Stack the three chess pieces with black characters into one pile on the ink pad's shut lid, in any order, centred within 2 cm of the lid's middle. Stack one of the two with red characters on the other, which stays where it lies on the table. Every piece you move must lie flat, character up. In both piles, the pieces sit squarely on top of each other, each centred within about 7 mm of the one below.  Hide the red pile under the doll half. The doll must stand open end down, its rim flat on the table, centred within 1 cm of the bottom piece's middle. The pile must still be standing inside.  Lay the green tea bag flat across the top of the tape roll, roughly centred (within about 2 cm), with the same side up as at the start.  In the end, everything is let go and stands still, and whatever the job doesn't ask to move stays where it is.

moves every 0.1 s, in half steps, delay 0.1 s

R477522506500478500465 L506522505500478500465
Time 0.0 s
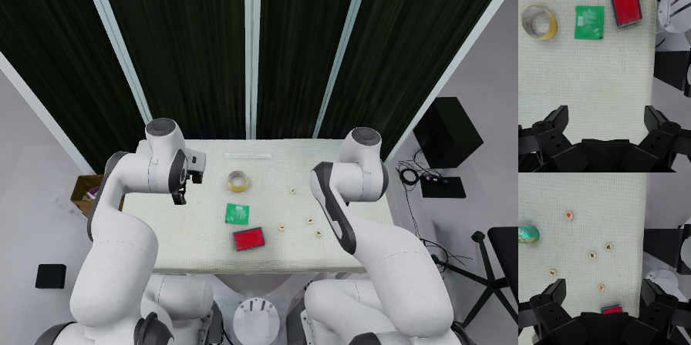C559 R566731363501600500502500400085e565646244 L442729367500600501498501400085e440645248

R452546511500458500465 L512544511500456500465
R423576519498452499469 L523576521500450500469
R416584524498452499478 L528590525502450501478
R412584527500452500488 L528594528502450501487
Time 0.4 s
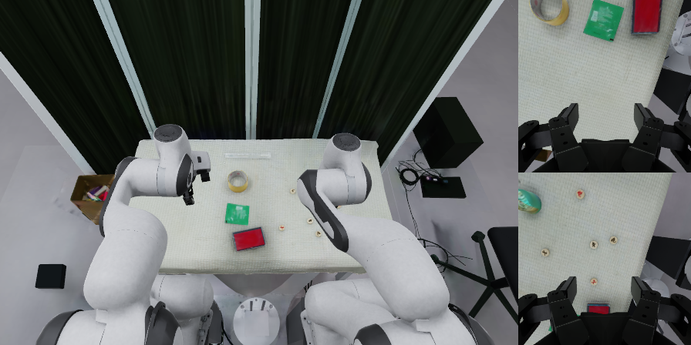C559 R555741365502600500531499405057e568643252 L445740369499600500528501404058e443643254

R413584525499452502500 L528594525500450500500
R412586523499452502500 L528592528500450500500
R410586526499452502500 L528592528502450501500
R410584526500452500500 L529592526502450501500
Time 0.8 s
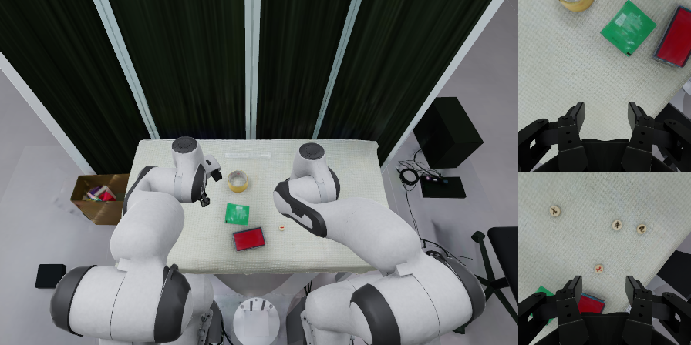C559 R536759370501600500564499423050e566638271 L451759374499600500562501421050e446639270

R412582527500452500500 L528592525500450500500
R415582526500452500500 L527594527500450500500
R415584526498452499500 L526594529502452501500
R420590524498452499500 L521594524502452501500
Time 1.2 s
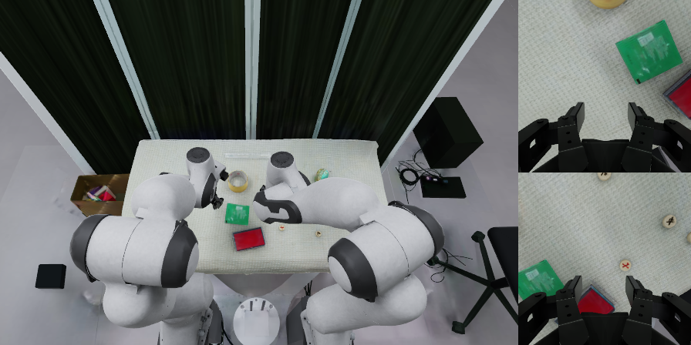C559 R518776374502600500587499451050e558639294 L457779379499600500587501450050e446639293

R425596525500452500500 L517594520502450501500
R455592518500452500500 L509578513502450501500
R478582511500452500500 L504562509502450501500
R496542507500474500500 L500528504499472502500
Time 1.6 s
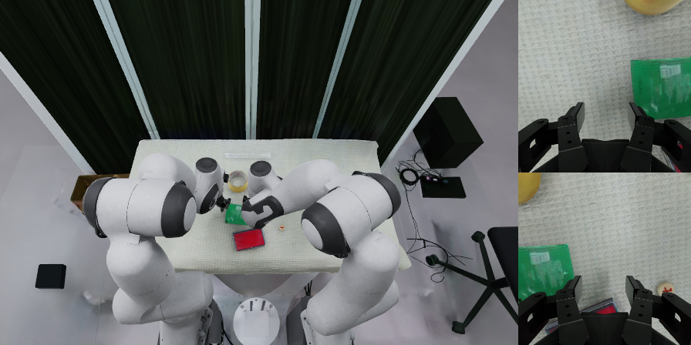C559 R505796378502600500599498486050e549647314 L460797381499600500599501486050e442644314

R500510504 L501508503
R501492503 L501496503
R501496498
R500504496
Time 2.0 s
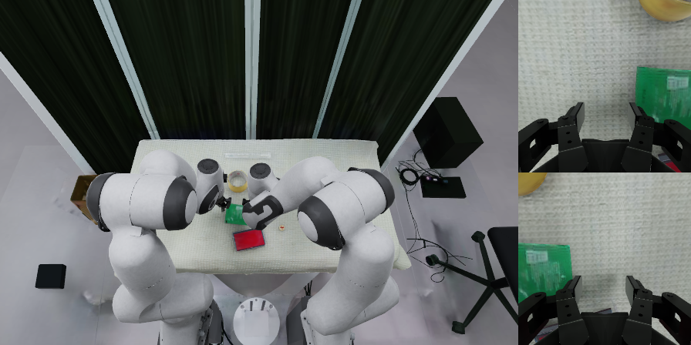C559 R505799379502600500600498493050e548649318 L460799382498600500600502493050e442645317

R499502497
hold
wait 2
R496514503 L499516502
R494528504 L501532503
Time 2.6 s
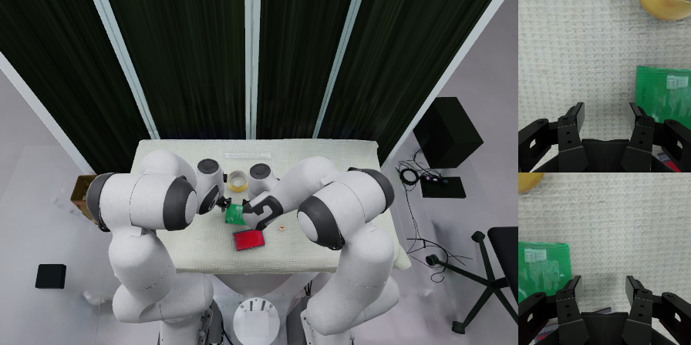C559 R505799378502600500600498493050e547649319 L460799382498600500600502493050e442646318

R494534504 L502538505
R498528504 L502530505
R500514504 L500514504
R499510502 L501512503
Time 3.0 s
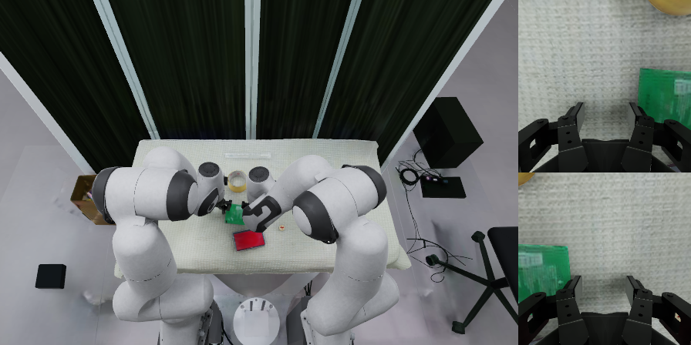C559 R504804378502600500600498493050e546652323 L460805382498600499600502493050e442648323

R496510503 L504512502
R496508503 L503512504
R496506503 L505508503
R492506503 L508506502
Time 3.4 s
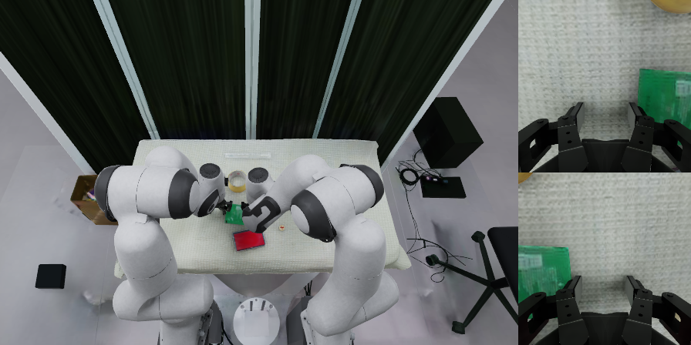C559 R503806379502600500600498493050e545653324 L461806382498600499600502493050e442649325

R490504502 L511506501
R487504503 L511504501
R492502503 L508504502
R492500503 L508502502
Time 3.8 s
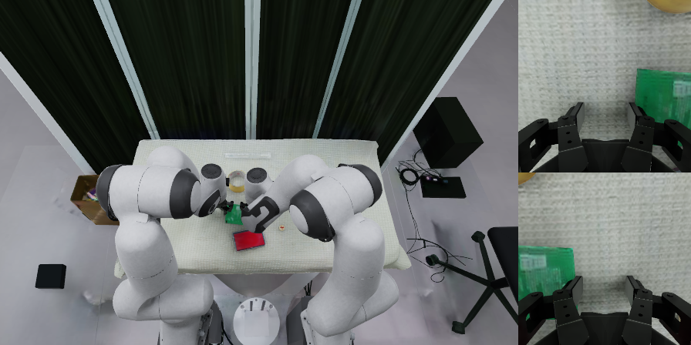C559 R502806379502600500600498493050e544653324 L462807382498600499600502493050e443649325

R493480501 L508484502
R493462501 L508464502
R493432501 L507434499
R494418499 L506420496
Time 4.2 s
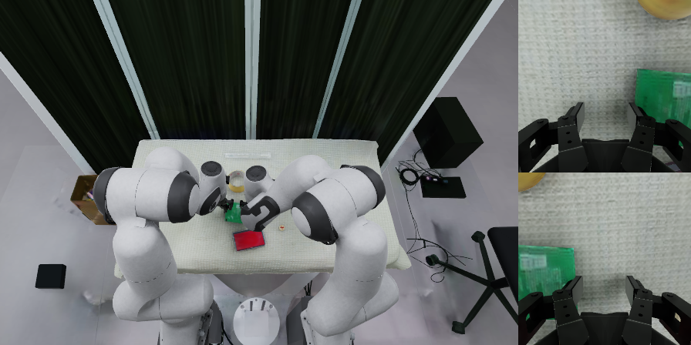C559 R502801379503600500600497492050e546651321 L462801382498600500600502493050e443647321

R494424521 L506428519
R493438544 L508444542
R493474571 L508478569
R492498581 L507502580
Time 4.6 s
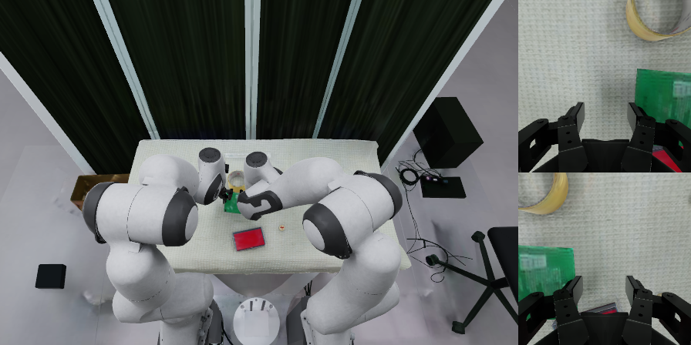C559 R502788383503600501600497492050e550646313 L462788386498600500600502493050e444642309

R490514587 L506516586
R490510589 L505514588
R491502588 L506506586
R490502585 L507506584
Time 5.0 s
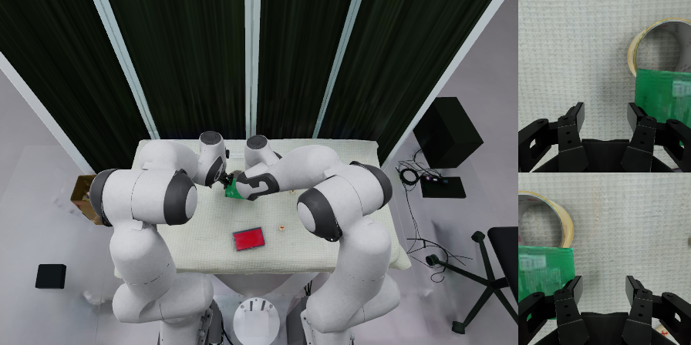C559 R502789402502600500600498492050e548652324 L462789405498600500600502493050e441648322

R491506567 L506510568
R492506552 L505510552
R493500523 L506506523
R493498510 L505502507
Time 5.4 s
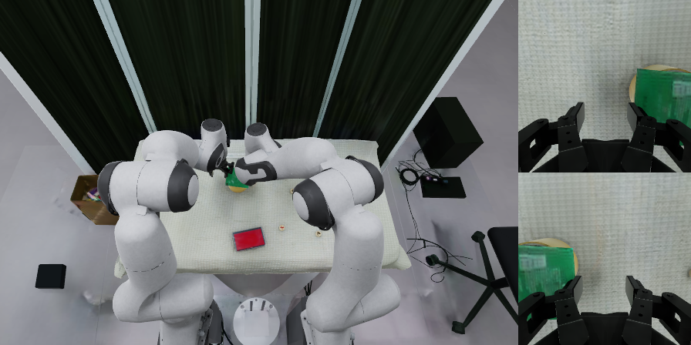C559 R502790415502600500600498492050e547658331 L461790418498600500600502493050e441653330

R494498499 L506504496
R493498501 L505502498
R493498501 L507502499
R493498501 L506502501
R493498501 L506502501
R493498501 L506502501
R493498501 L507502499
R494500499 L507502499
R496500500 L507502499
R496500500 L507502499
R496500500 L507502499
R496500500 L507502499
R496500500 L507502499
R496500500 L507502499
R496500500 L507502499
R496500500 L507502499
R496500500 L507502499
R496508500 L507510499
R496516500 L507518499
R495518502 L506520501
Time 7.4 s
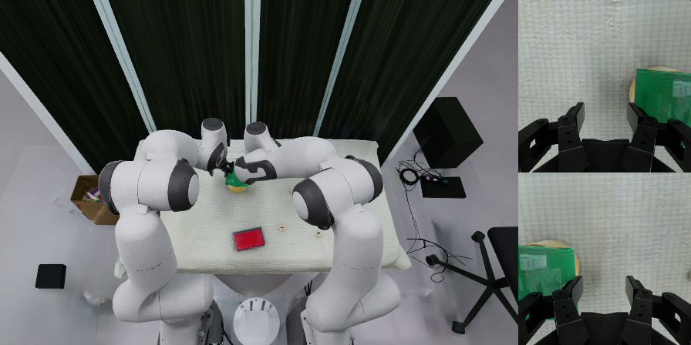C559 R502790415502600500600498493050e547658332 L461790418498600499600502493050e441653331

R496514503 L508518502
R501506503 L501508503
R508502502 L496504503
R516500499 L487502503
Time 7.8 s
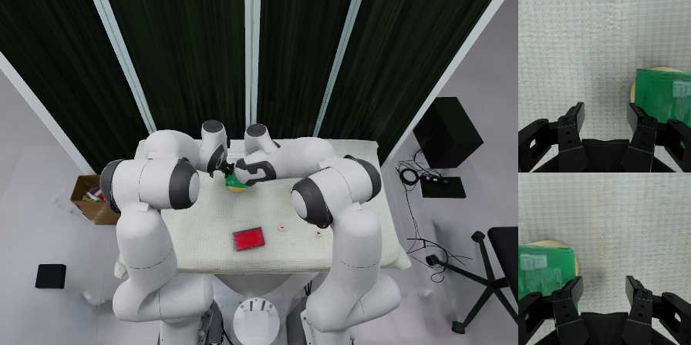C559 R502792415502600500600498493050e547659333 L461793418498600499600502493050e441654332

R526500498 L479500503
R523498498 L481500502
R514500498 L488500501
R505502498
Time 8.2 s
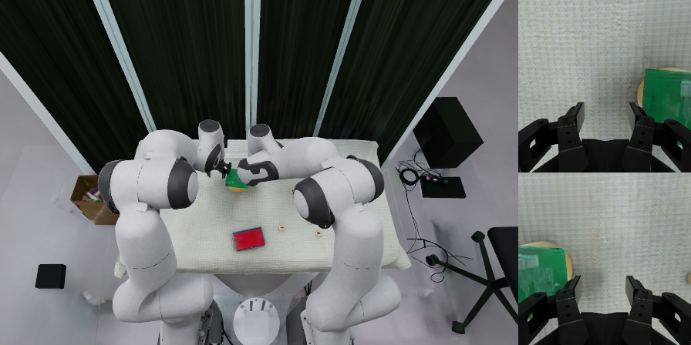C559 R504792415502600500600498493050e548659332 L459793418498600499600502493050e440654332

R505502498
R507502499 L495500502
R507502499 L496500500
R504502497 L497500501
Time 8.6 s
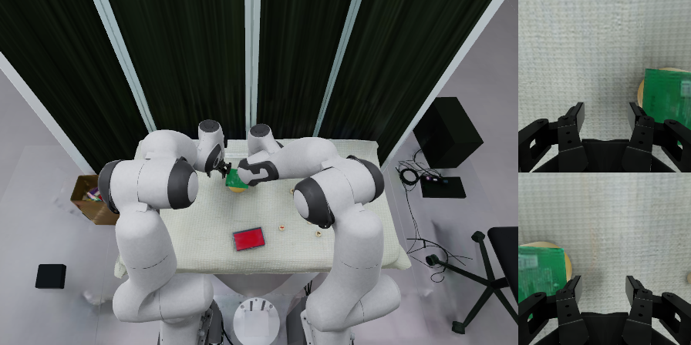C559 R505792415502600500600498492050e548659332 L459793418498600500600502493050e440654332

L500500500
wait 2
R521488499 L476482499
R542476497 L452462498
R548482493500514500500 L427444481
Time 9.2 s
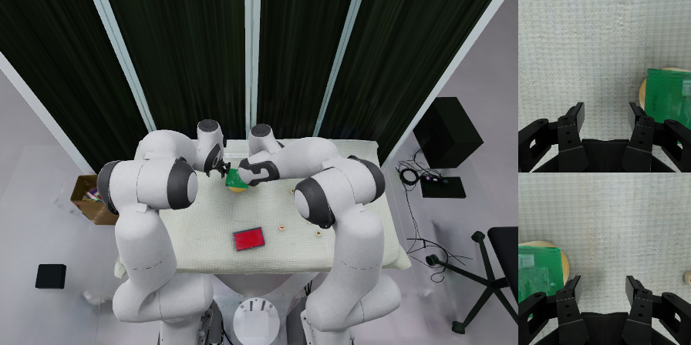C559 R507791415502600500600498493050e549658332 L456791419498600500600502493050e439653330

R539498490499526502500 L425442466
R540516487500530500500 L431450451500502500535
R557516489502530501500 L431452449501502498535
R573514485502530501500 L431452447501500498531
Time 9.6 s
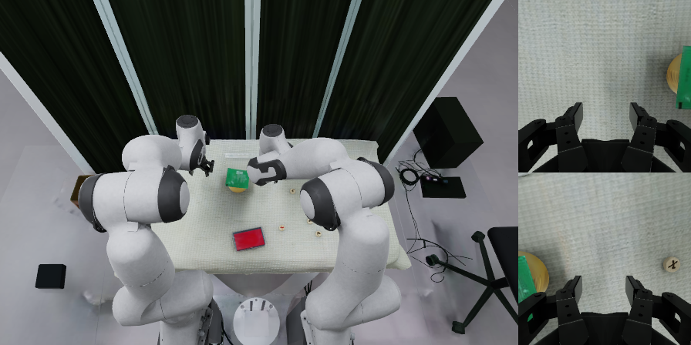C559 R517791413501600499597498474050e552655329 L441779412498600500600502493058e437646318

R569512484502532501500 L431450447500500500523
R567514483500532500500 L432450448499500502515
R565516483500530500500 L434452449498500499506
R564520485502530501500 L439458453
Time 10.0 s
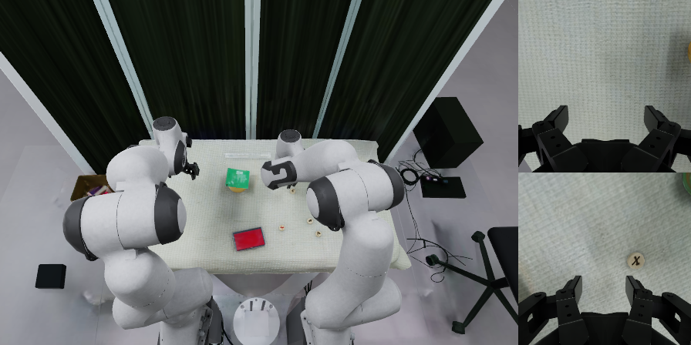C559 R531794410501600499588499452050e555653328 L426769401498600500600502493085e438640304

R563524487502530501500 L445462458
R539528490502530501500 L475480478
R520528497502530501500 L496496494
R500518500500518500500 L505506503
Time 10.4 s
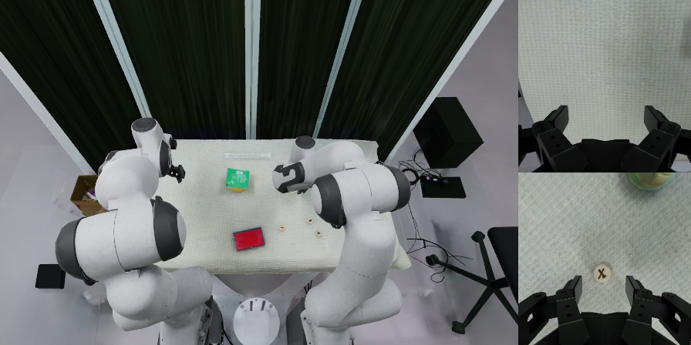C559 R543799408500600500575500434050e558653328 L417762394498600500600502493085e440638295

R498506499 L501504503
hold
hold
hold
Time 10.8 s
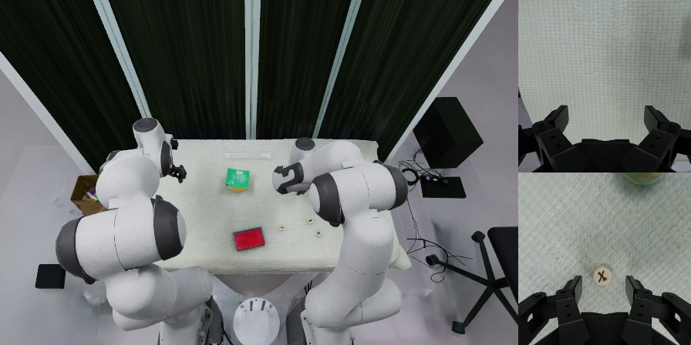C559 R542800408500600500571500430050e557655330 L418763395498600500600502493085e440639295

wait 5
R501510503
R502518505
R501524507
R499522506
R499512502502498501464
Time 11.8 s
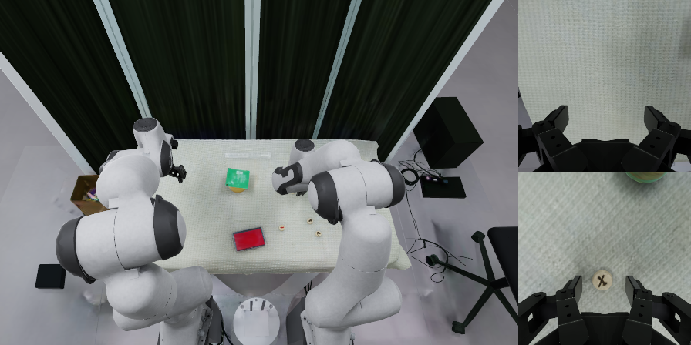C559 R543804408500600499571499430050e557656332 L417763395498600500600502493085e439639295

R499506502502498501464
R500502500502500501467
R500502500500500500477
R500502500500500500486
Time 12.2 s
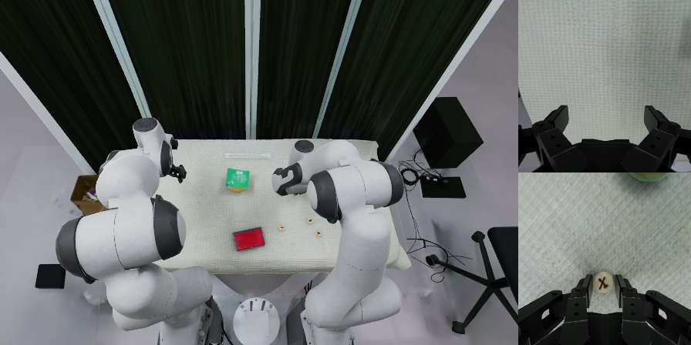C559 R543805408500600500572500430024e557657332 L417763395498600500600502493085e439639295

R500502500500500500491
R500502500500500500491
R495472493500500500491
R488442485
R457434449
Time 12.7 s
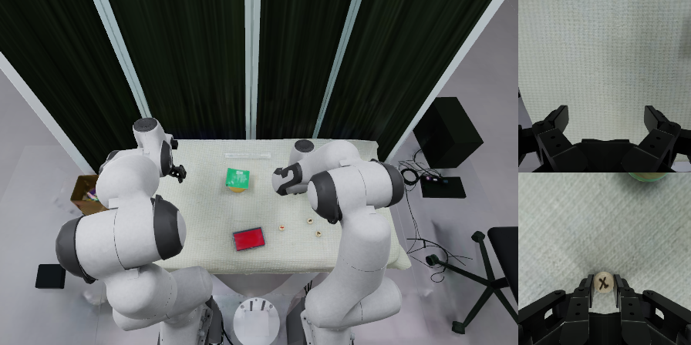C559 R542804408500600500571500430022e557656332 L417763395498600500600502493085e439639295

R432452418
R417486399
R422492406
R429490410
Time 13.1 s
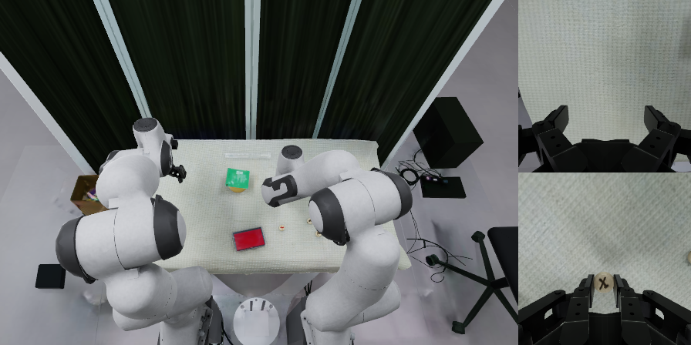C559 R528794391500600499572499430022e554647317 L417763395498600500600502493085e439639296

R426488408
R422490406
R422490406
R423490409
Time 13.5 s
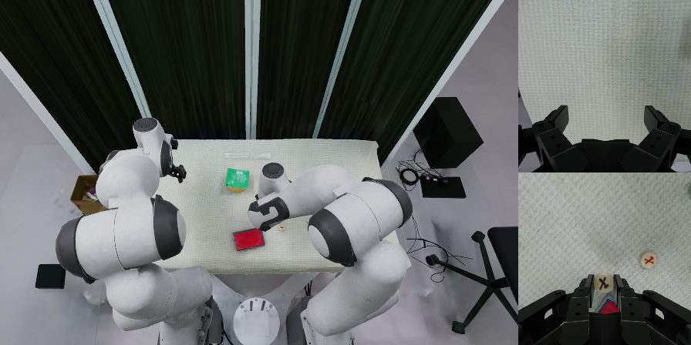C559 R512792372500600499572499430022e552643307 L417763395498600500600502493085e439639296

R423490409
R434492422
R448494435
R477496470
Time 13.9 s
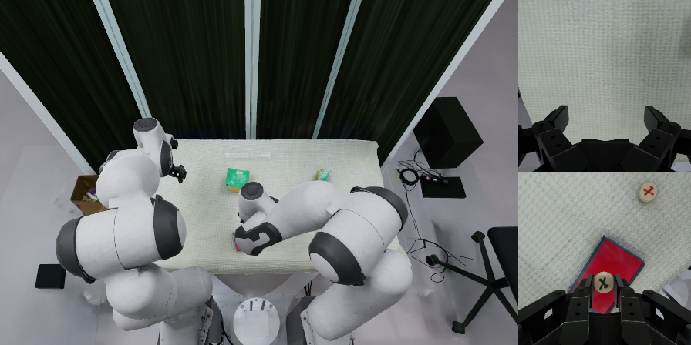C559 R496790354500600500572500430022e549642300 L417763395498600500600502493085e439639296

R495498493
R504498505
hold
hold
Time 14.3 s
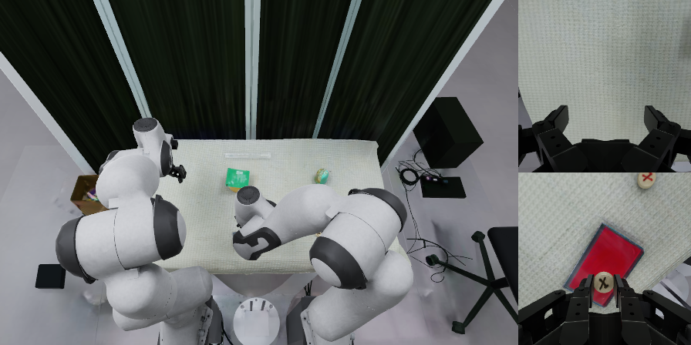C559 R495790352500600500571500430022e549641299 L417763395498600500600502493085e439639296

hold
R503522499
R508544497
R507556499
R504546505
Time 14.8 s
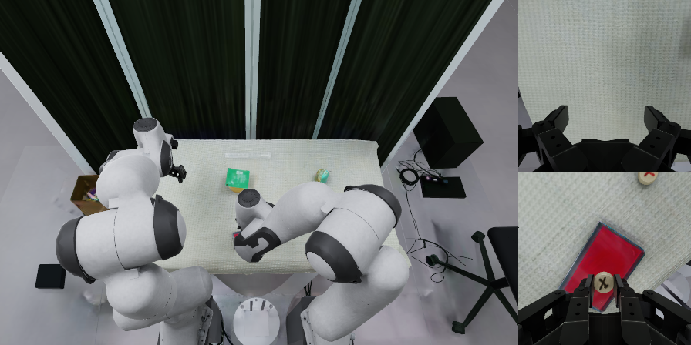C559 R495795351500600499572499430022e547643303 L417763395498600500600502493085e439639296

R500524504
R499516502
R497508501500500500518
R499506502500500500518
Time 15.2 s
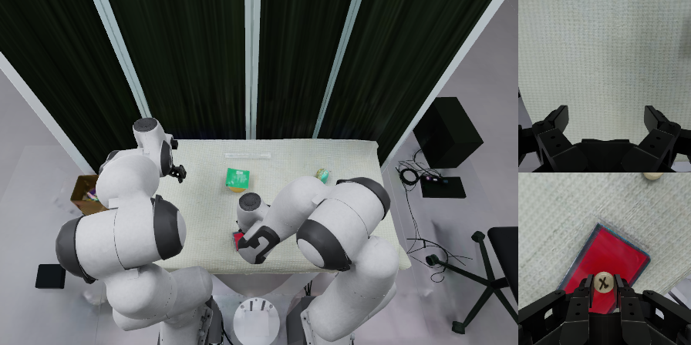C559 R496800351500600500572500430022e544645308 L417763395498600500600502493085e439639296

R499502502500500500518
R502502501500500500508
hold
hold
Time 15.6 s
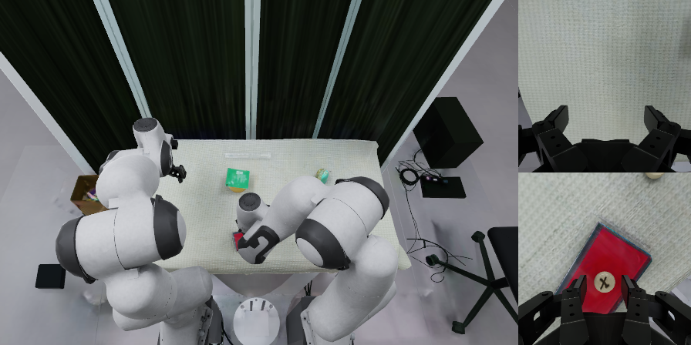C559 R496801351500600500571500430040e544646308 L417763395498600500600502493085e439639296

R515480505500508500506
R529456510500516500506
R568458521500518500500
R596478527500518500500
R615504534500518500500
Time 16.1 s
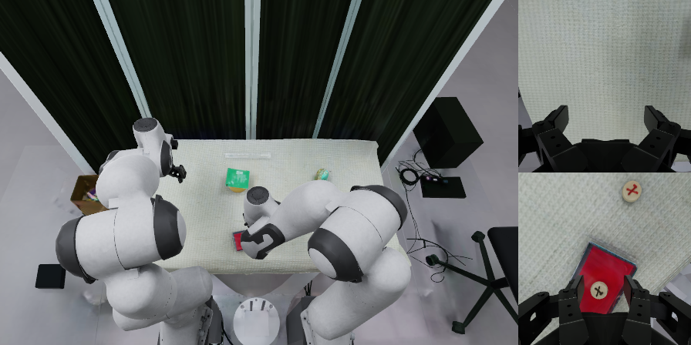C559 R505794355500600500563500422046e550642302 L417763395498600500600502493085e439639296

R609506537502518501500
R601500536500518500500
R604502533500518500500
R607502537500518500500
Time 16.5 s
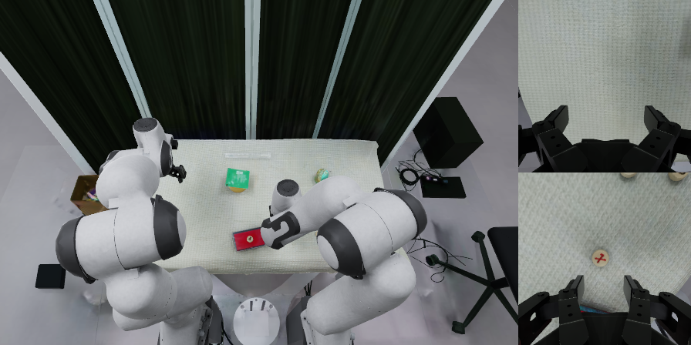C559 R528795362500600500551500414046e556641302 L417763395498600500600502493085e439639296

R608502535500518500500
R605504536500518500500
R605508536500518500500
R579524529500518500500
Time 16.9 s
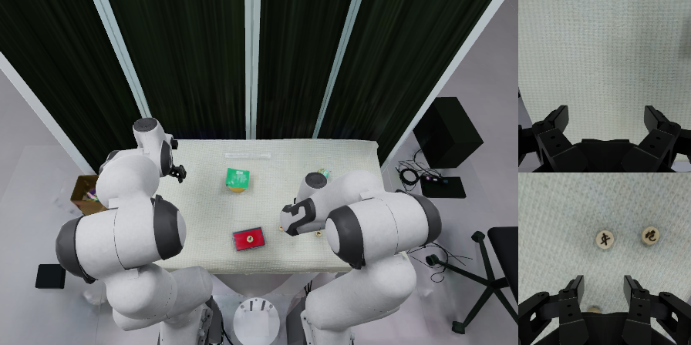C559 R551795369500600500538500408046e561641305 L417763395498600500600502493085e439639296

R553538520502516501500
R516528508502508501500
R504510505
R498494504
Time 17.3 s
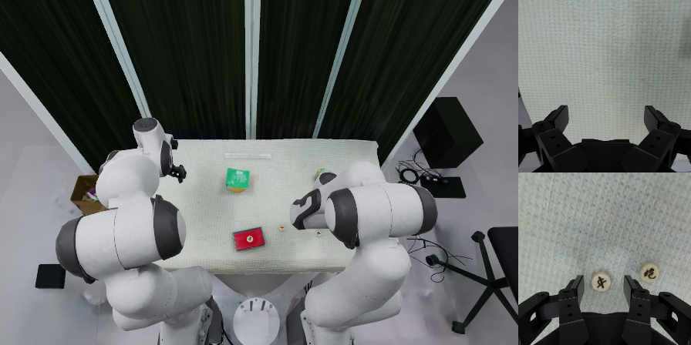C559 R560801373500600500529500404046e563644312 L417763395498600500600502493085e439639296

R498496499
hold
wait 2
R496508500
R492516498
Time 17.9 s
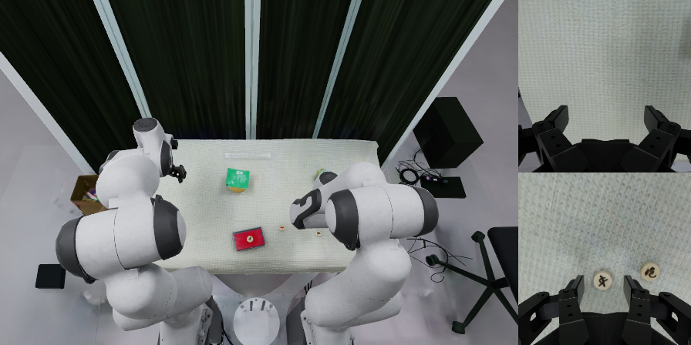C559 R560800373500600500530500404046e563644312 L417763395498600500600502493085e439639296

R493522501
R496522503
R500514504500500500468
R501508503500500500468
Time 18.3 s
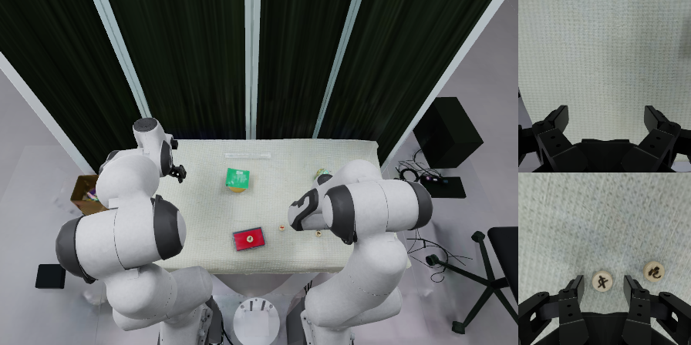C559 R559804372500600500530500404044e562646316 L417763395498600500600502493085e439639296

R501502503500500500471
R500502500500500500481
R500502500500500500490
R500502500500500500491
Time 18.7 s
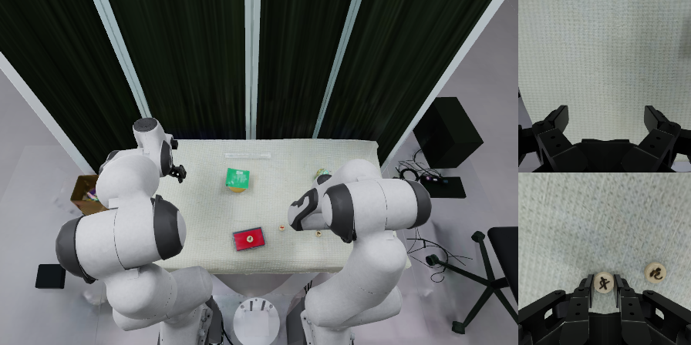C559 R559804373500600500530500404022e562645315 L417763395498600500600502493085e439639296

R500502500500500500491
R494474499500500500491
R487446495
R448434483
R416444466
R392474461
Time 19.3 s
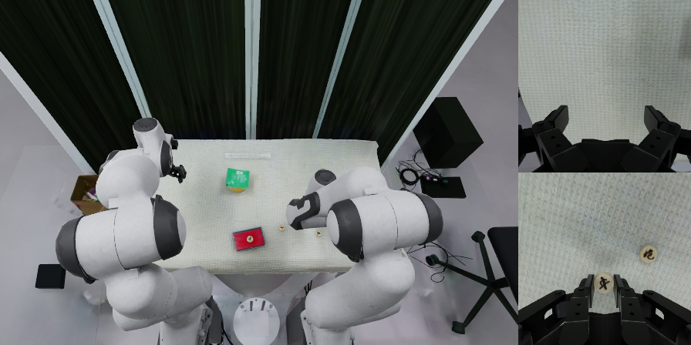C559 R552795371500600500530500405022e562641305 L417763395498600500600502493085e439639296

R393484463
R398488466
R397486463
R395484464
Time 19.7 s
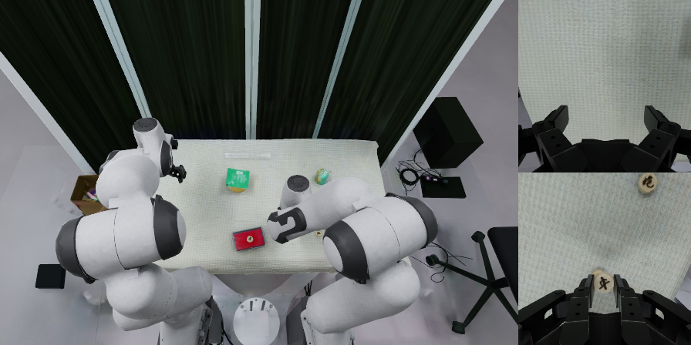C559 R530792363500600500530500405022e558640298 L417763395498600500600502493085e439639296

R394484466
R394486466
R395486464
R412490471
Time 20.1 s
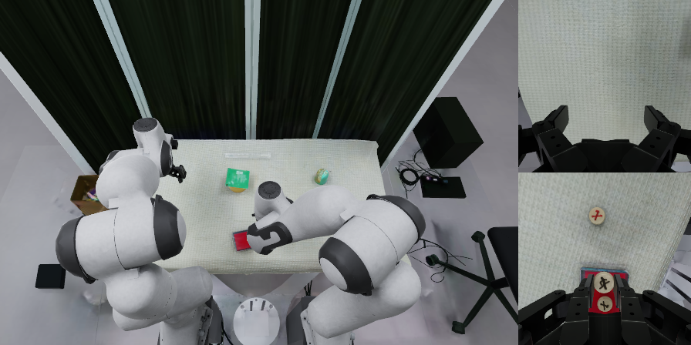C559 R510789356500600500530500405022e554640295 L417763395498600500600502493085e439639296

R428492479
R468496493
R491500500
R507500504
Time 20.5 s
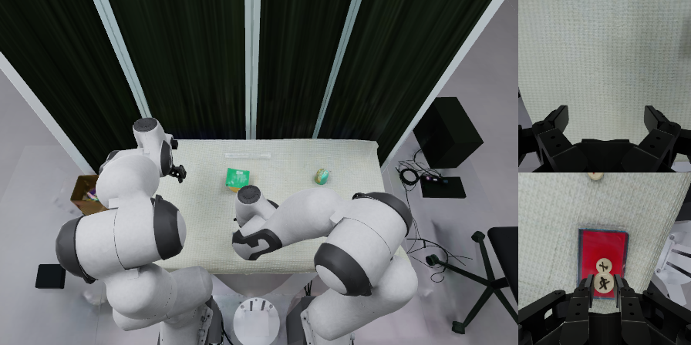C559 R495787351500600500530500404022e551640296 L417763395498600500600502493085e439639296

R504500502
hold
hold
R502520501
R500542500
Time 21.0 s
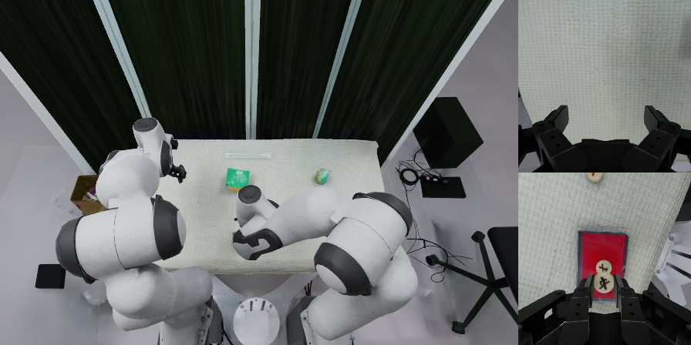C559 R495787351500600500529500404022e551640296 L417763395498600500600502493085e439639296

R500554500
R500546504
R499524506
R498514504
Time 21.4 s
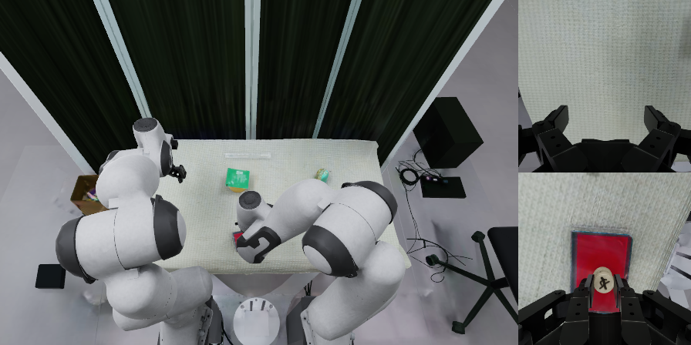C559 R496797351500600500530500405022e546644305 L417763395498600500600502493085e439639296

R497506501500500500518
R499502502500500500518
R501502503500500500517
R501502503500500500508
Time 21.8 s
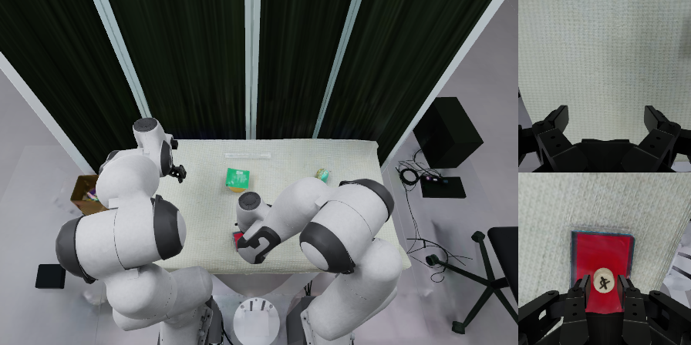C559 R495798351500600500530500405036e546644306 L417763395498600500600502493085e439639296

hold
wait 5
R515476501500500500506
R532454503500500500506
R579458504500502500506
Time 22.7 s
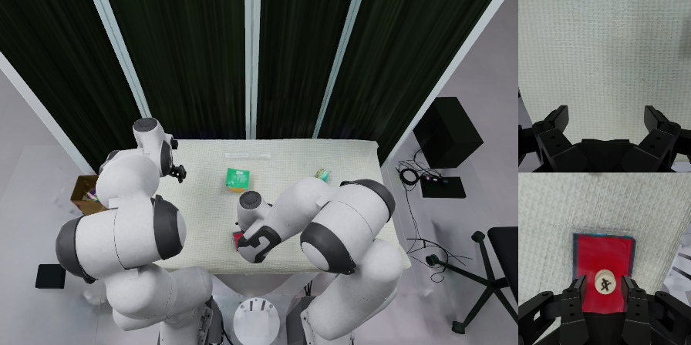C559 R497796352500600500530500405042e547644305 L417763395498600500600502493085e439639296

R610482504
R626510508
R619508513
R613504512
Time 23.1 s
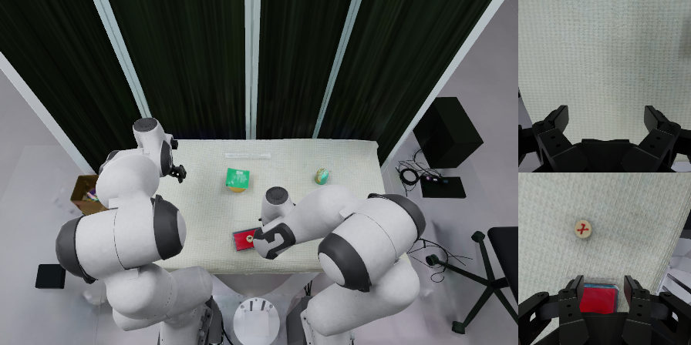C559 R516793353500600500529500404046e554640297 L417763395498600500600502493085e439639296

R616504510
R620506512
R620506512
R616506510
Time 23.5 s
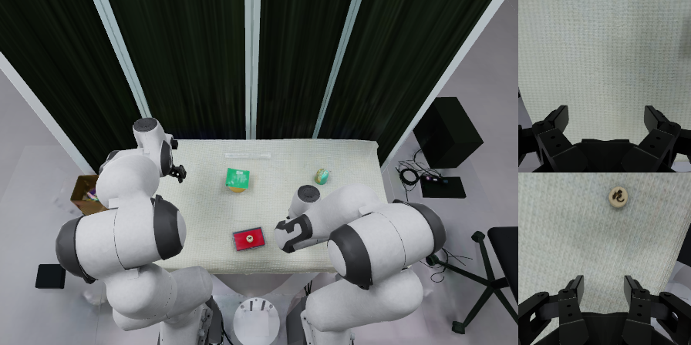C559 R543795356500600500529500404046e561639296 L417763395498600500600502493085e439639296

R616508510
R590524508
R563540508
R522530505
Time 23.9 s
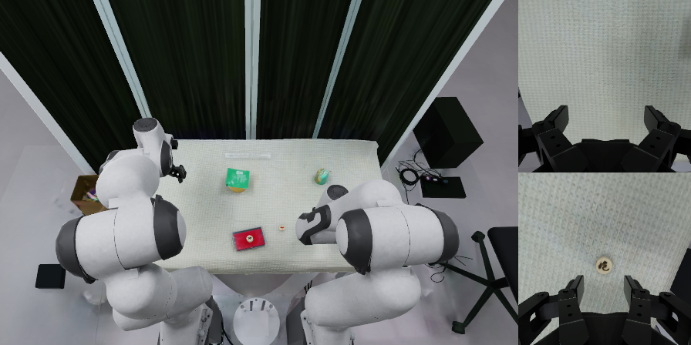C559 R565798358500600500529500404046e566640299 L417763395498600500600502493085e439639296

R505508503
R496492500
R497496496
hold
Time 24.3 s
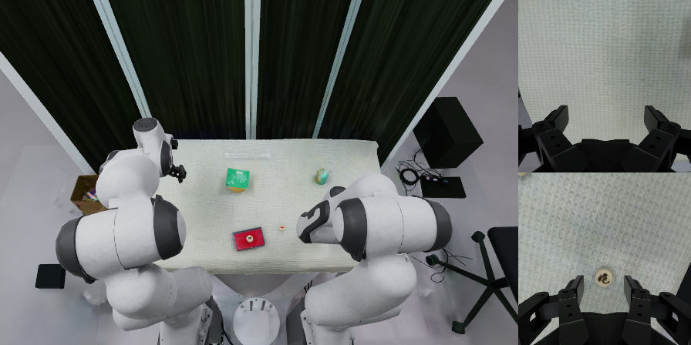C559 R567800359500600500529500404046e565641304 L417763395498600500600502493085e439639296

hold
hold
R498508499
R500518500
R502522501
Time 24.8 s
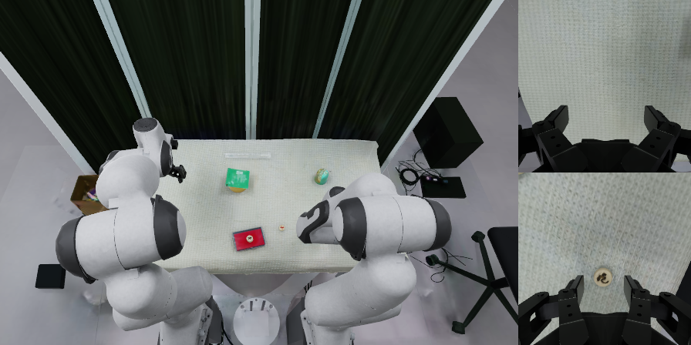C559 R566801359500600500529500404046e565641306 L417763395498600500600502493085e439639296

R504520502
R501510503500500500467
R499504502500500500467
R499502502500500500471
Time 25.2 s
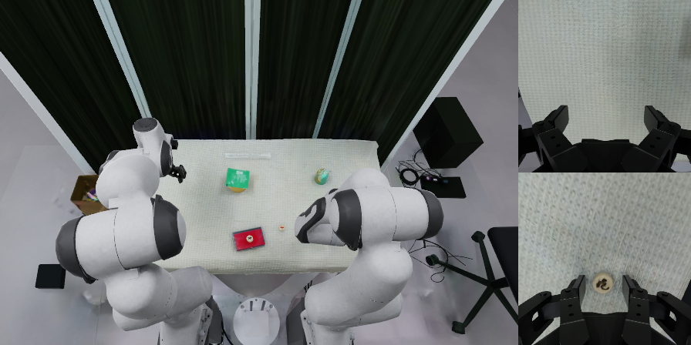C559 R567804359500600500529500404043e564643311 L417763395498600500600502493085e439639296

R498500499500500500480
R498500499500500500490
R498500499500500500491
R498500499500500500491
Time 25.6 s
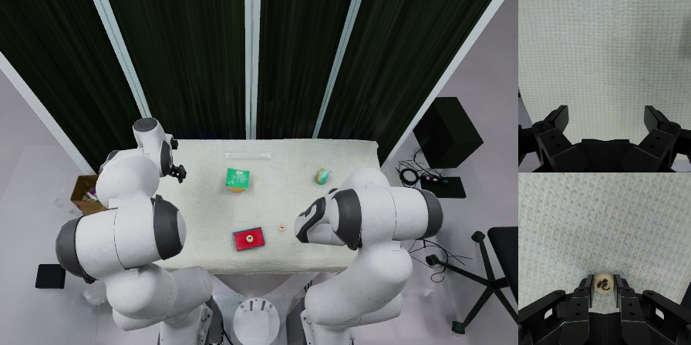C559 R567805359500600500529500404022e565643309 L417763395498600500600502493085e439639296

R490470497500500500491
R481440497
R439430492
R407446484
R381474482
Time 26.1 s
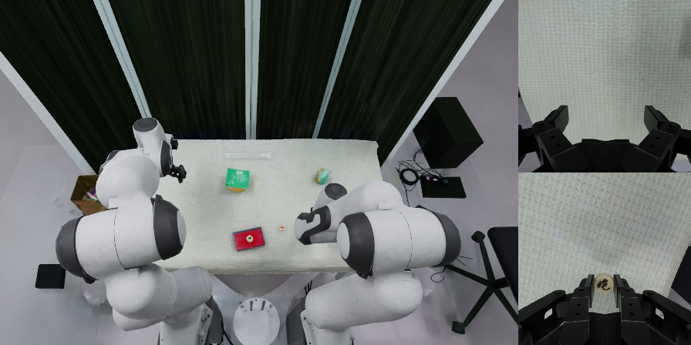C559 R559794358500600500529500404022e565639296 L417763395498600500600502493085e439639296

R379482486
R385482488
R385482488
R383482488
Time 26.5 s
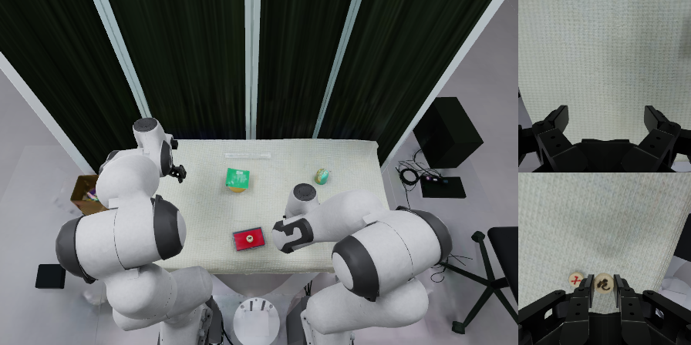C559 R537791355500600500530500404022e561638291 L417763395498600500600502493085e439639296

R383482488
R383484488
R383484488
R402486490
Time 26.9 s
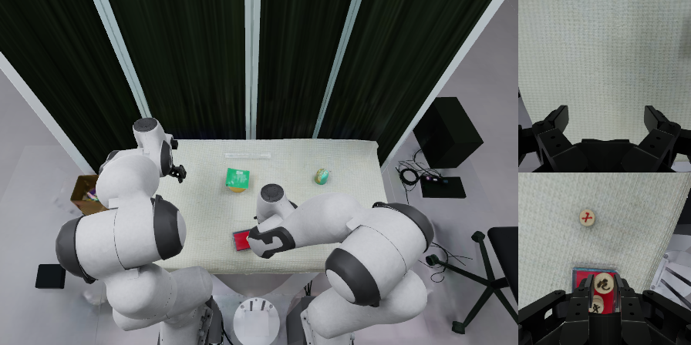C559 R512787353500600500530500404022e556639290 L417763395498600500600502493085e439639296

R422488494
R464494500
R491498500
R506502501
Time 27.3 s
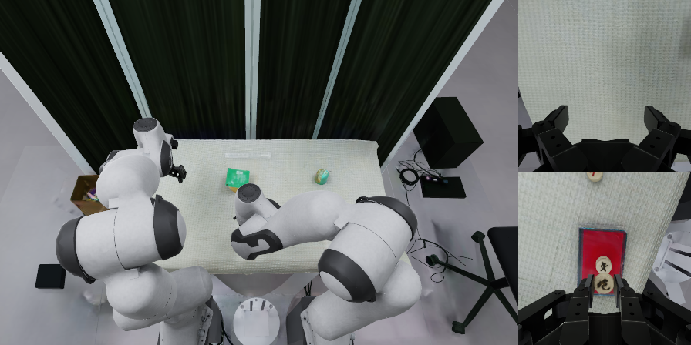C559 R495784351500600499529500404022e552640293 L417763395498600500600502493085e439639296

R505500503
hold
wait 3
R501520503
R501544503
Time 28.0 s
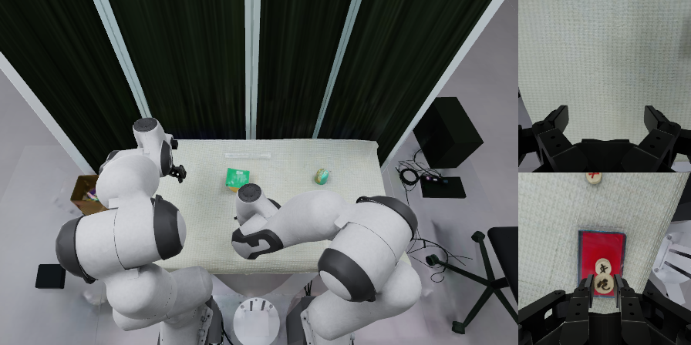C559 R495785351500600499529500404022e552640294 L417763395498600500600502493085e439639296

R499554502
R500548504
R498522504
R499514502
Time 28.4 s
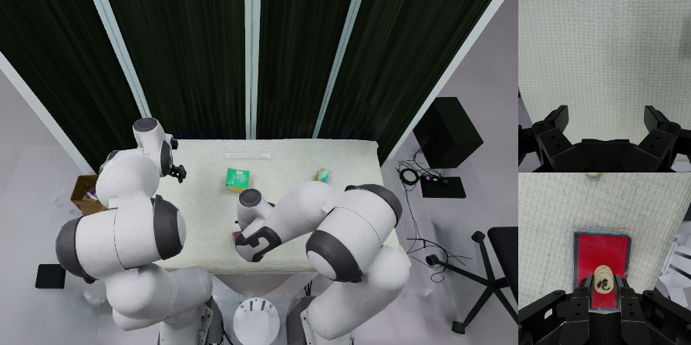C559 R496794351500600499529499404022e548642302 L417763395498600500600502493085e439639296

R497508501501500498518
R497506501501500498518
R497502501500500500517
R498500499500500500508
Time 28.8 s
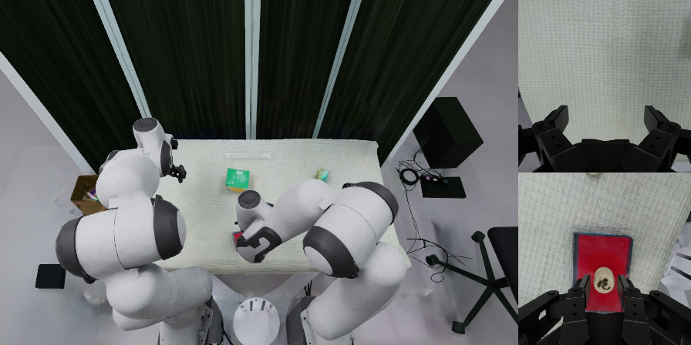C559 R496796351501600500530500405036e547643304 L417763395498600500600502493085e439639296

hold
hold
R519478507500502500506
R536458514500502500506
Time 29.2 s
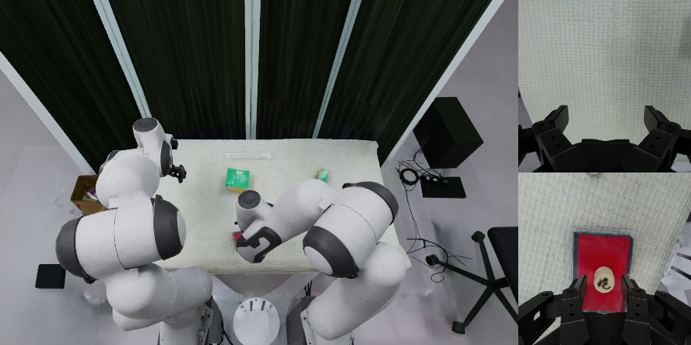C559 R496795351500600500530500404040e548643303 L417763395498600500600502493085e439639296

R579470529500500500506
R603502537
R617532544
R611532547
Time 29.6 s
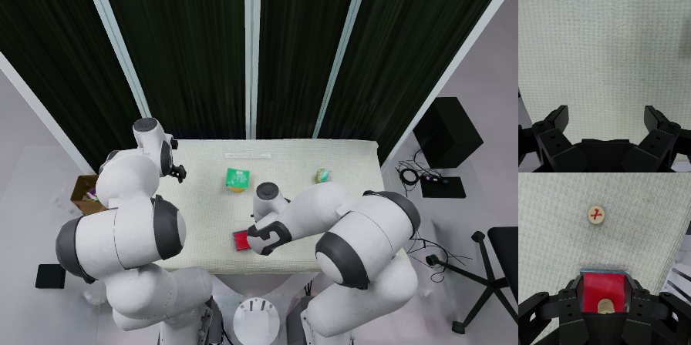C559 R513792358501600500529500404046e553641299 L417763395498600500600502493085e439639296

R579536534
R558546523
R522534509
R505512507
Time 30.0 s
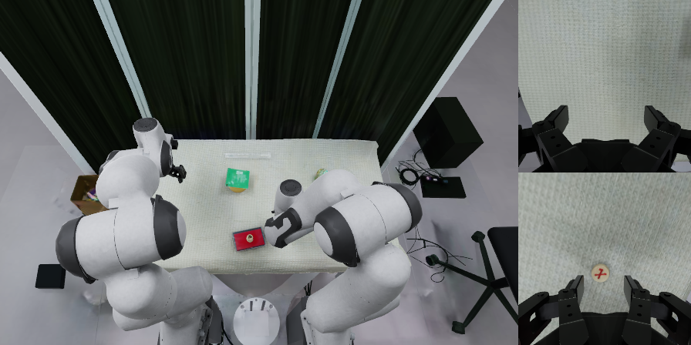C559 R529800364501600500529500404046e555643308 L417763395498600500600502493085e439639296

R494492504
R496496498
hold
hold
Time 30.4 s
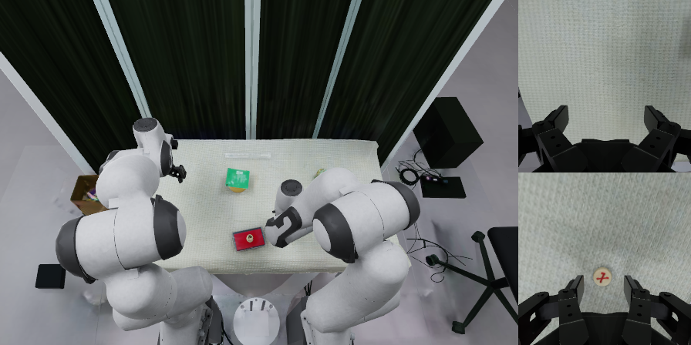C559 R529800364500600500529500404046e555644309 L417763395498600500600502493085e439639296

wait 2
R501508503
R500518504
R502522505
R501520503
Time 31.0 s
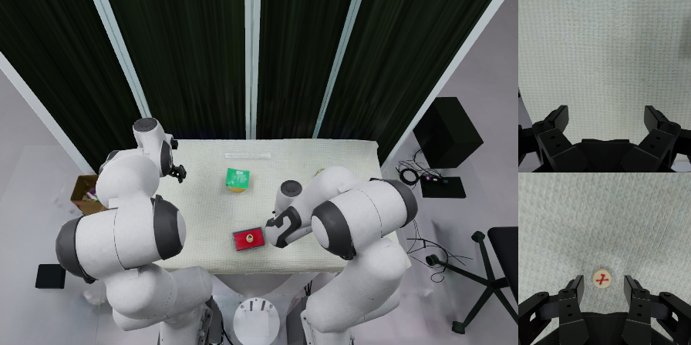C559 R529802364500600500529500404046e554644311 L417763395498600500600502493085e439639296

R499510502500500500467
R499506502500500500467
R501502503500500500471
R502502501500500500481
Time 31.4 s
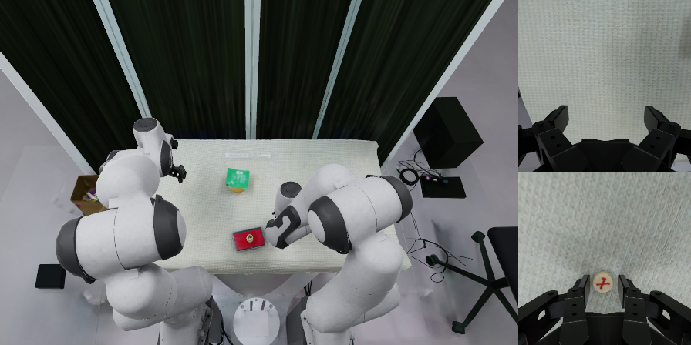C559 R529805364500600500529499404028e553646314 L417763395498600500600502493085e439639296

R502500501502500501490
R502500501502500501491
R502500501500500500491
R502500501500500500491
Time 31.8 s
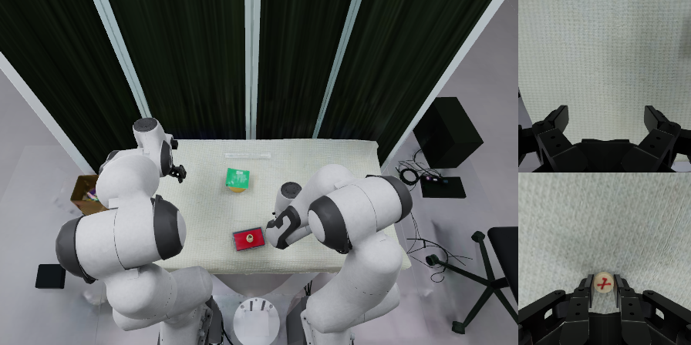C559 R529805365500600500529500404022e554646314 L417763395498600500600502493085e439639296

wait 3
R509472505
R515444505
R555436519
R586452530
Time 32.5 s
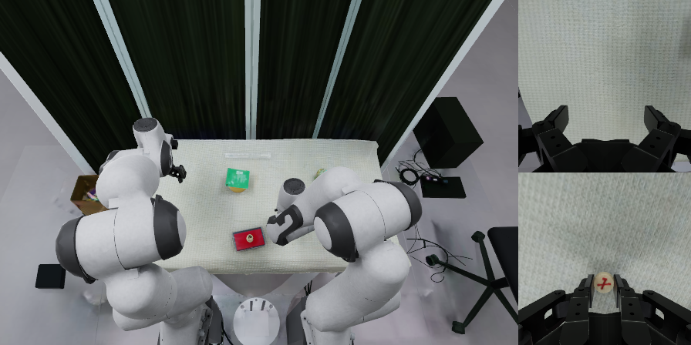C559 R530800366500600501529501404022e556643310 L417763395498600500600502493085e439639296

R609484542
R607494545
R599494544
R601494545
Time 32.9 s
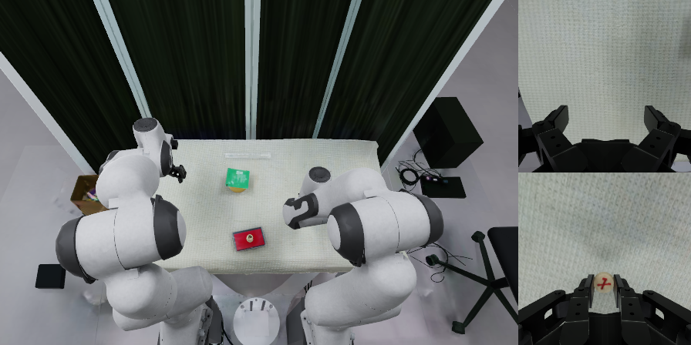C559 R553793375500600501529501404022e563641305 L417763395498600500600502493085e439639296

R604494546
R604494546
R603494545
R603494545
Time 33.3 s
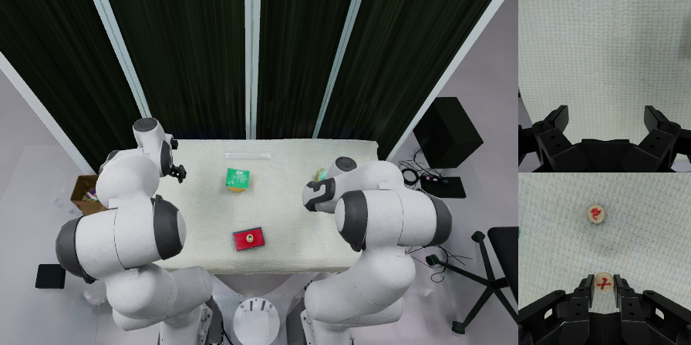C559 R575792384500600501529501404022e568643309 L417763395498600500600502493085e439639296

R585494536
R570496531
R530498515
R506500505
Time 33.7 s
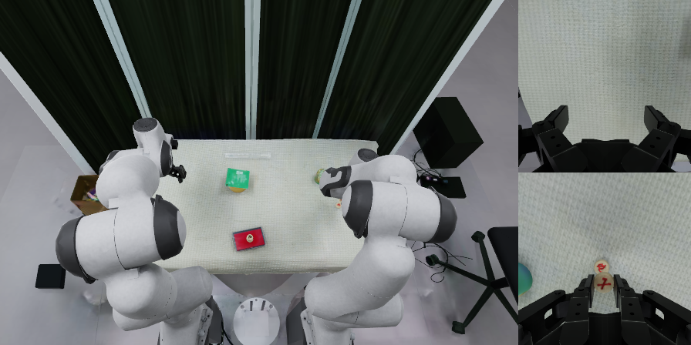C559 R592791391500600501529500404022e572645313 L417763395498600500600502493085e439639296

R492500498
R496498500
hold
hold
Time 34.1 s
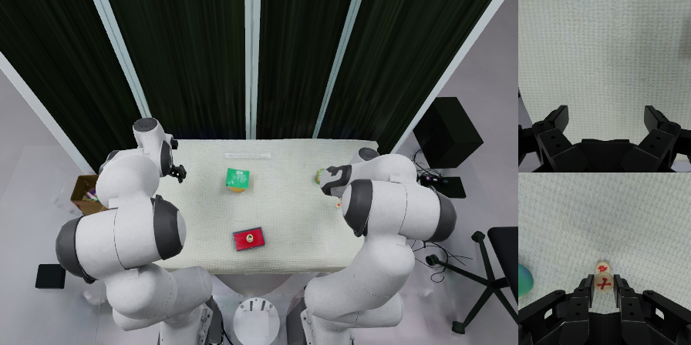C559 R592791391500600500529500404022e572645315 L417763395498600500600502493085e439639296

hold
R498522499
R496544500
R495556502
R498548504
R500524504
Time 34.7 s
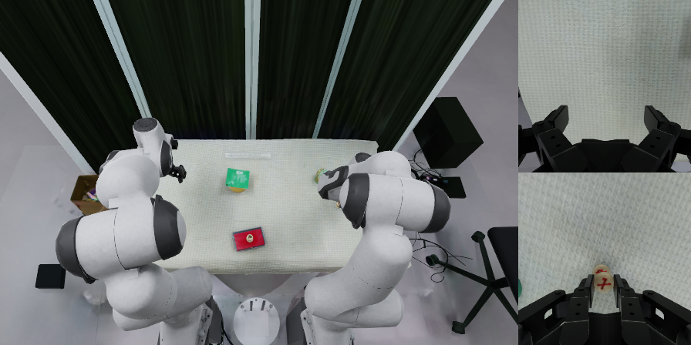C559 R592799391500600500529500404022e573648320 L417763395498600500600502493085e439639296

R501514503
R498508504500498500518
R499506502500498500518
R501502503500500500517
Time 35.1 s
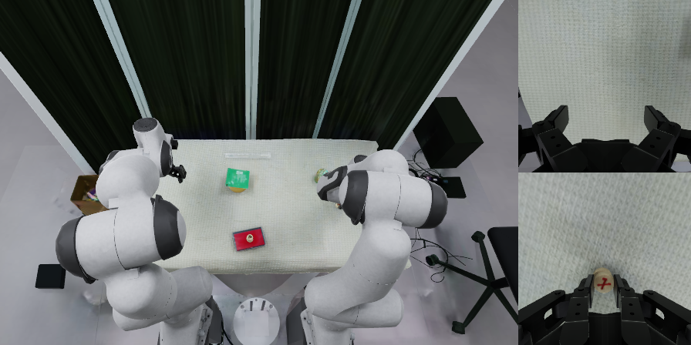C559 R592802391500600500529500404027e573650323 L417763395498600500600502493085e439639296

R501502503500500500508
hold
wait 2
R499476502500516500500
R498448504500532500500
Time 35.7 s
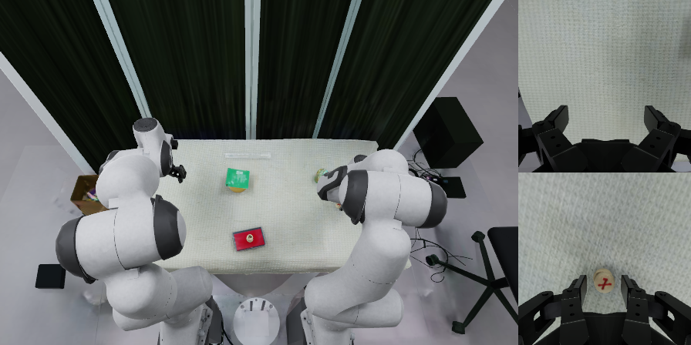C559 R592801391500600500527500404040e573649322 L417763395498600500600502493085e439639296

R483424529500536500540
R469424552500536500540
R457460579498536499540
R457488588496536498533
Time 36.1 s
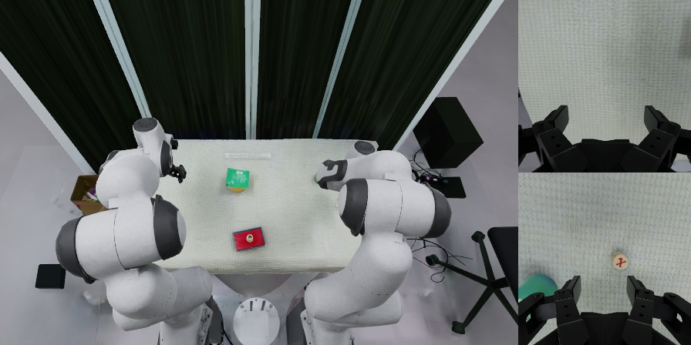C559 R587788399499600501500501400057e570646317 L417763395498600500600502493085e439639296

R455502596498536499523
R455500598498536499514
R463498578498538499505
R472504560498538499500
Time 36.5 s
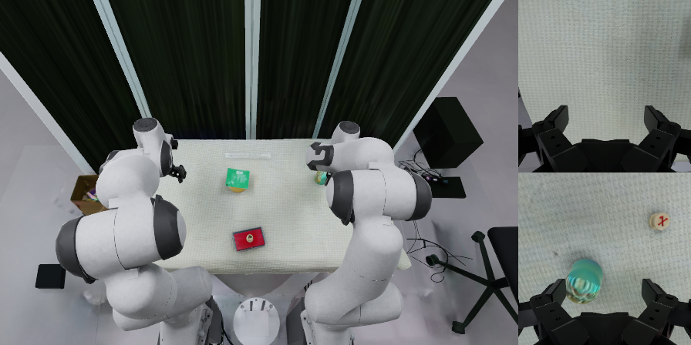C559 R578787419500600500473500404085e566652326 L417763395498600500600502493085e439639296

R488508528500520500500
R498502508
R505498496
R502496496
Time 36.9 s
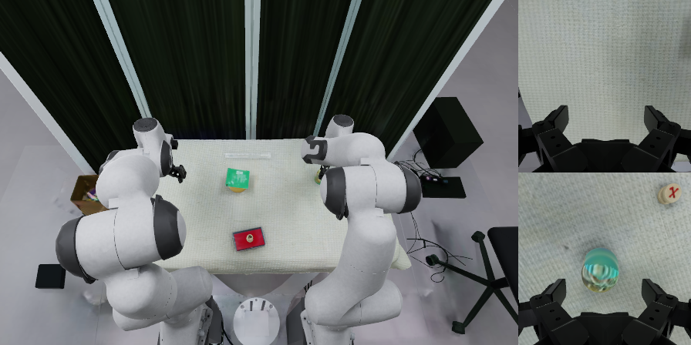C559 R575788424500600500461500408085e564655331 L417763395498600500600502493085e439639296

hold
hold
R498528504
R498556508
R500580509
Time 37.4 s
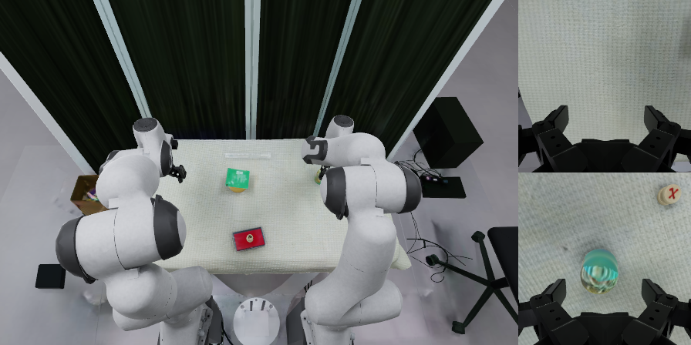C559 R575790424500600500461500408085e564656332 L417763395498600500600502493085e439639296

R501576507
R500538504500500500460
R500512504500500500460
R498496504502500501462
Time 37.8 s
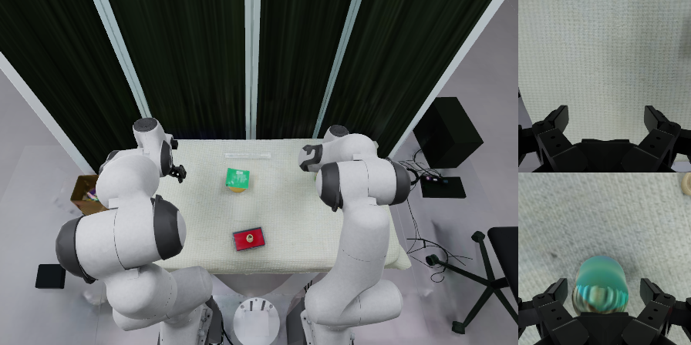C559 R575803425500600500461500408076e564662339 L417763395498600500600502493085e439639296

R500500500500500500472
R501500498500500500482
R500500500500500500490
R500500500500500500491
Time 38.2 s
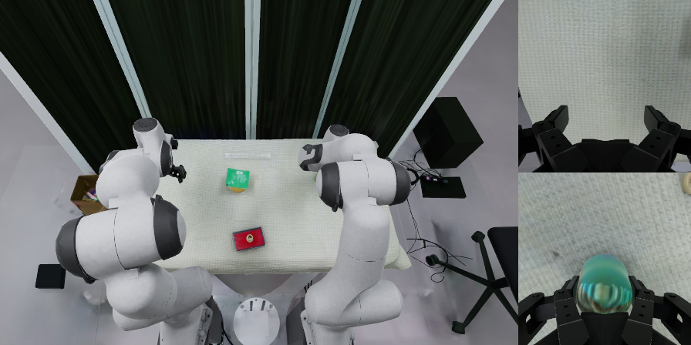C559 R575803425500600500461500408053e564662339 L417763395498600500600502493085e439639296

R503478495500500500491
R505454489
R524446454
R537458422
R547486403
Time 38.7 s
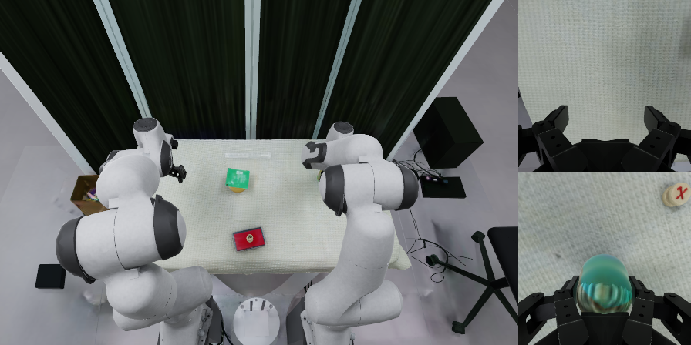C559 R578795420500600499461499408053e565656333 L417763395498600500600502493085e439639296

R546494409
R536498429
R529496443
R514496473
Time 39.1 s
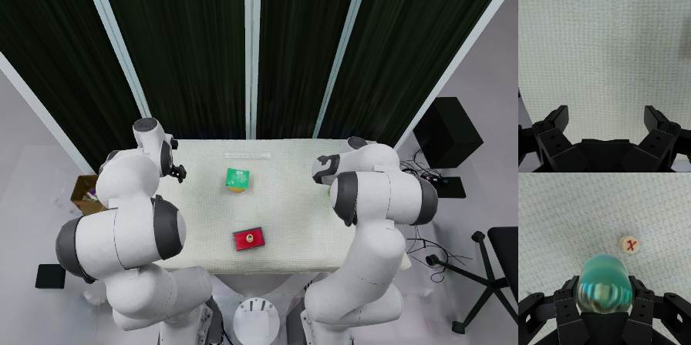C559 R586793404500600499461499408053e568650323 L417763395498600500600502493085e439639296

R505498491
hold
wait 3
R514504473
R529508443
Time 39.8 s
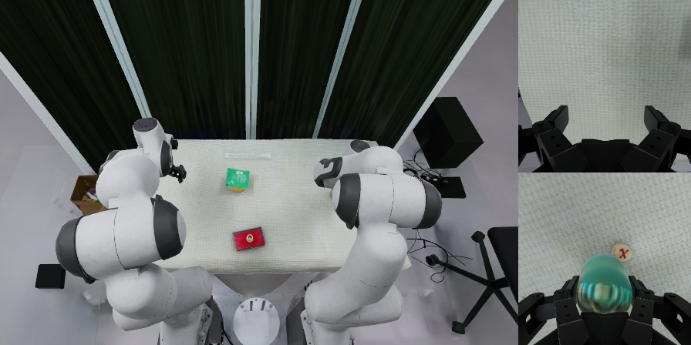C559 R588793400500600500461500408053e569648321 L417763395498600500600502493085e439639296

R528532445
R515550470
R498548499
R496530503
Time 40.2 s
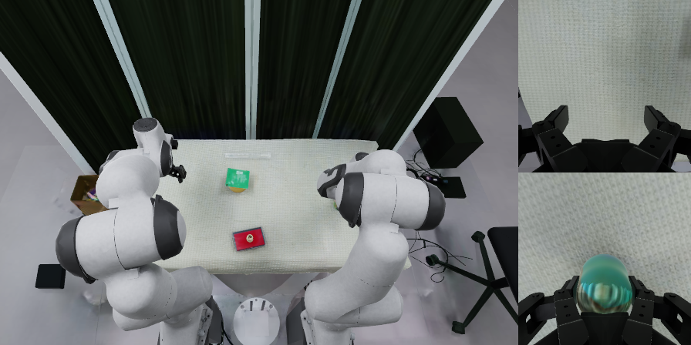C559 R592800391501600499461500408053e571649321 L417763395498600500600502493085e439639296

R501502503502500501525
R501498498502500501525
R499502497499500502524
R499500497499500502515
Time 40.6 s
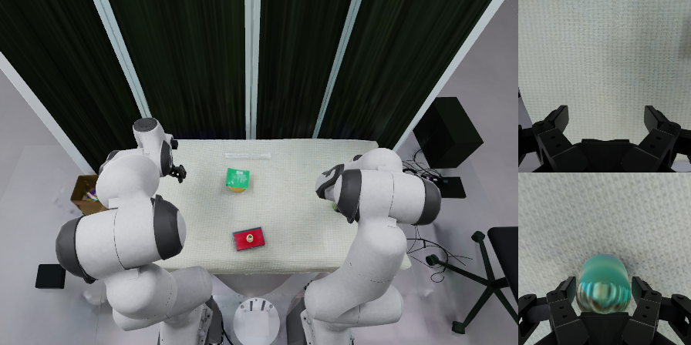C559 R592802392501600500461500408063e571651325 L417763395498600500600502493085e439639296

R500500500500500500506
hold
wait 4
R500472500500500500507
R500446500500500500507
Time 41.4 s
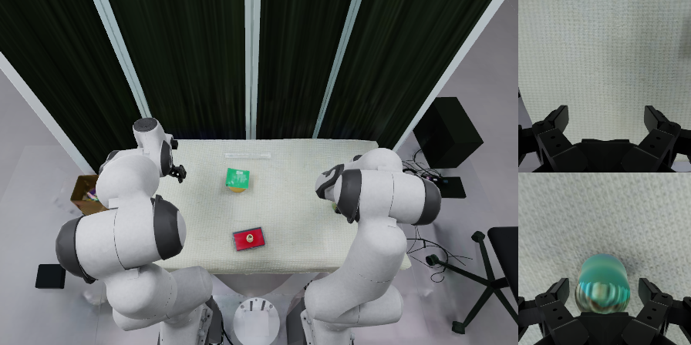C559 R592802392501600500461500408079e571650323 L417763395498600500600502493085e439639296

R499408497
R498392495
R500408496
R500428496
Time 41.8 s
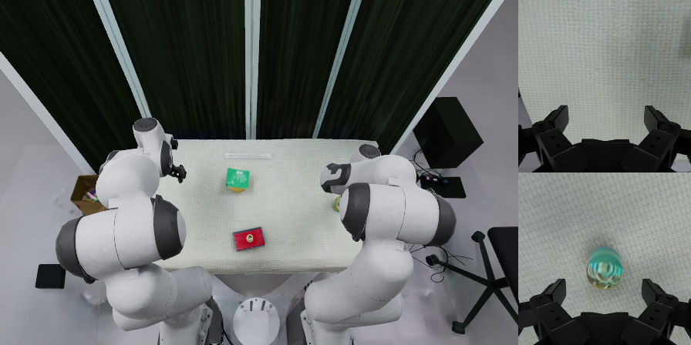C559 R592784392500600501461501408085e570643310 L417763395498600500600502493085e439639296

R500470496
R499492497
hold
hold
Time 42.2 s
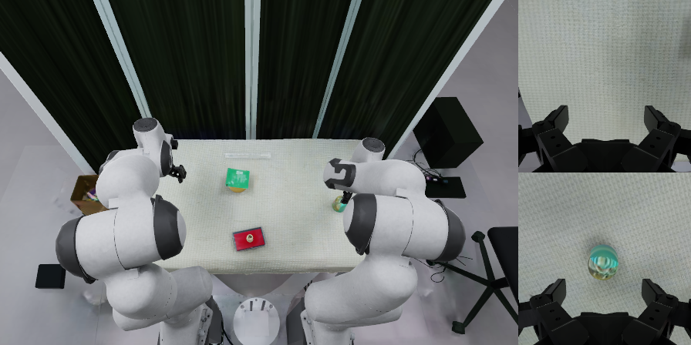C559 R592778391501600500461500408085e570641303 L417763395498600500600502493085e439639296

hold
hold
hold
hold
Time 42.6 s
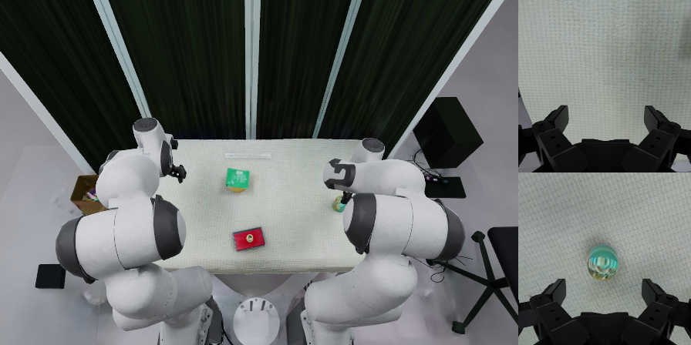C559 R592778391501600500461500408085e570641304 L417763395498600500600502493085e439639296

hold
hold
hold
hold
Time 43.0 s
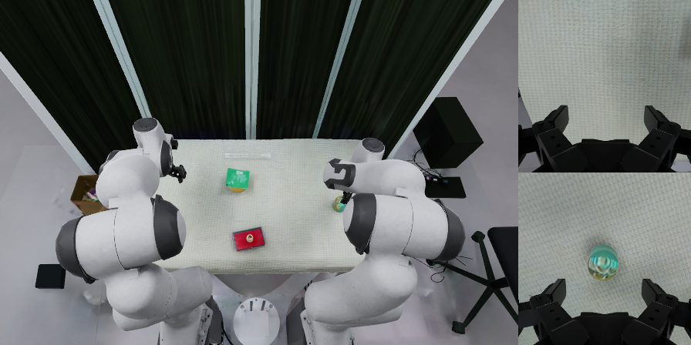C559 R592778391501600500461500408085e570641304 L417763395498600500600502493085e439639296

hold
hold
hold
hold
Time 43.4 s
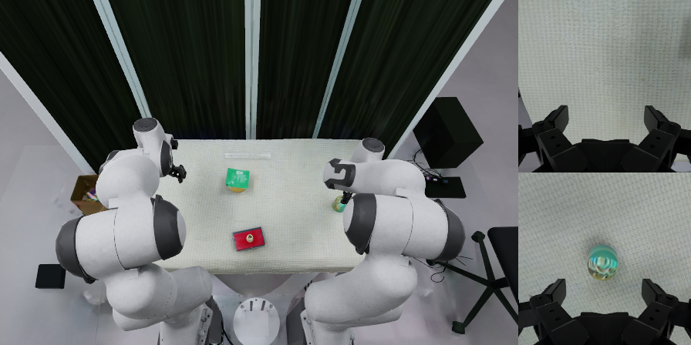C559 R592778391501600500461500408085e570641304 L417763395498600500600502493085e439639296

done
